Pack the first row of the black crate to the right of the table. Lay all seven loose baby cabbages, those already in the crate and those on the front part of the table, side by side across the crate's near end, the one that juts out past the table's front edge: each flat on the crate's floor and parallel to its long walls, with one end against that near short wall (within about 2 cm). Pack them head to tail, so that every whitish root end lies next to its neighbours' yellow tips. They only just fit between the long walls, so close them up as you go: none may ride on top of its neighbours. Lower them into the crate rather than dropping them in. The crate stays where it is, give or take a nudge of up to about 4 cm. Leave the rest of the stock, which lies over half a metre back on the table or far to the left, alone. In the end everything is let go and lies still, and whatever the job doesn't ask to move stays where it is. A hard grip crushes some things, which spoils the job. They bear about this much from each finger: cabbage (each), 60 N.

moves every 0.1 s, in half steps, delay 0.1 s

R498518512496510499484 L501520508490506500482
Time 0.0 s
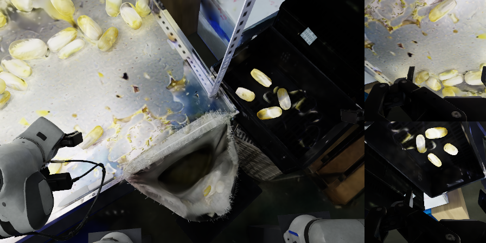C572 R624701324494588548400497491087e621658174 L413702306498588547401503490087e439658159

R495534526494518499484 L503540517482512499482
R495566550488532498488 L503572537468522498484
R494582564486542499500 L505590548459530501494
R488596573484548501500 L502606555450534505500
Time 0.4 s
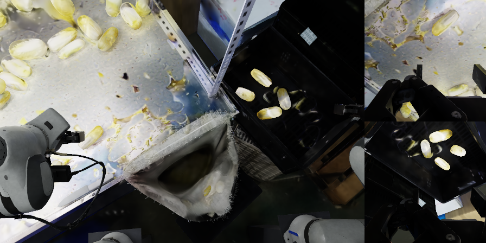C572 R623711330501591542400497509072e617651183 L414714309502595531400502502069e435648172

R488596577483550503500 L501606559448536507500
R490596577483550505500 L502606555449536511500
R489594579482552507500 L502606555451534513500
R487596579482552507500 L502606555452534518500
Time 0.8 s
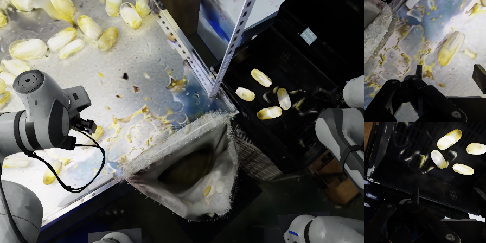C572 R621732345511596528411497546072e610636213 L415738320499600493404501528069e431633212

R487596579484550507500 L500606557452534520500
R487598579486550510500 L501606559453534526500
R488598577488552512500 L502606557454536528500
R487598579489552514500 L500592553463532526500
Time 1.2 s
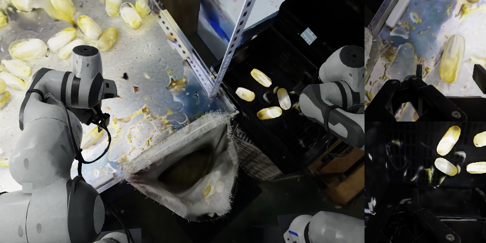C572 R618753360511599512436498577072e614634247 L415762330477589461414501552069e436640252

R487596579489550514500 L499580547469526523500
R487596579491550515500 L496548532481516517500
R488598577493550515500 L500530522488510512500
R486598577495550517500 L498508510495504505500
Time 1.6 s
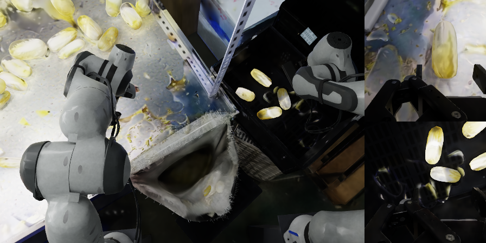C572 R615772374503600503465499594072e623642273 L416777338458576451424500565069e443654275

R485598579497552518500
R487598581499552518500
R485600579501550518500
R486600577503550519500
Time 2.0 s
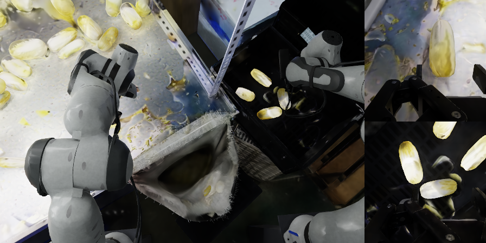C572 R612795391489599502509499600072e628661295 L415778339456574450425500566069e444656277

R485600579503550519500
R483600580505550517500
R485600581507550516500
R489588571510546514500
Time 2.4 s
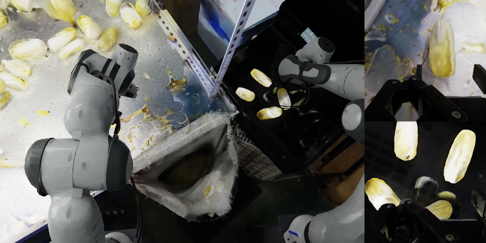C572 R609816407478597511546500589072e629681308 L415778339456574450425500566069e444656277

R488576563508540512500
R494550544505526507500
R495532528504516503500
R500510512502508502500
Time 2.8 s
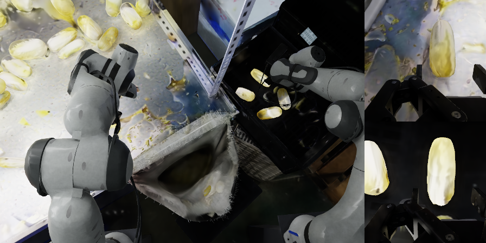C572 R607830418475594522566500575072e627697314 L415778339456574450425500566069e444656277

R502504502
hold
hold
hold
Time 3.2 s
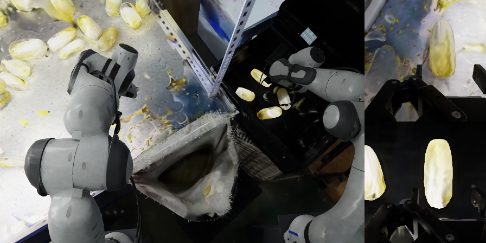C572 R607831419475594523568500573072e627699314 L415778339456574450425500566069e444656277

hold
R489518504 L489518492
R480534509 L479536484500502500500
R475552514 L469554478
R479556514 L468558476500504500500
R487552516 L470550476
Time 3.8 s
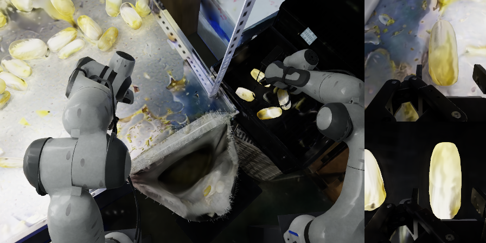C572 R602839420474594523568501574072e624706315 L411785335455574450426501567069e443657278

R489548516 L474544475
R491538515 L479534482
R492530511 L482528487
R497512506500500498460 L491514494502500500460
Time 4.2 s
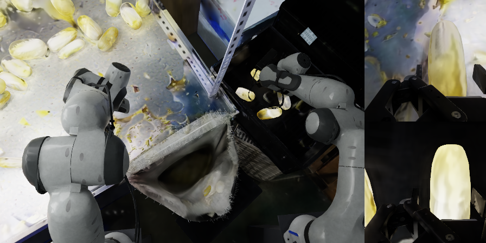C572 R600848422474594523568501574072e622717316 L406794330455574450427501568069e441658279

R502502502500500498460 L498504500502500500460
R502496500500500500460 L500500502502500500460
R502498500500500500460 L500500502500500500460
R500500498500500500460 L500502500500498500460
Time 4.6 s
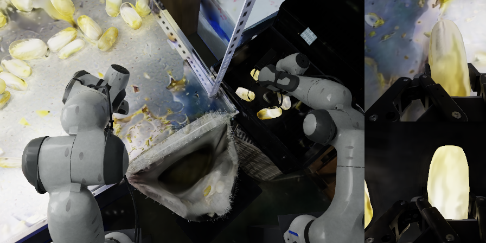C572 R600849423475594523568500574048e621719316 L405795330455574451427500568049e441659279

R500500498500500500460 L498502500500498500460
R500500498500500500460 L500502500500500500460
R500500498500500500460 L500502500500500500460
R503478496 L500480500
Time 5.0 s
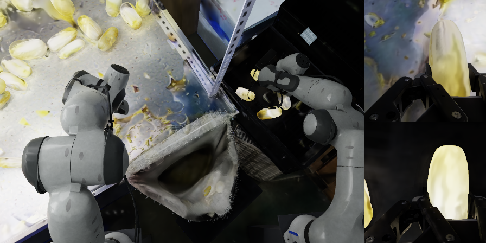C572 R600849423475594523568500574046e621718316 L405795330455574451426500568047e441658279

R505454495 L500460500
R513414484498490500490 L504418501
R519394473498480502490 L508392501500496500490
R528418448493456505490 L541390508500476498490
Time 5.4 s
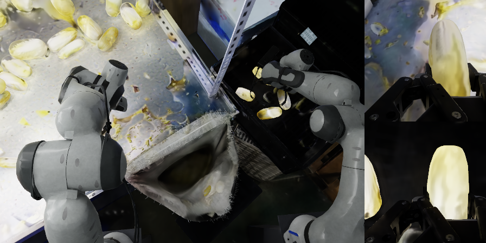C572 R601837421474594521564500577046e624708315 L405784330455574451426500567047e441655275

R535454433491436506490 L570404515503456496490
R537486432489430506490 L599438526503442496490
R534486439491430504490 L610462531502436498490
R527480440489430502490 L612478531503434496490
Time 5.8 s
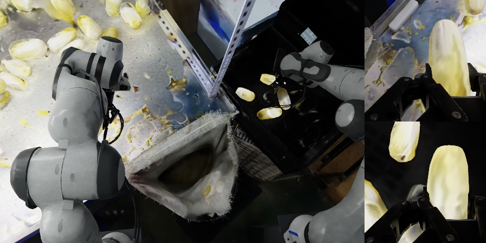C572 R609829407465594501522508597046e634696312 L421767334475577441407499538047e441651272

R532480439490430500490 L612474533505434497490
R541486443490430498490 L612466531506434499490
R545488445491430496490 L610468531504434499490
R550492450489430494490 L597476524504442499490
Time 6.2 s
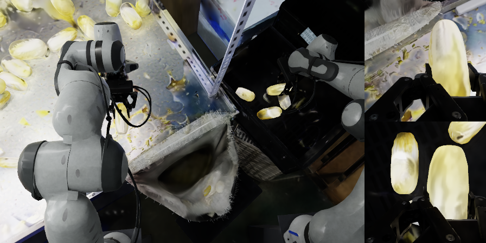C572 R616825393471593476469514594046e637695311 L445763341507579439401499489047e442655275

R552494453489430492490 L583478522504452501490
R557498458491430492490 L557482513504468501490
R561502458494432491490 L537486507502480500490
R568504460494432489490 L512494502500490500490
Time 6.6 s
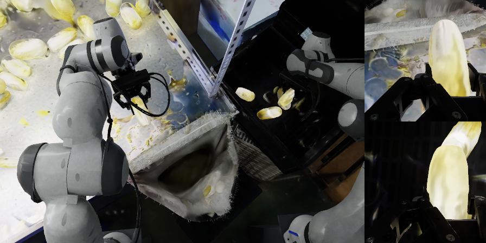C572 R626825383493591460426522564046e635694312 L460759345524581446409499459047e442653274

R570506462496430489490 L504494501
R571508468498430489490 L502494498
R575510469500430488490 L502494498
R579512470502430488490 L502494498
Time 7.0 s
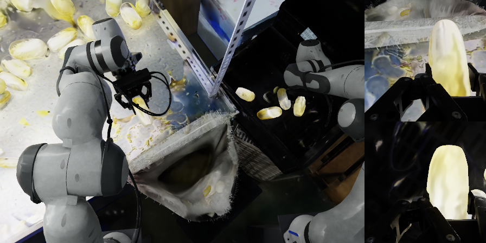C572 R641827375521589460406530517046e633689311 L460759345525581447410499456047e442653273

R578514474502430488490 L500496498
R582516475504430489490
R581516478506430489490
R569514480506440491490
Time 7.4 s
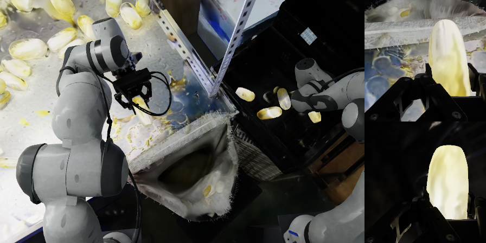C572 R657830369544587479413537468046e632682308 L461759345525581446410499456047e442653273

R558510484505448493490
R538504495505466495490
R523502498505480497490
R509498506503492496490
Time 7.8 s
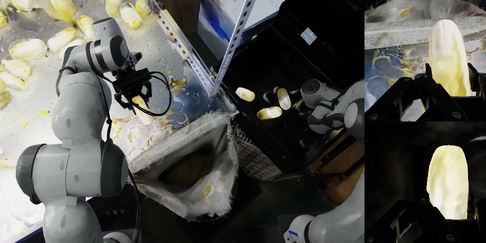C572 R668833365551586497428540443046e632679307 L461759345526580446410500456047e442653273

R503496507
R501498504
R504498503
R503498505
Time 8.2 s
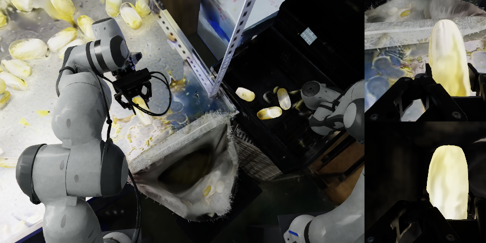C572 R668833366552585498430541442046e632679307 L461759345526581446410500456047e442653273

R501498504
R501498504
hold
hold
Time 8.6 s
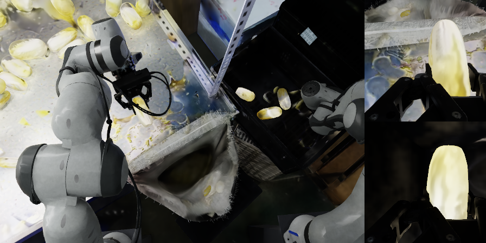C572 R668833366552585499430542442046e632679307 L461759345526581447410500456047e442653273

hold
R499514506
R496530509502498500490
R501550508
R509558506
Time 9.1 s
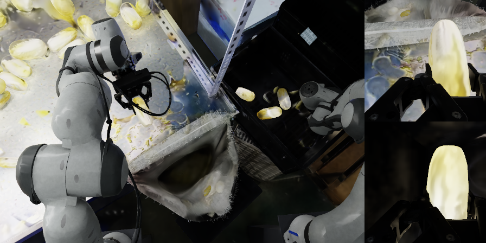C572 R668835367552585499430542442046e632681308 L461759345526581447410500456047e442653273

R515552507
R515546509
R515530509
R515516509
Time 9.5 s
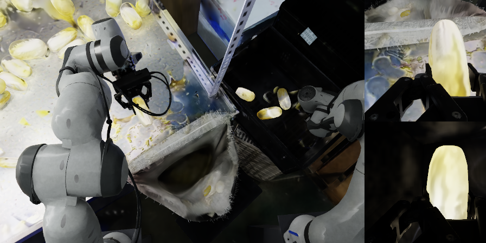C572 R670846368553585500431543442046e632690311 L461759345526581447410500456047e442653273

R509508506
R502508500
R500500500
hold
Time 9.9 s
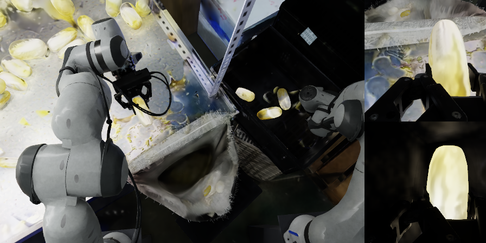C572 R672846369553585500431543442046e633692312 L461759345526581447410500456047e442653273

hold
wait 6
R505500495
R512498490
R516498489
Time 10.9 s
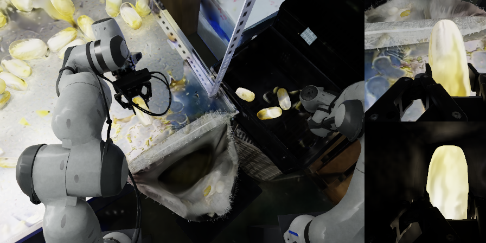C572 R673847368552585500430542442046e634692311 L461759345526581447410500456047e442653273

R514496490
R507498495
hold
R498498500500500500514
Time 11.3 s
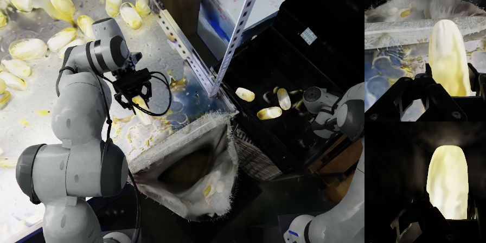C572 R675846367552586499430542442046e635691311 L461759345526581447410500456047e442653273

R494496497500500500509
R494498497500500500509
hold
hold
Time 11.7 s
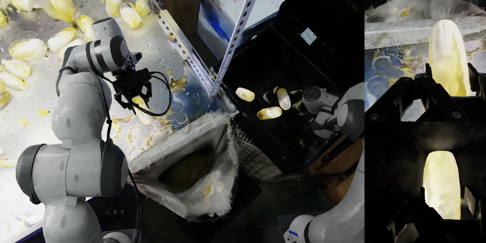C572 R674846367552586499430542442055e635690311 L461759345526581447410500456047e442653273

hold
hold
R493482493 L521500494502492500490
R486462487 L541502487504484501490
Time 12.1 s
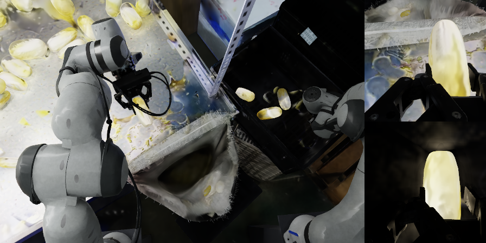C572 R674845366552586499430542442055e634689310 L461759345526581447411499455047e443652272

R476430487 L576504473506472501490
R471412493 L596504467506462503490
R456402484493524507517 L613506462506456503490
R446396476485548516517 L617506461505452505490
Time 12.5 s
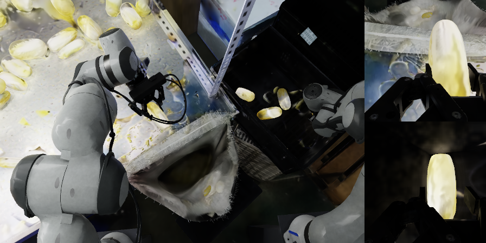C572 R669831365551586498428542444056e632678306 L478759340536583457423500436047e444646264

R443404477480560523514 L619508461505452505490
R447416478483562525505 L619508461505454505490
R449432476487564528500 L618508465505456505490
R449426478489564528500 L618510469505456505490
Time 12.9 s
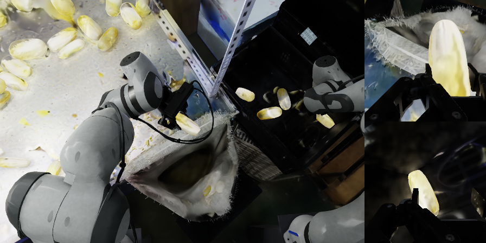C572 R657812359530590470405524479072e635665298 L503760332544586473450499414047e448640252

R451424479493566525500 L620512478503458505490
R451426481496566522500 L623514482502462502490
R455434479497566518500 L624516490502466502490
R455434477497568516500 L622520498502468502490
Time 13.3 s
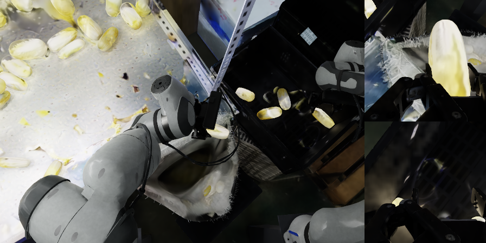C572 R647797355496591459404508527072e638659291 L528763326547587489477500403047e454639247

R459434480500568512500 L623522505500472500490
R459436478500568510500 L624524511500476498490
R459438478500568510500 L623526519500480498490
R461442481501570508500 L624526523500484498490
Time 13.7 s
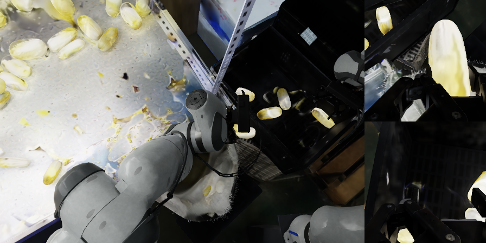C572 R639784351468589467430502572072e638650281 L554767326549587499497500400047e465645252

R465444481499570506500 L622528531498488498490
R465444481499568506500 L617532536498490498490
R470454484501556506500 L616534542501494496490
R478464486501546504500 L618534544501496494490
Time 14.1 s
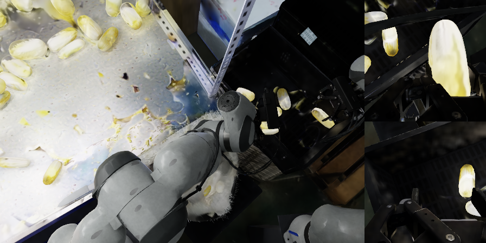C572 R632772348452587486474501597072e633641268 L579773332550586502505500400047e478657259

R487480492500528502500 L617534548501498494490
R492488497502514500500 L615536550501500494490
R498496502500506500500 L604530544
L590526539501500496490
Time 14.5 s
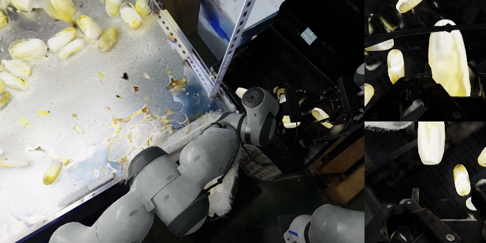C572 R629768346449586496492500600072e629637261 L602780340554584504507500400047e491675265

L560516527
L538512517
L515506507
L508500503
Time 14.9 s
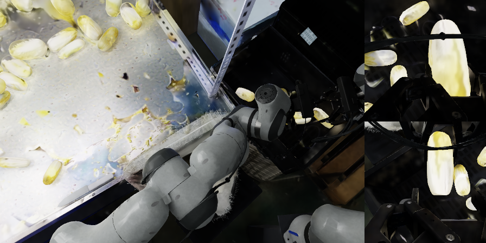C572 R629768346449586496493500600072e629637261 L613783345556583504507500400047e497690267

hold
hold
hold
hold
hold
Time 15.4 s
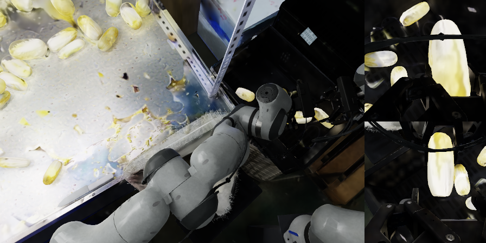C572 R629768346449586496493500600072e629637261 L614783345555583504507500400047e497690267

hold
hold
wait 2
R492514501
R482528499
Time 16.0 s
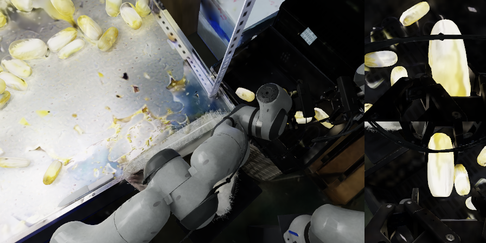C572 R629768346449586496493500600072e629637261 L614783345555583504507500400047e497691267

R469548500502498502500
R467554502
R471550503
R473544501
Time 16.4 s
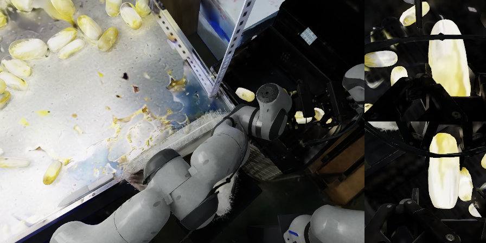C572 R624777346448586495492500600072e630639266 L614783345555583504507500400047e497691267

R478532500
R484526501
R492512501500500500460
R496504501500500500460
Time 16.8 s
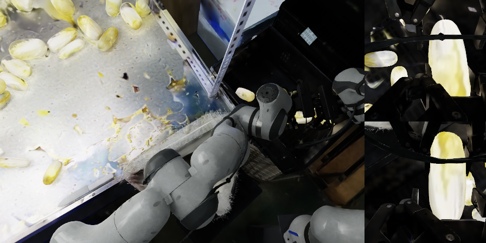C572 R620783345449586496492500600071e631641269 L614783345555583504507500400047e497691267

R498500502500500500460
R500500502500500500460
R498500500500500500460
R498500498500500500460
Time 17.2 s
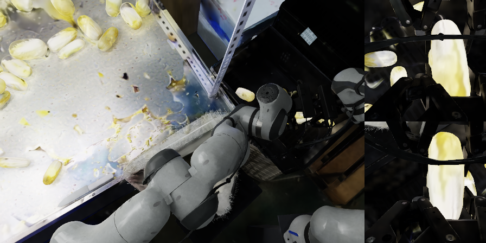C572 R620783346449586496492500600046e631641269 L614783345555583504507500400047e497691267

R498500498500500500460
R498500498500500502460 L498500502500500498524
L498500502500500498524
L498500502500500498524
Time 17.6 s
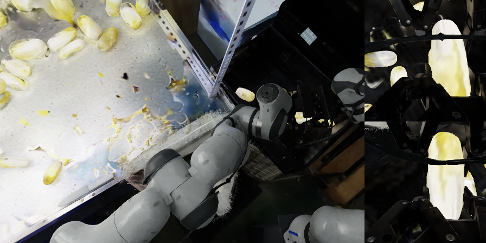C572 R620783346449586496492500600045e631641269 L614783345555583504507500400047e497691267

L498498498500500500519
R506504503502492498490 L489480496498500500510
R507506505503484496490 L475464493
R513516506499468496490 L447444488
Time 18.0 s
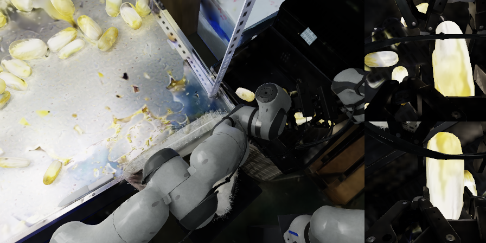C572 R620783345449586494487499599045e631641270 L613781345556583504507500400072e496687267

R515522507499454496490 L430436481500502502500
R523528508501442494490 L403454464499502506500
R524530504503436494490 L389472453499500506500
R520534502505434495490 L378488445499500506500
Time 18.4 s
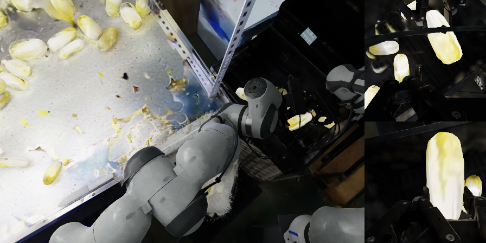C572 R622788346456587481458499591045e633645276 L600770343554584503507500400072e488671264

R518536501507434497490 L380488445501500506500
R517542497508436499490 L380486447501502508500
R513542494510436502490 L379486449501502508500
R508548491511434506490 L375486459499508506500
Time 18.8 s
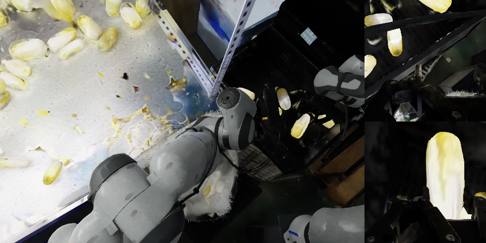C572 R625795345471590467419496559045e634650284 L575767332550587503506500400072e475653257

R503550486510434510490 L374486468500514502500
R495556481507438516490 L371488482498520500500
R492558478507438518490 L372490490498522500500
R485566473504438523490 L376488499498526498500
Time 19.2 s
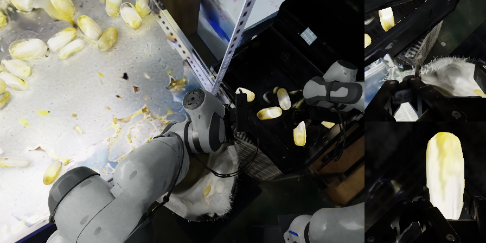C572 R625807341482590461402483506045e636656290 L545764326548588498495500400072e460641249

R480568468500440524490 L375488505498530498500
R480570466495442528490 L375490513499534496500
R479568470493440525490 L376492520499538496500
R483558472490450521490 L379492526497540495500
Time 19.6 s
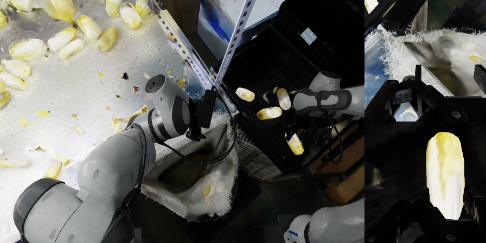C572 R621821333485587452414464463045e639666297 L518761328548587487472501404072e450638247

R484548479491458515490 L380490531495540495500
R492528488494472511490 L381492539495542495500
R497516493495484505490 L382496541495544495500
R502504498498494502490 L382494541495544495500
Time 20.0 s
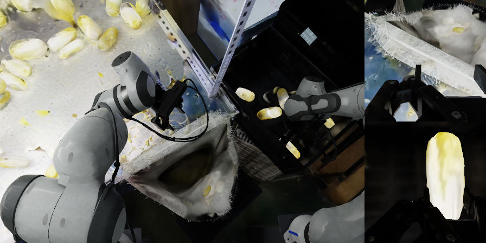C572 R617830328489582444431453444045e640674303 L492759335545585471445500417072e445640253

R502502502 L382494541493542495500
L396494536492538497500
L408494534494534497500
L443496522496524497500
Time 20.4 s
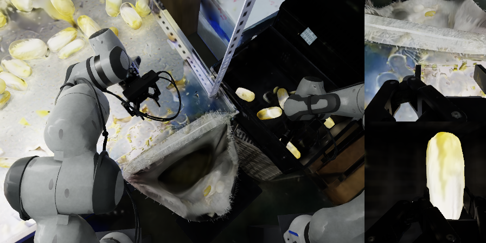C572 R617830328490582444432453443045e640675303 L470758342538582457425500434072e442646265

L461496513496514499500
L485500503498506500500
hold
hold
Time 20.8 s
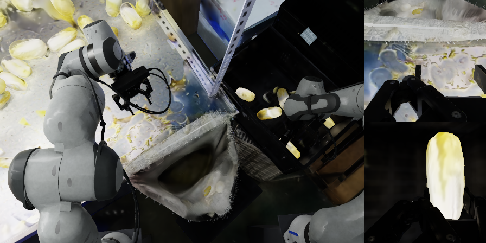C572 R617830328490582444432453444045e640675303 L461758345533581451418500443072e440650270

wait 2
R501516496
R499530494
R498550491
R498554491500502500490
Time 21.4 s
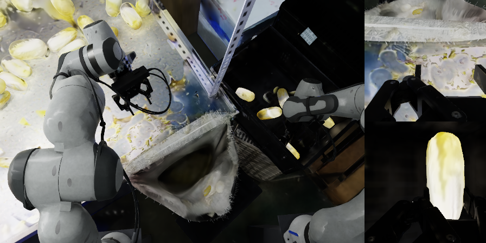C572 R617835327490582443432453444045e640678305 L461758345534581451418500443071e440650270

R498548491
R497540493
R494524491
R492514490
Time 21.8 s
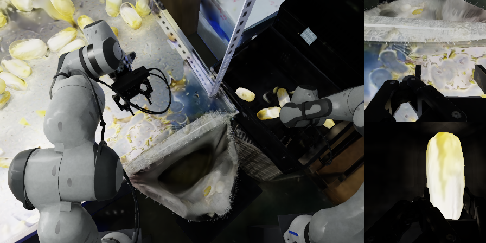C572 R616844325490582443432453444045e640685308 L461758345534581451418500443071e440650270

R495504493
hold
R504498501500502500514
R506496503500502500509
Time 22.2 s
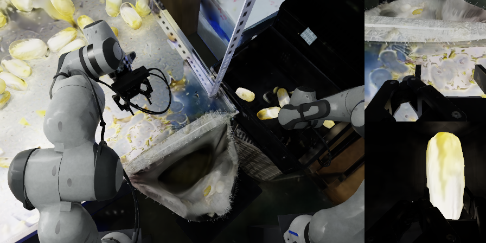C572 R616845324490582443432453444045e639686308 L461758345534581451418500443071e440650270

R506496503500502500509
R502496502
hold
hold
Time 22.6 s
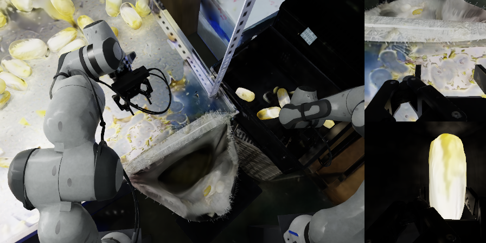C572 R616845325490582443431453445054e640686308 L461758345534581451418500443071e440650270

hold
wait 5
R507482505
R514464511
R517438519
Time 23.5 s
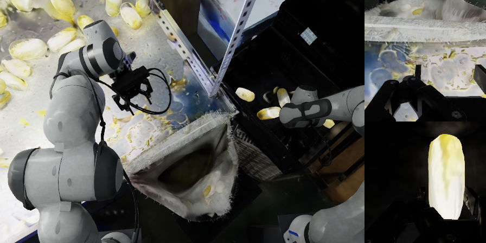C572 R617843326490582443431453445054e639684307 L461758345534581451417500443071e440650270

R514426525
R500432553511478496521
R490444577520458491521
R472474586527446489517
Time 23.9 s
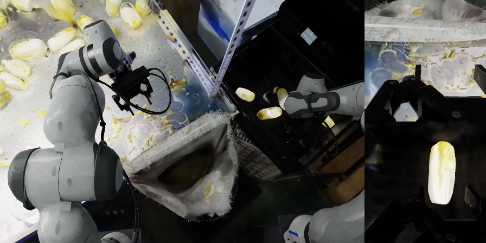C572 R619829335496585447437457435062e637675303 L461758345534581451417500443071e440650270

R470498584528442491508
R481512582531442496500
R478510583533442500500
R476504583531442506500
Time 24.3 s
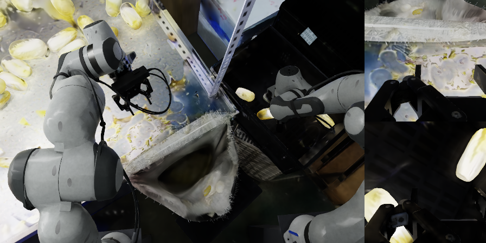C572 R612827353518594470470476407074e626672304 L461758345534581451417500443071e440650270

R477502581529442507500
R481504568525450509500
R483504558521458508500
R487506536511472506500
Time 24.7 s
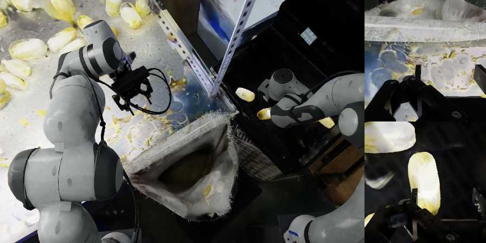C572 R607826367520598495507493400074e623671304 L461758345534581451417500443071e440650270

R494506523508484503500
R498504512504494503500
R499504504
hold
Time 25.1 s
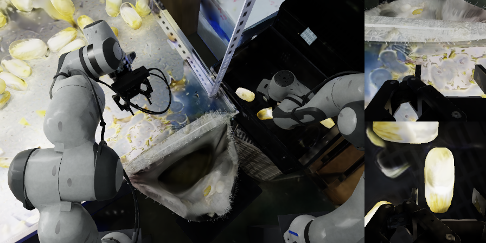C572 R606827373517599504521500402074e623673305 L461758345534581451417500443071e440650270

hold
hold
hold
hold
hold
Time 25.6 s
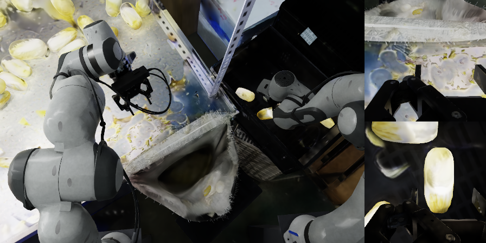C572 R606827373517599504521500402074e623673305 L461758345534581451417500443071e440650270

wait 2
R502518502
R502534502
R504556503
R505562505500498498500
R507558507
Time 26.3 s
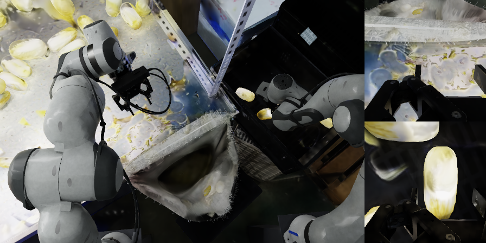C572 R606834373516599503521500402074e623678308 L461758345534581451417500443071e440650270

R507552507
R507536505
R506526503
R504508503500500500460
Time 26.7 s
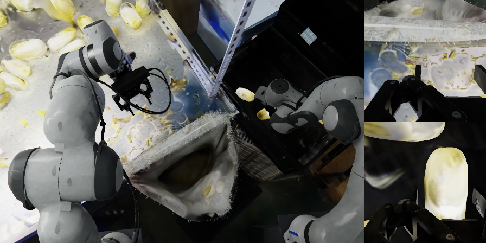C572 R607845373517599503521500402074e622687311 L461758345534581451417500443071e440650270

R502502502500500500460
R502498502500500500460
R500498500500500500460
R500498500500500500460
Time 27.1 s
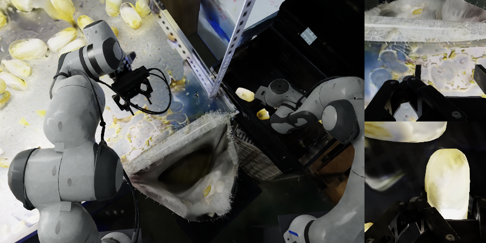C572 R607846374517599503521500402051e622688312 L461758345534581451417500443071e440650270

R500498500500500500460
R500498500500500500460
R500480500500500500460
R498460500
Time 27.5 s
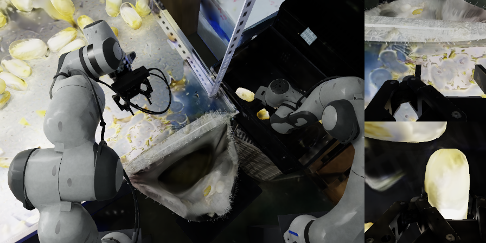C572 R607846374517599504521500402050e622687311 L461758345534581451417500443071e440650270

R497426493498502500490
R499406486496504497490
R518428457489528496490
R536460427483552495490
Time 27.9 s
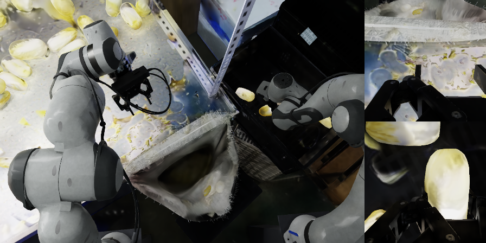C572 R607833373517598503520499402050e622678308 L461758345534581451417500443071e440650270

R544496415478560498490
R545502421480560498490
R543504423480560500490
R541504422479558502490
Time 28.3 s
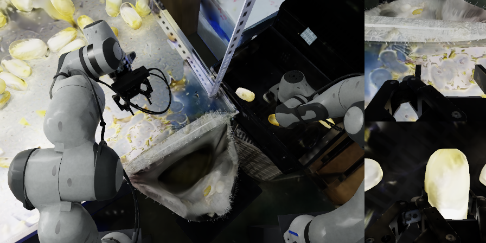C572 R617830355516596479472484405050e628671303 L461758345534581451417500443071e440650270

R541504422480558507490
R542502424480558509490
R534502435484550509490
R526500448486540508490
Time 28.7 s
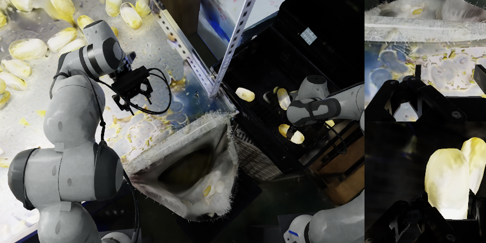C572 R627831339499593462436470429049e637671301 L461758345534581451417500443071e440650270

R512500468493526505490
R506500479495514503490
R499498492498506502490
R497498495
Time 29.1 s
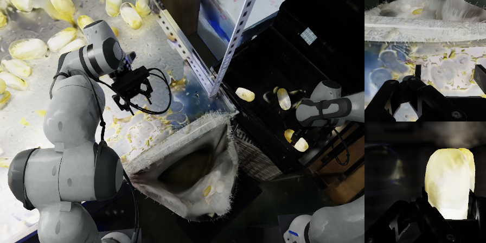C572 R630832333489590458426465442049e643671299 L461758345534581451417500443071e440650270

R498498500
hold
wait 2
R501514496
R499530494
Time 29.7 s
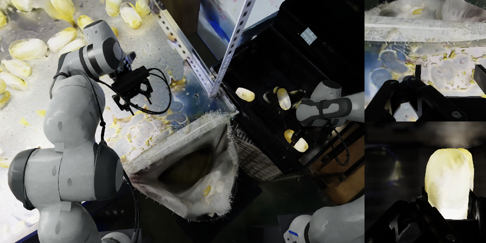C572 R630832333489590458426464443049e643672300 L461758345534581451417500443071e440650270

R501552492
R505560493
R501544492
R496528491
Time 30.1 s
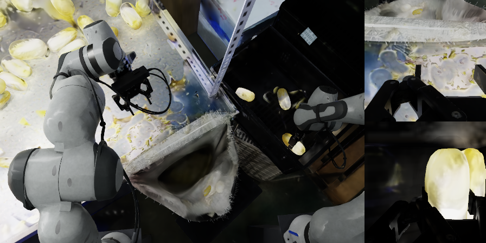C572 R630841330488590458426463444049e644677303 L461758345534581451417500443071e440650270

R492512490
R490508488
R496506491
R501502496
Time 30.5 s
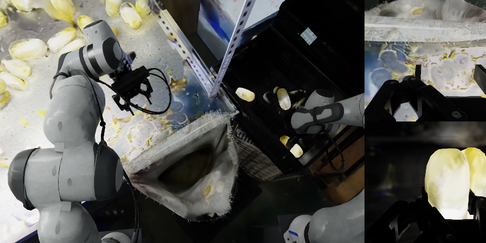C572 R628843329488590458426463443049e643679304 L461758345534581451417500443071e440650270

R508500503502500500514
R507498505502500500509
R508498503500500500509
hold
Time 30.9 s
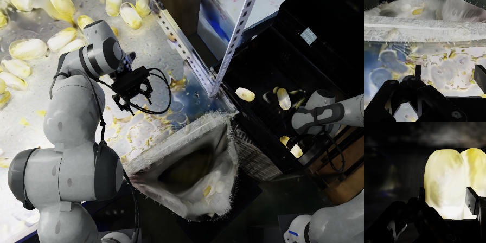C572 R629843329488590458426464444057e644679304 L461758345534581451417500443071e440650270

hold
hold
hold
R506482503 L481504490500508500500
R511464508 L462508483500514500500
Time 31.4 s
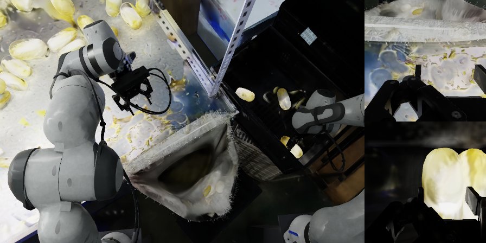C572 R629843329488590458426464444058e644678303 L461758345533581451417500444071e440650271

R511432518 L429516466498522500500
R506418521 L411520455496530497500
R476430551504494499514 L394524446496536499500
R449450576507490495514 L392524447498538500500
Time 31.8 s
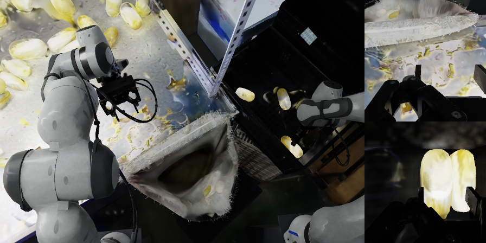C572 R631832333488590458426464443058e643671299 L448761339526579445409500458071e438650271

R424484592510486492511 L392524445498538500500
R422502593510486490500 L390524445498538500500
R426512594512486490500 L389526443498538500500
R430512595512484490500 L390526445498538500500
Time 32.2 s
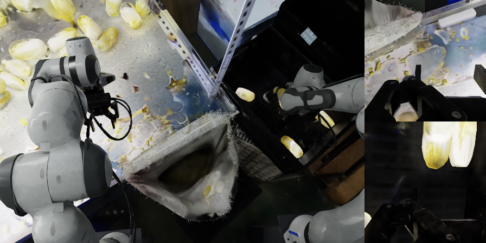C572 R616825350496593465430472434072e633670302 L425766328510578438401500485071e435649270

R427506596512484490500 L390524445498538500500
R425506596512486492500 L390524445498538502500
R427508598514486492500 L390524445498538502500
R429508599514486492500 L390526445498538502500
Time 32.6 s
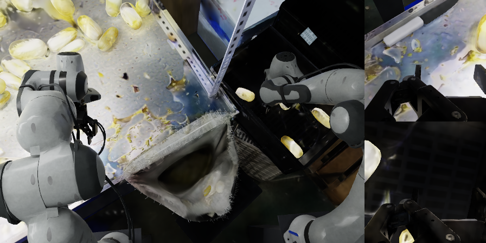C572 R598827373506597475438484423072e620679308 L399772315489576435401500516071e431647267

R425508596514484492500 L403522452498534500500
R425508598514484492500 L418520458498530500500
R437506588511488494500 L446512474500520502500
R447506576509490496500 L466508484502512502500
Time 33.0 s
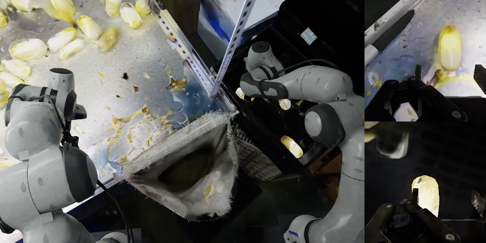C572 R581828392512598486447495415072e608691312 L379776306475574438408501538071e428646264

R466504553507492497500 L489502494500506500500
R479504535505494497500 L496500497
R494502513
R501500506
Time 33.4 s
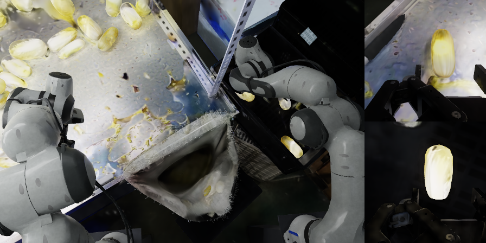C572 R574828402515598491452499412072e603700313 L376777304472574439409500542071e428645263

R504500501
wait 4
R504520501503502505500 L495518493
R504538501506506511500 L490538486
R505558497508506514500 L484556479
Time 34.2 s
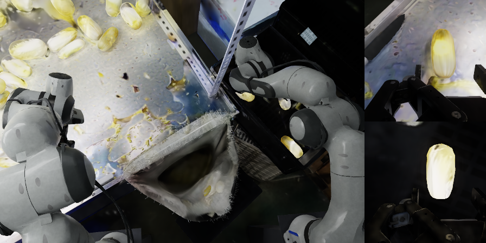C572 R574829402515599492452500412072e603700314 L376777304472574439409500542071e428646264

R503558496506504511500 L480556476
R498552498 L482546474
R500548500 L483540470
R502540502 L488532475
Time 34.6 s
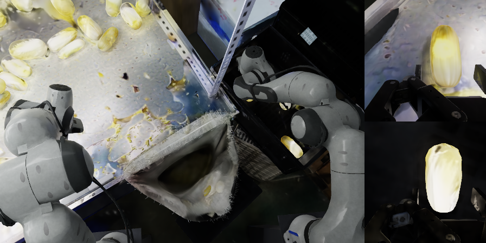C572 R575842401507600495449499414072e606706315 L373789298472574438409501542071e425649268

R501532504 L490526480
R498514502500500500460 L495512493502500500460
R497504504500500500460 L498504498502500500460
R500498502500500500460 L498498502502500500460
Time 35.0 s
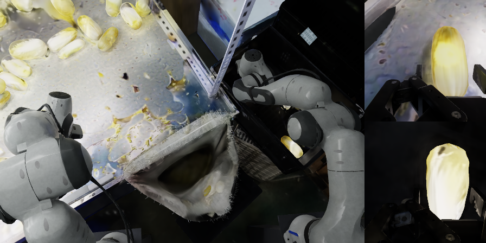C572 R576847401507600495449500414064e605711315 L371794295472574439409501542065e424650269

R500500500500500500460 L500498500500500500460
R500500500500500500460 L500498500500500500460
R500500498500500500460 L500500498500500500460
R500500498500500500460 L500500498500500500460
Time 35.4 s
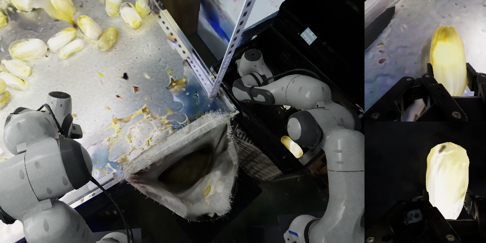C572 R576847402507600495449500414047e605711315 L371793295472574439409500542044e424650269

R500500498500500500460 L500500498500500500460
R498478500 L500478498500500500460
R498454500 L500456500
R507414493498502500490 L504416503
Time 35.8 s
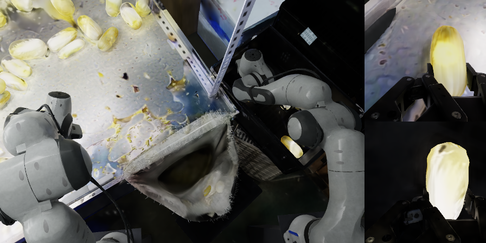C572 R575845401507600496449500414047e605708315 L371791294472574439409500542043e425649267

R517392483496504499490 L508396503500498500490
R553428447489510502490 L541400520502486500490
R583476416485516503490 L570416537502476498490
R600512401485516505490 L599452557500470498490
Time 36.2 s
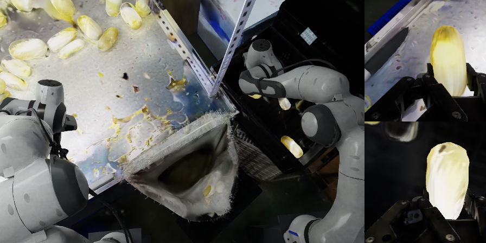C572 R583828395507599490444495417047e610691312 L376772297477576439406500535043e427641256

R594506410487516506490 L608476563500466500490
R586494410485516505490 L610490563502464498490
R588498411485514505490 L608488563502464498490
R592504409486514508490 L608480563502464498490
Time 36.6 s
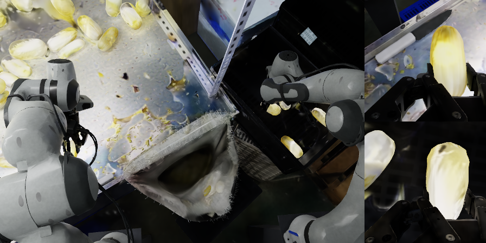C572 R604830375502597477435484426047e622681309 L399766310492577436401499511043e431643260

R592502411486516508490 L610482563502464498490
R591500413486514508490 L610486565502464498490
R589500413486514508490 L608486563502464498490
R580500421488512508490 L608484563502466500490
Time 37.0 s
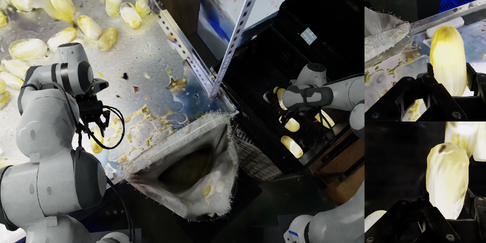C572 R624832355494594467427473437046e634676305 L422763322510578439401500484043e434645264

R572500430490510508490 L612484564502466500490
R545498455493508505490 L612484564502466500490
R526498472495504503490 L608484565502464500490
R505496493 L593486556502468500490
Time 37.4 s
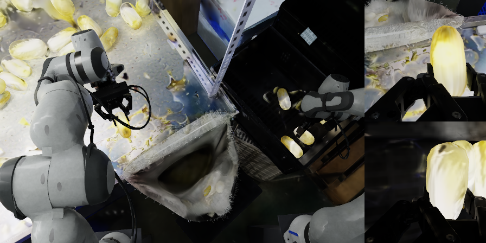C572 R638832342487591462424466444046e643674301 L445760335524580445409499459043e437648267

R500496500 L584488550504474501490
R499496504 L557494533502482500490
R498498502 L536496523502488498490
L512498512
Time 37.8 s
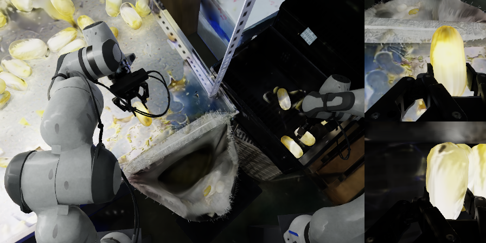C572 R638832341487591461424466444046e644674301 L461757344532581451417500444043e440649269

L503500507
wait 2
R500514500
R500532498
R501552496
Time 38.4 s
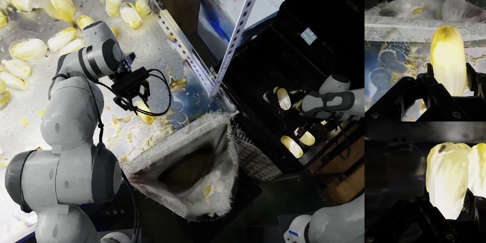C572 R638833341487591461424465445046e644675301 L461757345534581452418500443043e440649269

R503562496
R501550496502500500490
R497536495
R494520489
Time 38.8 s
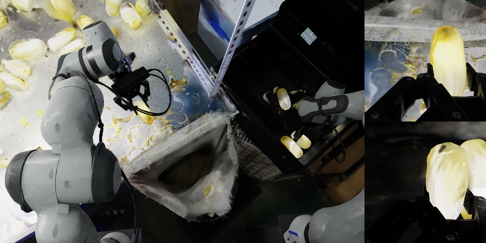C572 R638843340486591461424465445046e645682304 L461757345534581452418500443043e440649269

R489516484
R489516484
R491514484
R499510494502498498514
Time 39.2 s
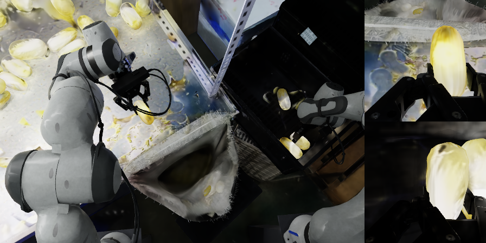C572 R636845339486591461425465445046e645682305 L461757345534581452418501443043e439649269

R508502503502498498509
R506500503500500498509
hold
hold
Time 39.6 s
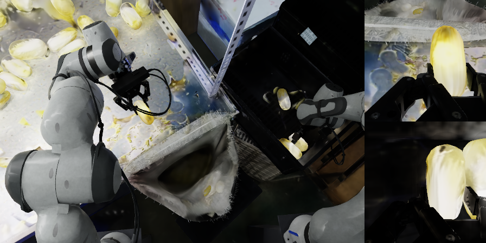C572 R637845339486592462425466444055e645683305 L461757345534581452418501443043e439649269

hold
hold
R508482503 L521500494500494502490
R511464508 L541502487502486502490
R511432516 L576504473504474503490
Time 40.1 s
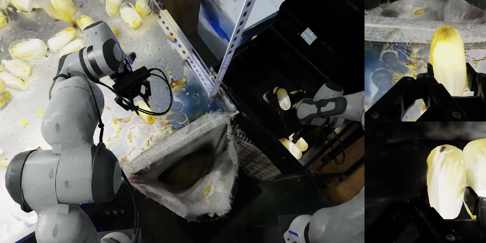C572 R638843340487592462424466444055e644681304 L464757344535581453420500440043e440649268

R507418520 L594506465505466505490
R497400518501522492514 L610508457507462505490
R489392514501546482514 L616510458507460507490
R479398502498556475511 L616510456505458505490
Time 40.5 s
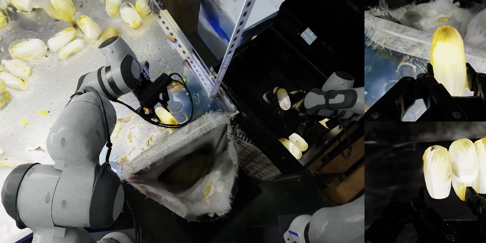C572 R639828344487592463420468450058e643671299 L481758339542583463434499425043e443643260

R478414498495560475500 L615508460505458507490
R482428499492560476500 L616510465505460507490
R488428498490562480500 L618510467505462507490
R488424500486564485500 L617514475503464505490
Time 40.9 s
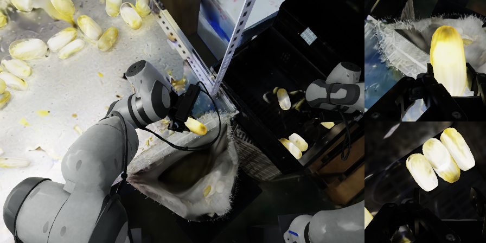C572 R635807345488593466401486497069e633656290 L510760330547586480463499407043e448638249

R486428499488564490500 L615516481503466505490
R490436500487564494500 L618518489502470502490
R490438500487566495500 L621520494502472502490
R489438502488566500500 L621522504500476500490
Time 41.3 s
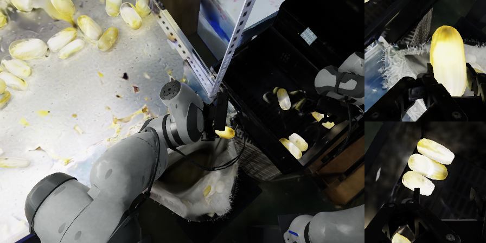C572 R632793345478591465411496546069e630649283 L535763326548587492486499401043e455640248

R489438502491566502500 L620520510502478500490
R492440501493566505500 L619524516500482500490
R492442499493566505500 L618526520502484500490
R492444501495566505500 L619526528500488498490
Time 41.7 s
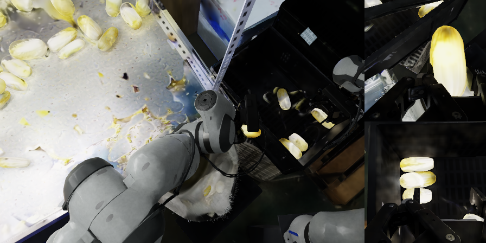C572 R631780346461588474445500583069e629644275 L561768327549587499501499400043e467647255

R492448501497564506500 L618526534503492496490
R494460499501552504500 L615528540501496496490
R496470499501538504500 L614530544501496496490
R496484501500524502500 L614530545501498494490
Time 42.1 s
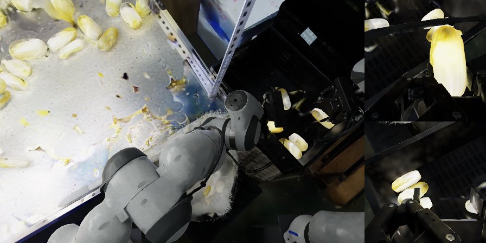C572 R630770346450586490481500598069e628639265 L583773332551586502506499400043e479659261

R500490500500512502500 L615530548501500494490
L600526543501500496490
L588522539503500496490
L558510525
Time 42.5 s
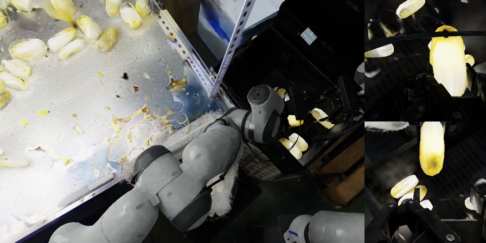C572 R629768347448586496493500600069e627637262 L607780342555584503507499400043e492681267

L538506515
L515500509
L506498503
hold
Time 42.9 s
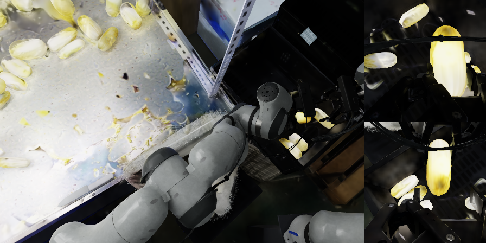C572 R629768346448586496493500600069e627637262 L614782345556583503507499400043e496690268

hold
hold
hold
hold
hold
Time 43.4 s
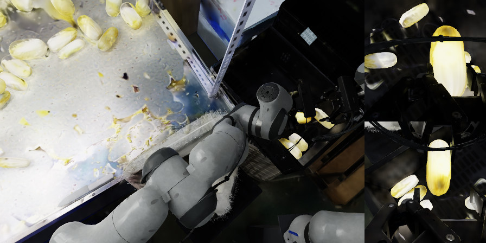C572 R629768346448586496493500600069e627637262 L614782345555583503506500400043e496690268

hold
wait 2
R490518498
R480534496500502500500
R472550495
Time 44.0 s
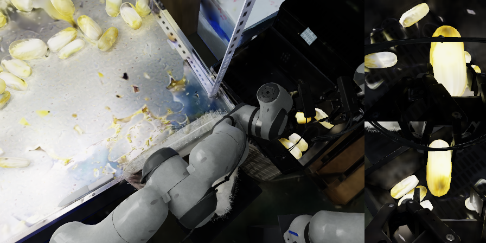C572 R628769346448586496493500600069e627637263 L614782345555583504507500400043e496690268

R472552497500502500500
R473548501
R475546502
R479536502
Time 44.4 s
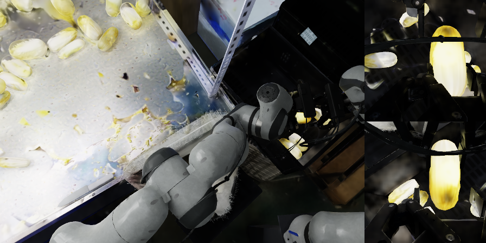C572 R622779345448585497494500600069e627639267 L614782345555583504507500400043e496690268

R484528501
R491512502500500500460
R498504502500500500460
R502500502500500500460
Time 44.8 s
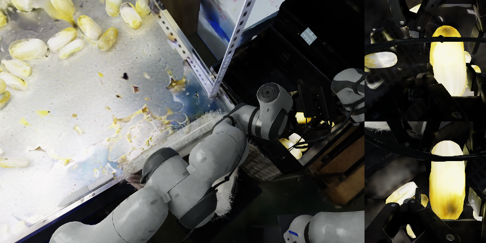C572 R619784345448586497494500600061e627641270 L614782345555583504507500400043e496690268

R502500502500500500460
R500500500500500500460
R500500500500500500460
R500500500500500500460
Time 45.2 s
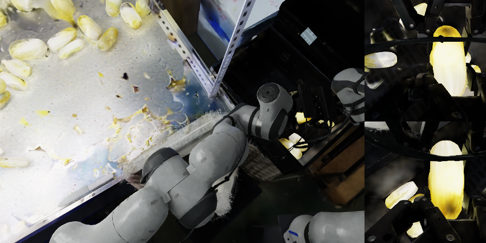C572 R620784345448586497494500600043e627641270 L614782344555583504507500400043e496690268

R500500500500500500460 L500498502498500500524
L500498502498500500524
L500498500500500498524
L500500500500500498519
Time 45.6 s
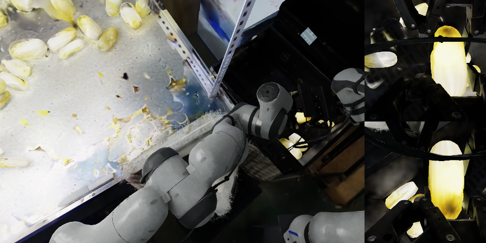C572 R620784345448586497494500600043e627641270 L614781345555583504507500400053e496689268

R506504503500490498490 L489486496500500500510
R513508506500480498490 L474464497
R526516515499464496490 L449440492
R535522519499452494490 L430434483
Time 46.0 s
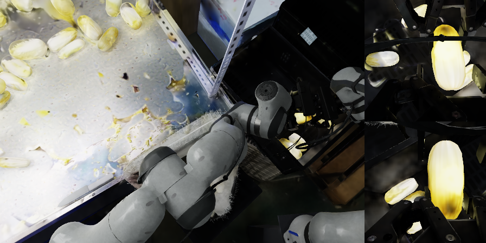C572 R621785346450586492483499599043e628642273 L611776345556583504507500400067e494683267

R541528522501442494490 L402456468499500504500
R541530522503436494490 L387474453499500506500
R543534520503436494490 L378488445501500508500
R541534520503436494490 L380486445501500506500
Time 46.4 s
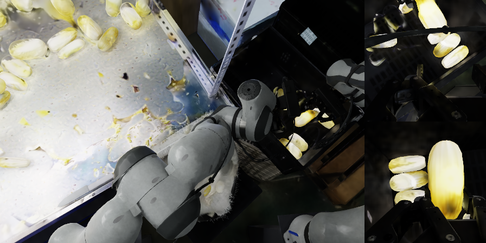C572 R629791350462589475442498582042e630649283 L591768338553585503507499400067e482663262

R538538515504436499490 L379488449501500506500
R536540513506436499490 L377490453501500506500
R535548509506436503490 L377488463
R531550510508434503490 L375486471499500504500
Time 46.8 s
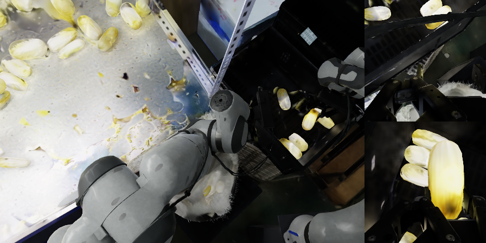C572 R637799352478590464411496545042e631657291 L565765329548587503507500400067e469648254

R527556507507436507490 L371488484
R524558500506436509490 L372490490500502500500
R519564495502436513490 L374488501
R518570493502438513490 L375490507501504496500
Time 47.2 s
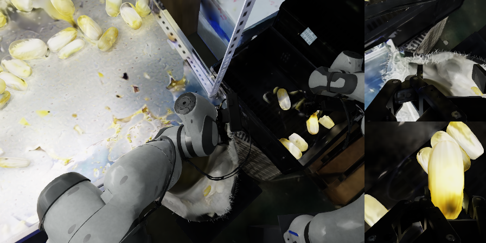C572 R641809353490591460401490502042e632663297 L542763326547588503507500400067e458640246

R516572493499438514490 L377490516
R516572491497438514490 L376490520499502494500
R514558492496448511490 L379492526499502494500
R509550496496458509490 L380490531499504492500
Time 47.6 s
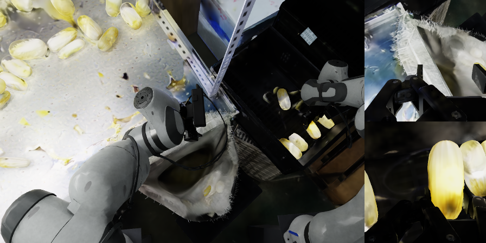C572 R645826350501590457414478453042e635673303 L512760330550587502505500400067e447635240

R506530499499474506490 L381492537501504494500
R504518501499486504490 L381492539501504494500
R502506502500494502490 L383490539499504492500
L382492541499504492500
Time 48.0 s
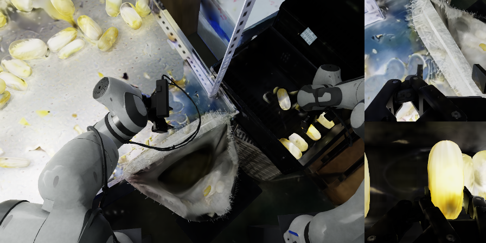C572 R646832349505590456425474439042e635677305 L489759337554584502504500400067e441635240

L395496540499502494500
L412498535499502494500
L445498522
L463500515
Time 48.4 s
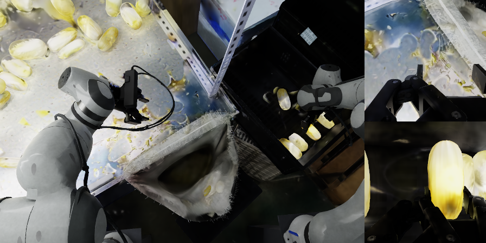C572 R646832349505590456425474439042e635678306 L465757345559581501502500400067e437636246

L489500506
hold
hold
hold
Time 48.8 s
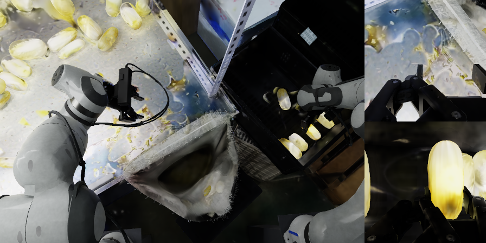C572 R646832349505590456425474439042e636678306 L462757346559581501502500400067e436637247

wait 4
R500514498
R503530496
R503548494
R505554495
R503548494
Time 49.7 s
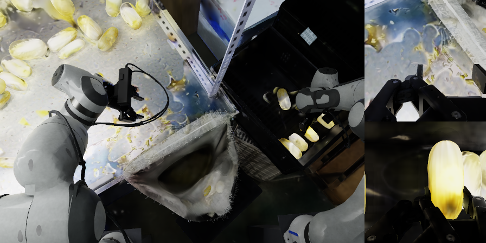C572 R646837348505589455425474439042e636682307 L462757346559581501502500400067e436637247

R503542494
R499526492
R494516489
R495504493
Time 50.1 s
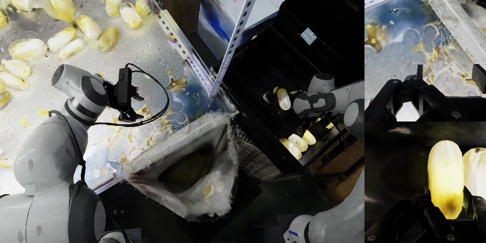C572 R646846346505589456425474439042e637688309 L462757346559581501502500400067e436637247

hold
R504498501500500500514
R508496503500500500509
R506496503500500500509
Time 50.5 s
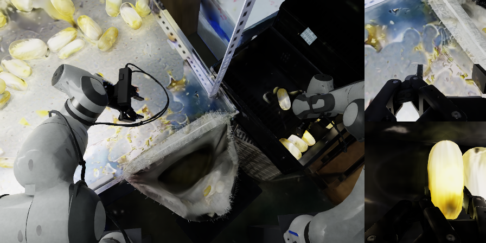C572 R646846346505589456425474439045e637688310 L462757346559581501502500400067e436637247

hold
hold
hold
R504478503 L479502492
R507458505 L458506486500502498500
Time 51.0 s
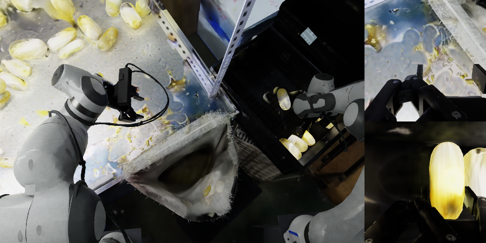C572 R647846346505589456425474439051e637687309 L462757346559581501502500400067e436637247

R507426516 L420510473
R502412523500502500500 L399512465
R475432560510516490522 L385514460500500498500
R452456593518528479522 L384514458501502496500
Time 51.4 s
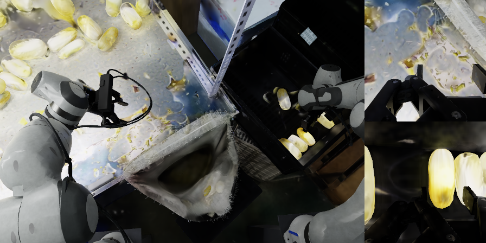C572 R647831352505590457423476441053e635680307 L444760341559580500501500400067e432637247

R437490610520532471519 L381514460
R440502613518534469510 L381518462499502496500
R446506614516534466500 L383516464
R446504614514536466500 L381516464
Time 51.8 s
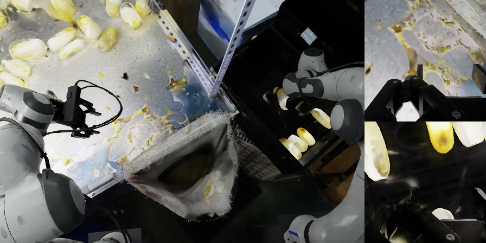C572 R635828374515593468408501460074e623683310 L418763332561579500500500400067e426638249

R450500605510530469500 L381514464500502498500
R459502592507526473500 L383514462
R478502563506520481500 L381518464501502496500
R484502542502512488500 L381518464
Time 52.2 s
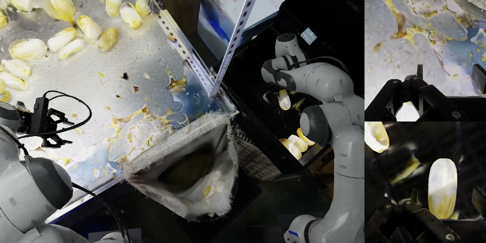C572 R624828394529591471405524481074e610698314 L393767324562578500500500400067e418642255

R495498517501506496500 L381516464499502496500
R501498506 L381514464
L380514466501504496500
L380516466
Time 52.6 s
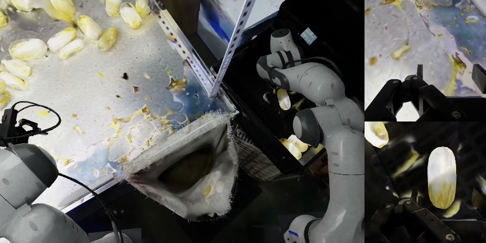C572 R623828397531590470405527485074e609705315 L367770315564577499499500400067e407651262

L380516466499502496500
L380514466
L378514465501502496500
L378514465501502496500
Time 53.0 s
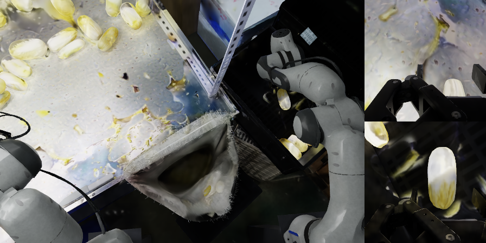C572 R623828397530590470405527485074e609704315 L342774307565576498497500400067e393664267

L392512470
L405512476501502496500
L437506486
L457502492
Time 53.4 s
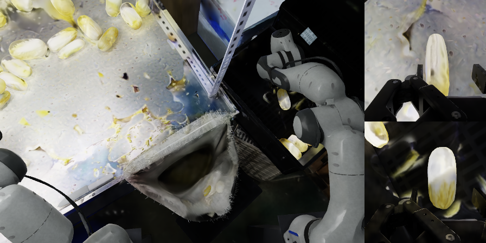C572 R623828397530590470405527485074e609704315 L321777300567575498496500400067e378679265

L484498501
L497496504
hold
hold
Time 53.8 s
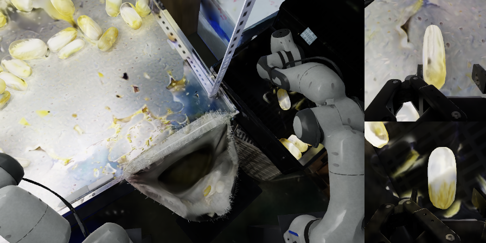C572 R623828397530590470405527485074e609704315 L317777300567574497496500400067e375684264

hold
hold
hold
hold
hold
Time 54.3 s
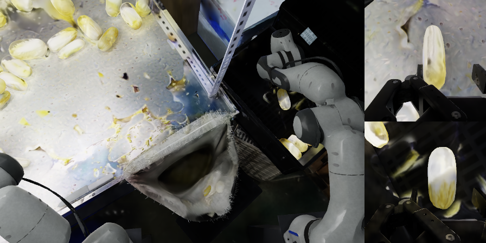C572 R623828397530590470405527485074e609704315 L317777300567574498496500400067e375683264

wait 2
R503516496 L511518506500498500500
R507534493 L524536513
R512554490500498498500 L539552517500496500500
R516562489 L543552518
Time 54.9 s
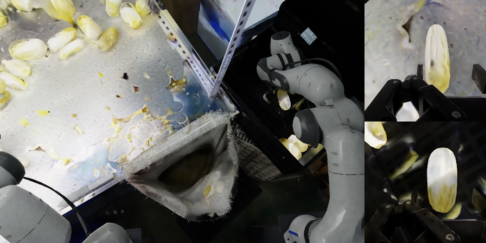C572 R624832396531590470405527485074e609706315 L320782301567574498497500400067e376683265

R516554489 L539544509
R516548491 L536540503
R513534494 L529532499
R509526496 L524526500
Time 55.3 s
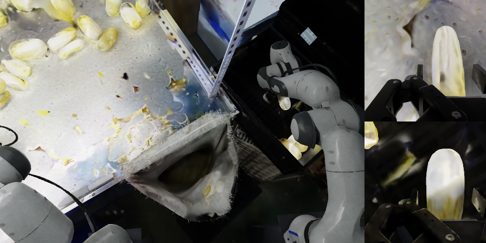C572 R627843393531590470405528484074e610712316 L328792303567574499498500400067e379681268

R504512499500500500460 L510512500500498500460
R502504502500500500460 L502502500500498500460
R502500502500500500460 L498496500500498500460
R500502502500500500460 L498498502500500500460
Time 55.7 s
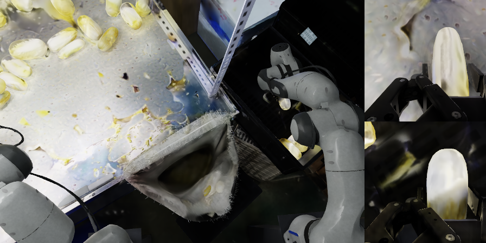C572 R628845393531590470405528484056e610713316 L331794303567574499499499400051e380680269

R500502500500500500460 L500500502500500500460
R500502500500500500460 L500500500500500500461
R500502500500500500460 L500500500500500500461
R500502500500500500460 L500500500500500500461
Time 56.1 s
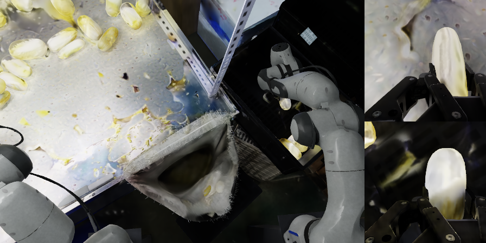C572 R628845393531590470405528484048e610713316 L331794303567574499499500400038e381680269

R498482502 L500480500
R495462505 L500458500
R495422503 L502418500
R496396499500496500490 L506396499
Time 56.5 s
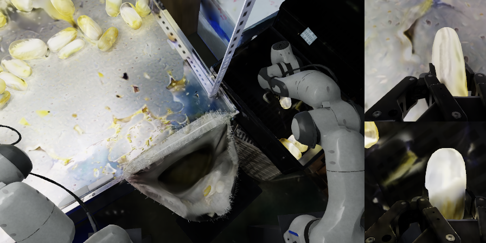C572 R628841394531590471405528484047e610709315 L330788303567574499499500400038e382677268

R532426459500480502490 L541400510
R565468423498470502490 L574416520
R590508399499466504490 L608456530499500504490
R584506408501466504490 L616480534
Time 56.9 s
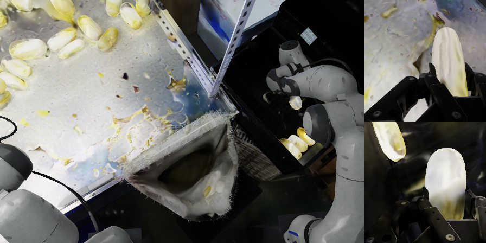C572 R634828387534590473408527472047e611692313 L338770306568574499499500400038e389665265

R579498415501466504490 L620494532499498504490
R580500411500466502490 L615492536
R571500422500470502490 L613486537501498504490
R561498434502474502490 L618488534
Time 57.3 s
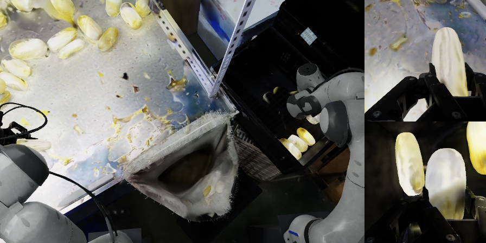C572 R653831366538591482419523447047e617678308 L365767315566575499499499400038e405651261

R536496460502484502490 L618490534501496504490
R524496472500490502490 L617490536
R510494492 L615488538501498504490
R505494497 L615488536499498506490
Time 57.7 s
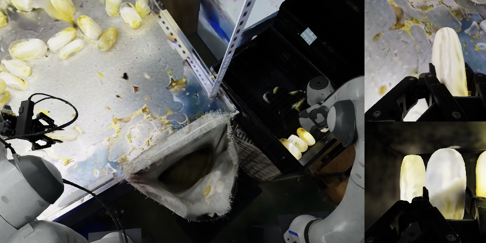C572 R661831358538592486425522438047e620675306 L387765322565576501501500400038e415643255

R500494500 L615488536
R500494498 L615488536
R500494500 L613488537501498504490
R500494498 L613490537
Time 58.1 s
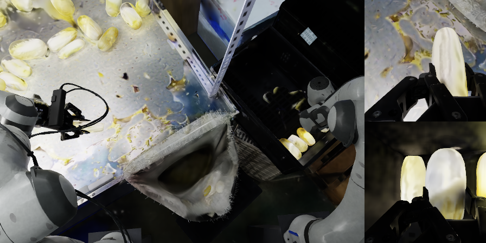C572 R661831358538592487425522438047e620675306 L414762331563578500501499400038e424638249

R500496498 L617488536
L615488538499498504490
L613488539
L615486538
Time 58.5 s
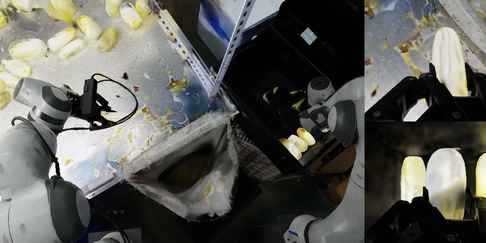C572 R661831358538592487425522438047e620674306 L439760339561579501502499400038e430637246

L598490532502498502490
L582492529
L555494520
L536496515
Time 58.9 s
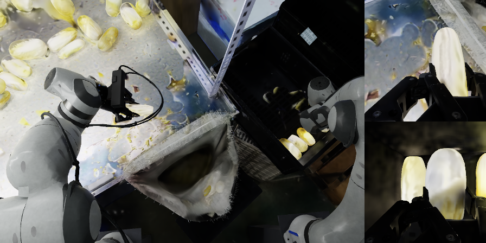C572 R661830358538592487425522438047e620674306 L459758345560580502503500400038e434637247

L511498508
L504498503
hold
hold
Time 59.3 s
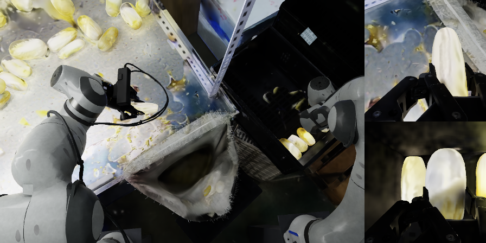C572 R661830358538592487425522438047e620674306 L462757347560580502503500400038e435637247

R502518500
R504536499
R508558499502498500490
R510564502
R513548505
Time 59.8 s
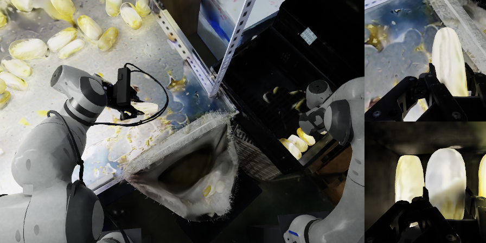C572 R662838357538592487425522437047e620680309 L462757347560580502503500400038e435637247

R515532509
R516516511
R517512509
R509506508
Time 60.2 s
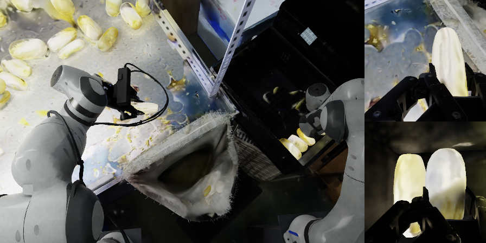C572 R664844358538592488425523437047e621686311 L462757347560580502503500400038e435637247

R503506505
R498504500500498500514
R494504497500498500509
R496502497500500500509
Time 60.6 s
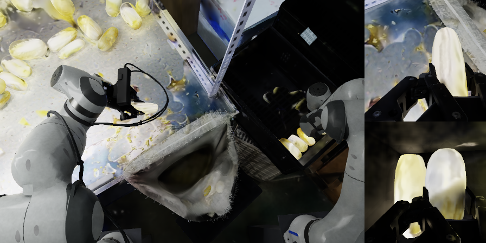C572 R665844359538592488426523437050e621686311 L462757347560580502503500400038e435637247

hold
hold
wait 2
R494482497 L520502493499500504490
R491462494 L541502485
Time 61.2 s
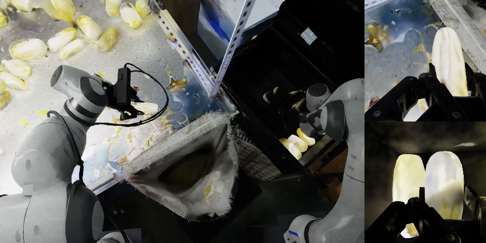C572 R665844358538592488426523437056e621686311 L462757347560580502503500400038e435637247

R485428495 L578504474501498506490
R478412498 L596506467501498506490
R466400496493526505509 L613510462501498506490
R459398490488552508509 L617510463501498506490
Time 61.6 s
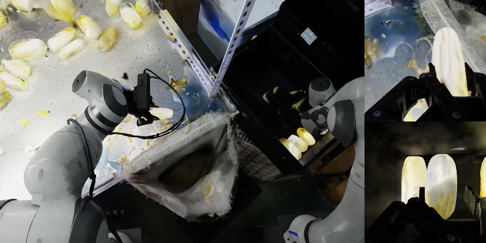C572 R661829358537592487423523440057e621674305 L479758340556583501503500400038e439635242

R457406492487564514506 L617510463501496506490
R461422493489566514500 L617508463501496508490
R460436486491566515500 L618508467501498506490
R461430493492566513500 L617512471499498506490
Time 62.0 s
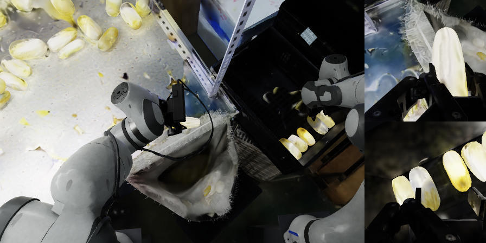C572 R654812356521592468404513475065e624663298 L501760333552586502505500400038e444635239

R461428489494566513500 L620518480
R466432488496568511500 L623518486499498504490
R470438486496568509500 L625520495
R468440484496568509500 L624520499499498504490
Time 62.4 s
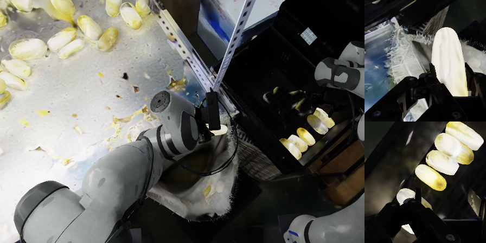C572 R646795354491591460405504531065e627656292 L530763327549587503506500400038e452638244

R468440484498566510500 L623524507
R471442482499568508500 L624526511
R473442481497568506500 L625528517
R473444483497566506500 L624530521500498498490
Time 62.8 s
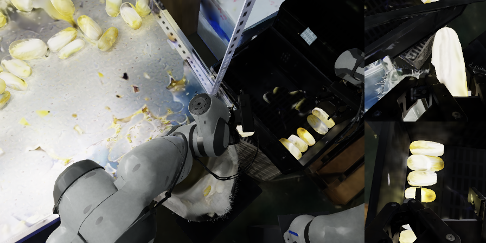C572 R640783351467589469433501574065e629649282 L556767327548588503506500400038e463645253

R475448483499566508500 L620530530501498496490
R477450483501566508500 L620532534
R481460484501554504500 L619534540501500496490
R482468488500544502500 L620534543501500494490
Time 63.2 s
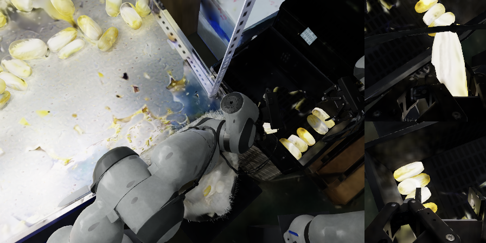C572 R635771347451587488475500597065e628641270 L581773332550587504507500400038e477658262

R489482494500528502500 L618536546499500494490
R494492497502514502500 L617536548499502496490
L606530544501502496490
L593528538501500496490
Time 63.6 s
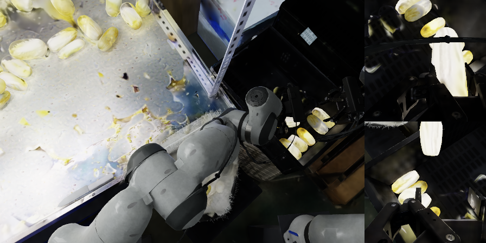C572 R633768346449586496493500600065e627637263 L605779340554584504507500400038e490678268

L561520523
L539512517
L515504509
L506502501
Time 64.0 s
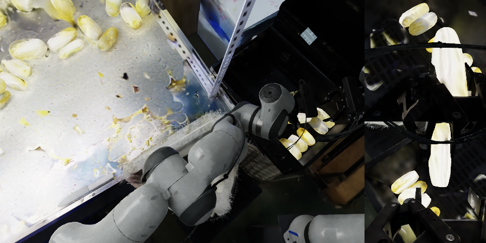C572 R633768346449586497493500600065e627637262 L616783345555583504507500400038e496693270

L500506498
L500506498
L500506500
hold
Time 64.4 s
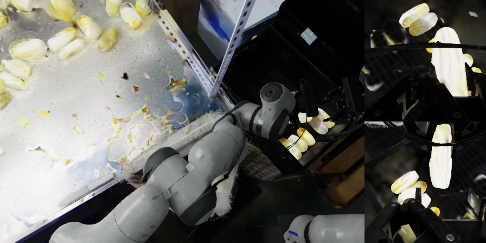C572 R633768346449586497493500600065e627637262 L616783345555584504507500400038e497694270

hold
hold
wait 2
R490516498500506500500
R478534498500514502500
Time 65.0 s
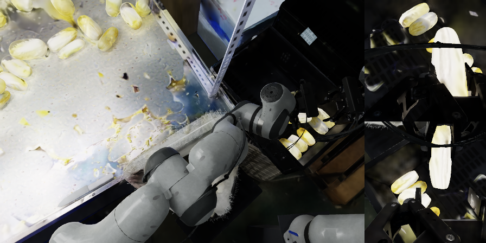C572 R633768346449586497494500600065e627637263 L617783345555584504507500400038e497694269

R468550496500514502500
R467554500500512500500
R471550505
R471548503
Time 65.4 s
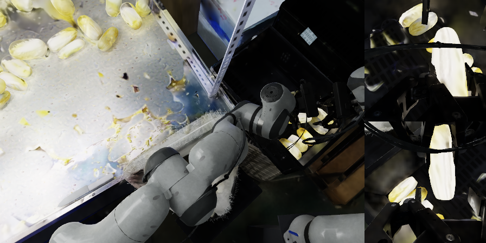C572 R627777345448585502503500600065e626638266 L617783345555584504507500400038e497694269

R479538504
R485530503
R493514503500498502460
R498504502500498502460
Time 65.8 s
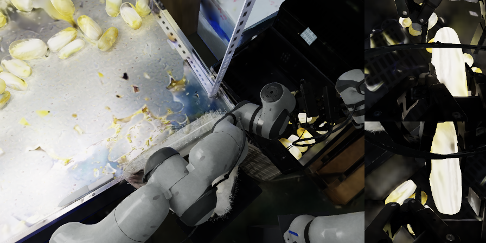C572 R622784345448586502504500600063e625640270 L617783345555584504507500400038e497694269

R500500502500500500460
R500500502500500500460
R500500500500500500460
R500500500500500500461
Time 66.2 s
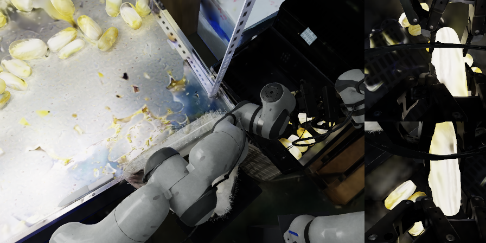C572 R622784346448585502504500600039e625641271 L617783345555584504507500400038e497694269

R500500500500500500461
R500500500500500500461 L500498500500500498524
L500498500500500498524
L500498500500500498524
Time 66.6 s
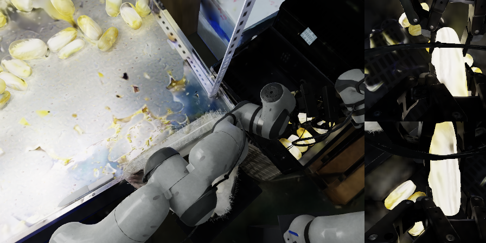C572 R622784346448585502504500600038e625641271 L617783345555583504507500400040e497694269

L498500498500500500519
R507504505500490500490 L485482495500500500510
R511506508500480498490 L474462497
R524516515499462496490 L447440490
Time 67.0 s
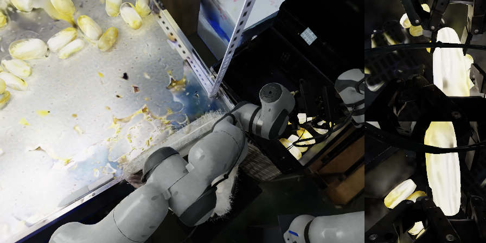C572 R623785346448586500498500600038e626641272 L615781345555583504507500400062e495690269

R531520518499450494490 L430436485500502502500
R538526523499440494490 L402456468499500504500
R540528526501434492490 L388472455499500506500
R538532527501432492490 L378490447499500506500
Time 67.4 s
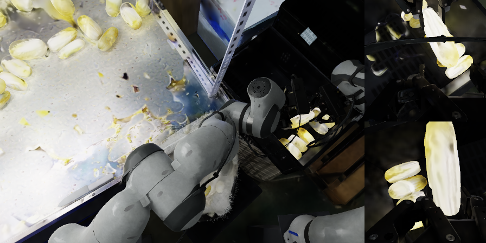C572 R629789349456588481460499592038e627647281 L600769342554584503507500400062e486671266

R531534528503432492490 L378488447501500506500
R527538529505434493490 L377486449501500506500
R527538529505434493490 L380486447501500508500
R522542533507434493490 L379486449499500508500
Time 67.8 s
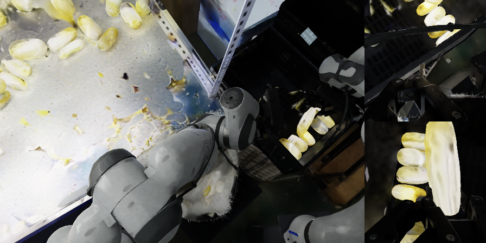C572 R635797355475591467420499560038e627656291 L574767331549587503507500400062e472652258

R520546536509434494490 L379486451499500506500
R513554537511434496490 L393488454499500504500
R510554536511434496490 L408488459501500504500
R503560541513434498490 L442492473
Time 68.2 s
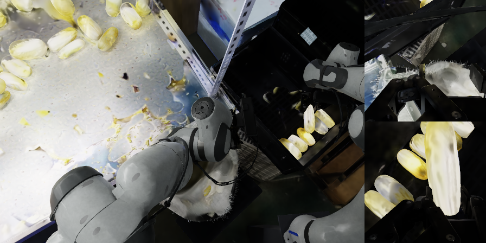C572 R639806362495594466401500513038e625663298 L550764322545589503507500400062e461641248

R496564542512434500490 L461496483500500502500
R492570543512434502490 L487500494
R494570546512434502490
R493558539511444504490
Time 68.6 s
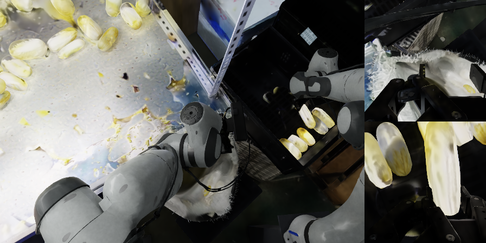C572 R637820371509597476407499464038e623671304 L543763318544590503507500400062e457638243

R494548531509454504490
R498528520506470503490
R499518514504484501490
R501506508500492500490
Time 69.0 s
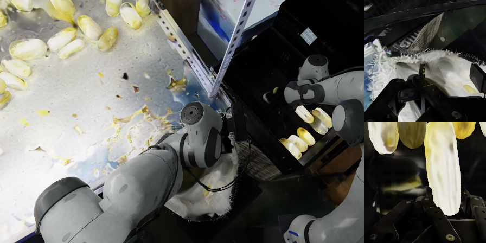C572 R636829376512598485421500438038e623677307 L544763318544590503507500400062e457638243

R499502504
hold
hold
hold
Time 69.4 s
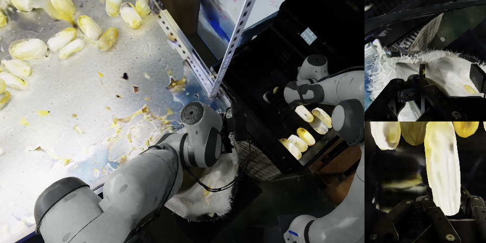C572 R636829377512598485423500437038e624678308 L544763318544590503507500400062e457638243

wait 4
R505520495500504500490
R508540491500508500490
R515558484502510500490
R518558481502512500490
R528534469502508502490
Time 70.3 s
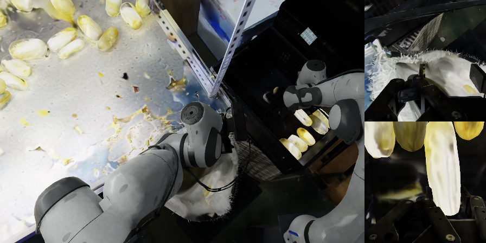C572 R638838374512598484419500441038e625683310 L544763318544590503507500400062e457638243

R534514461
R537498456
R535496456
R527496462
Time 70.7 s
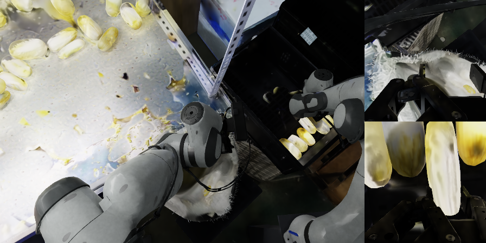C572 R645842366510598484418499443038e628683309 L544763318544590503507500400062e457638243

R522498468
R519496475
R516496479
R508496489
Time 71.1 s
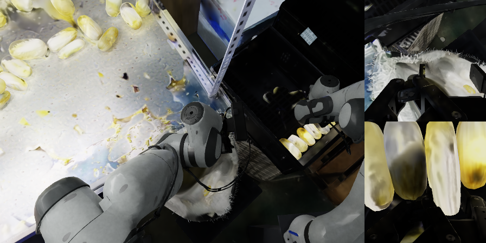C572 R649842361510598484418499443038e630681308 L544763318544590503507500400062e457638243

R503498494
R503496496500500498514
R501496496500500498508
R503496496500500500508
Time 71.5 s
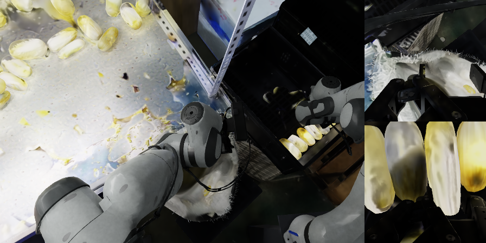C572 R650841360511598485418500443041e631681308 L544763318544590503507500400062e457638243

R501496496
R500496498
R498498498
R498498498
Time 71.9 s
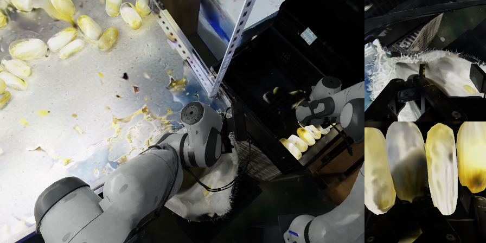C572 R651841359511598485418500443046e631680308 L544763318544590503507500400062e457638243

hold
hold
R500478500
R498458500
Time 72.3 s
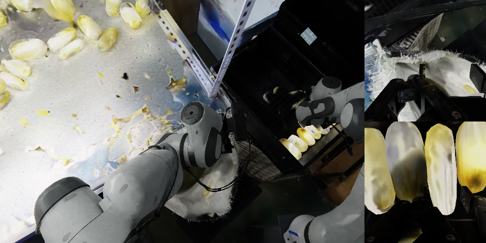C572 R651840359511598485418500443046e631679307 L544763318544590503507500400062e457638243

R493424503
R489408506
R479390494494498497540
R473380481491496494540
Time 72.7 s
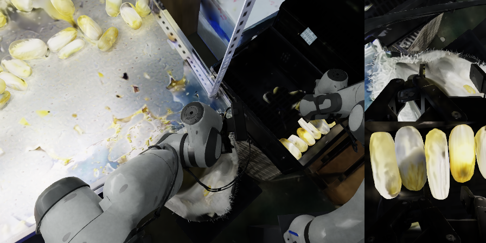C572 R649824360511598484418500443047e629668301 L544763318544590503507500400062e457638243

R465376469491494492538
R468378464491492492529
R474396463491494492519
R477408471493494493510
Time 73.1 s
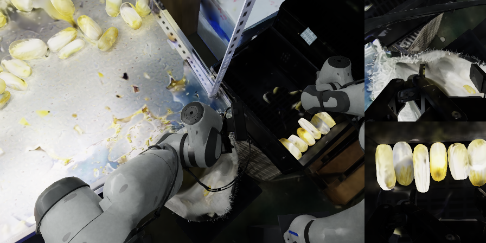C572 R642799354516596479421500439082e623651287 L544763318544590503507500400062e457638243

R485440483495496495500
R492462486
R501488496
hold
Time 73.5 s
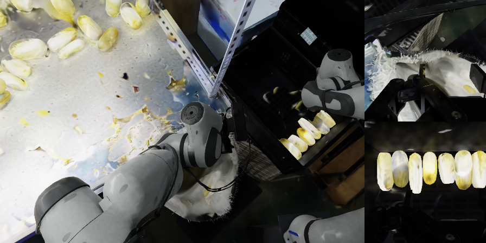C572 R639787351519595476423500437087e621644278 L544763318544590503507500400062e457638243

hold
hold
hold
hold
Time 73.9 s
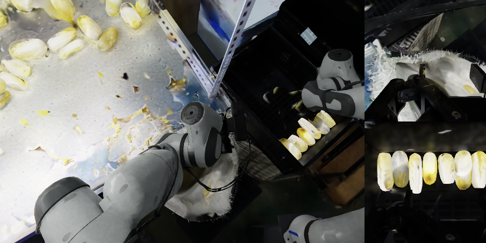C572 R639787351519595476422500437087e621644278 L544763318544590503507500400062e457638243

hold
hold
hold
hold
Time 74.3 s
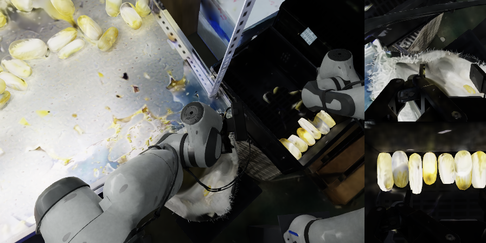C572 R639787351519595476422500437087e621644278 L544763318544590503507500400062e457638243

hold
hold
hold
hold
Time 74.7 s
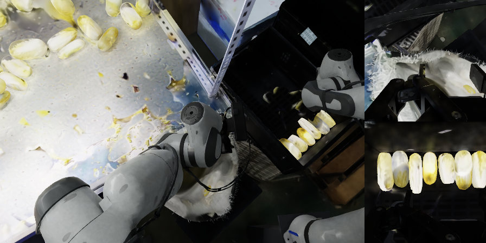C572 R639787351519595476422500437087e621644278 L544763318544590503507500400062e457638243

done
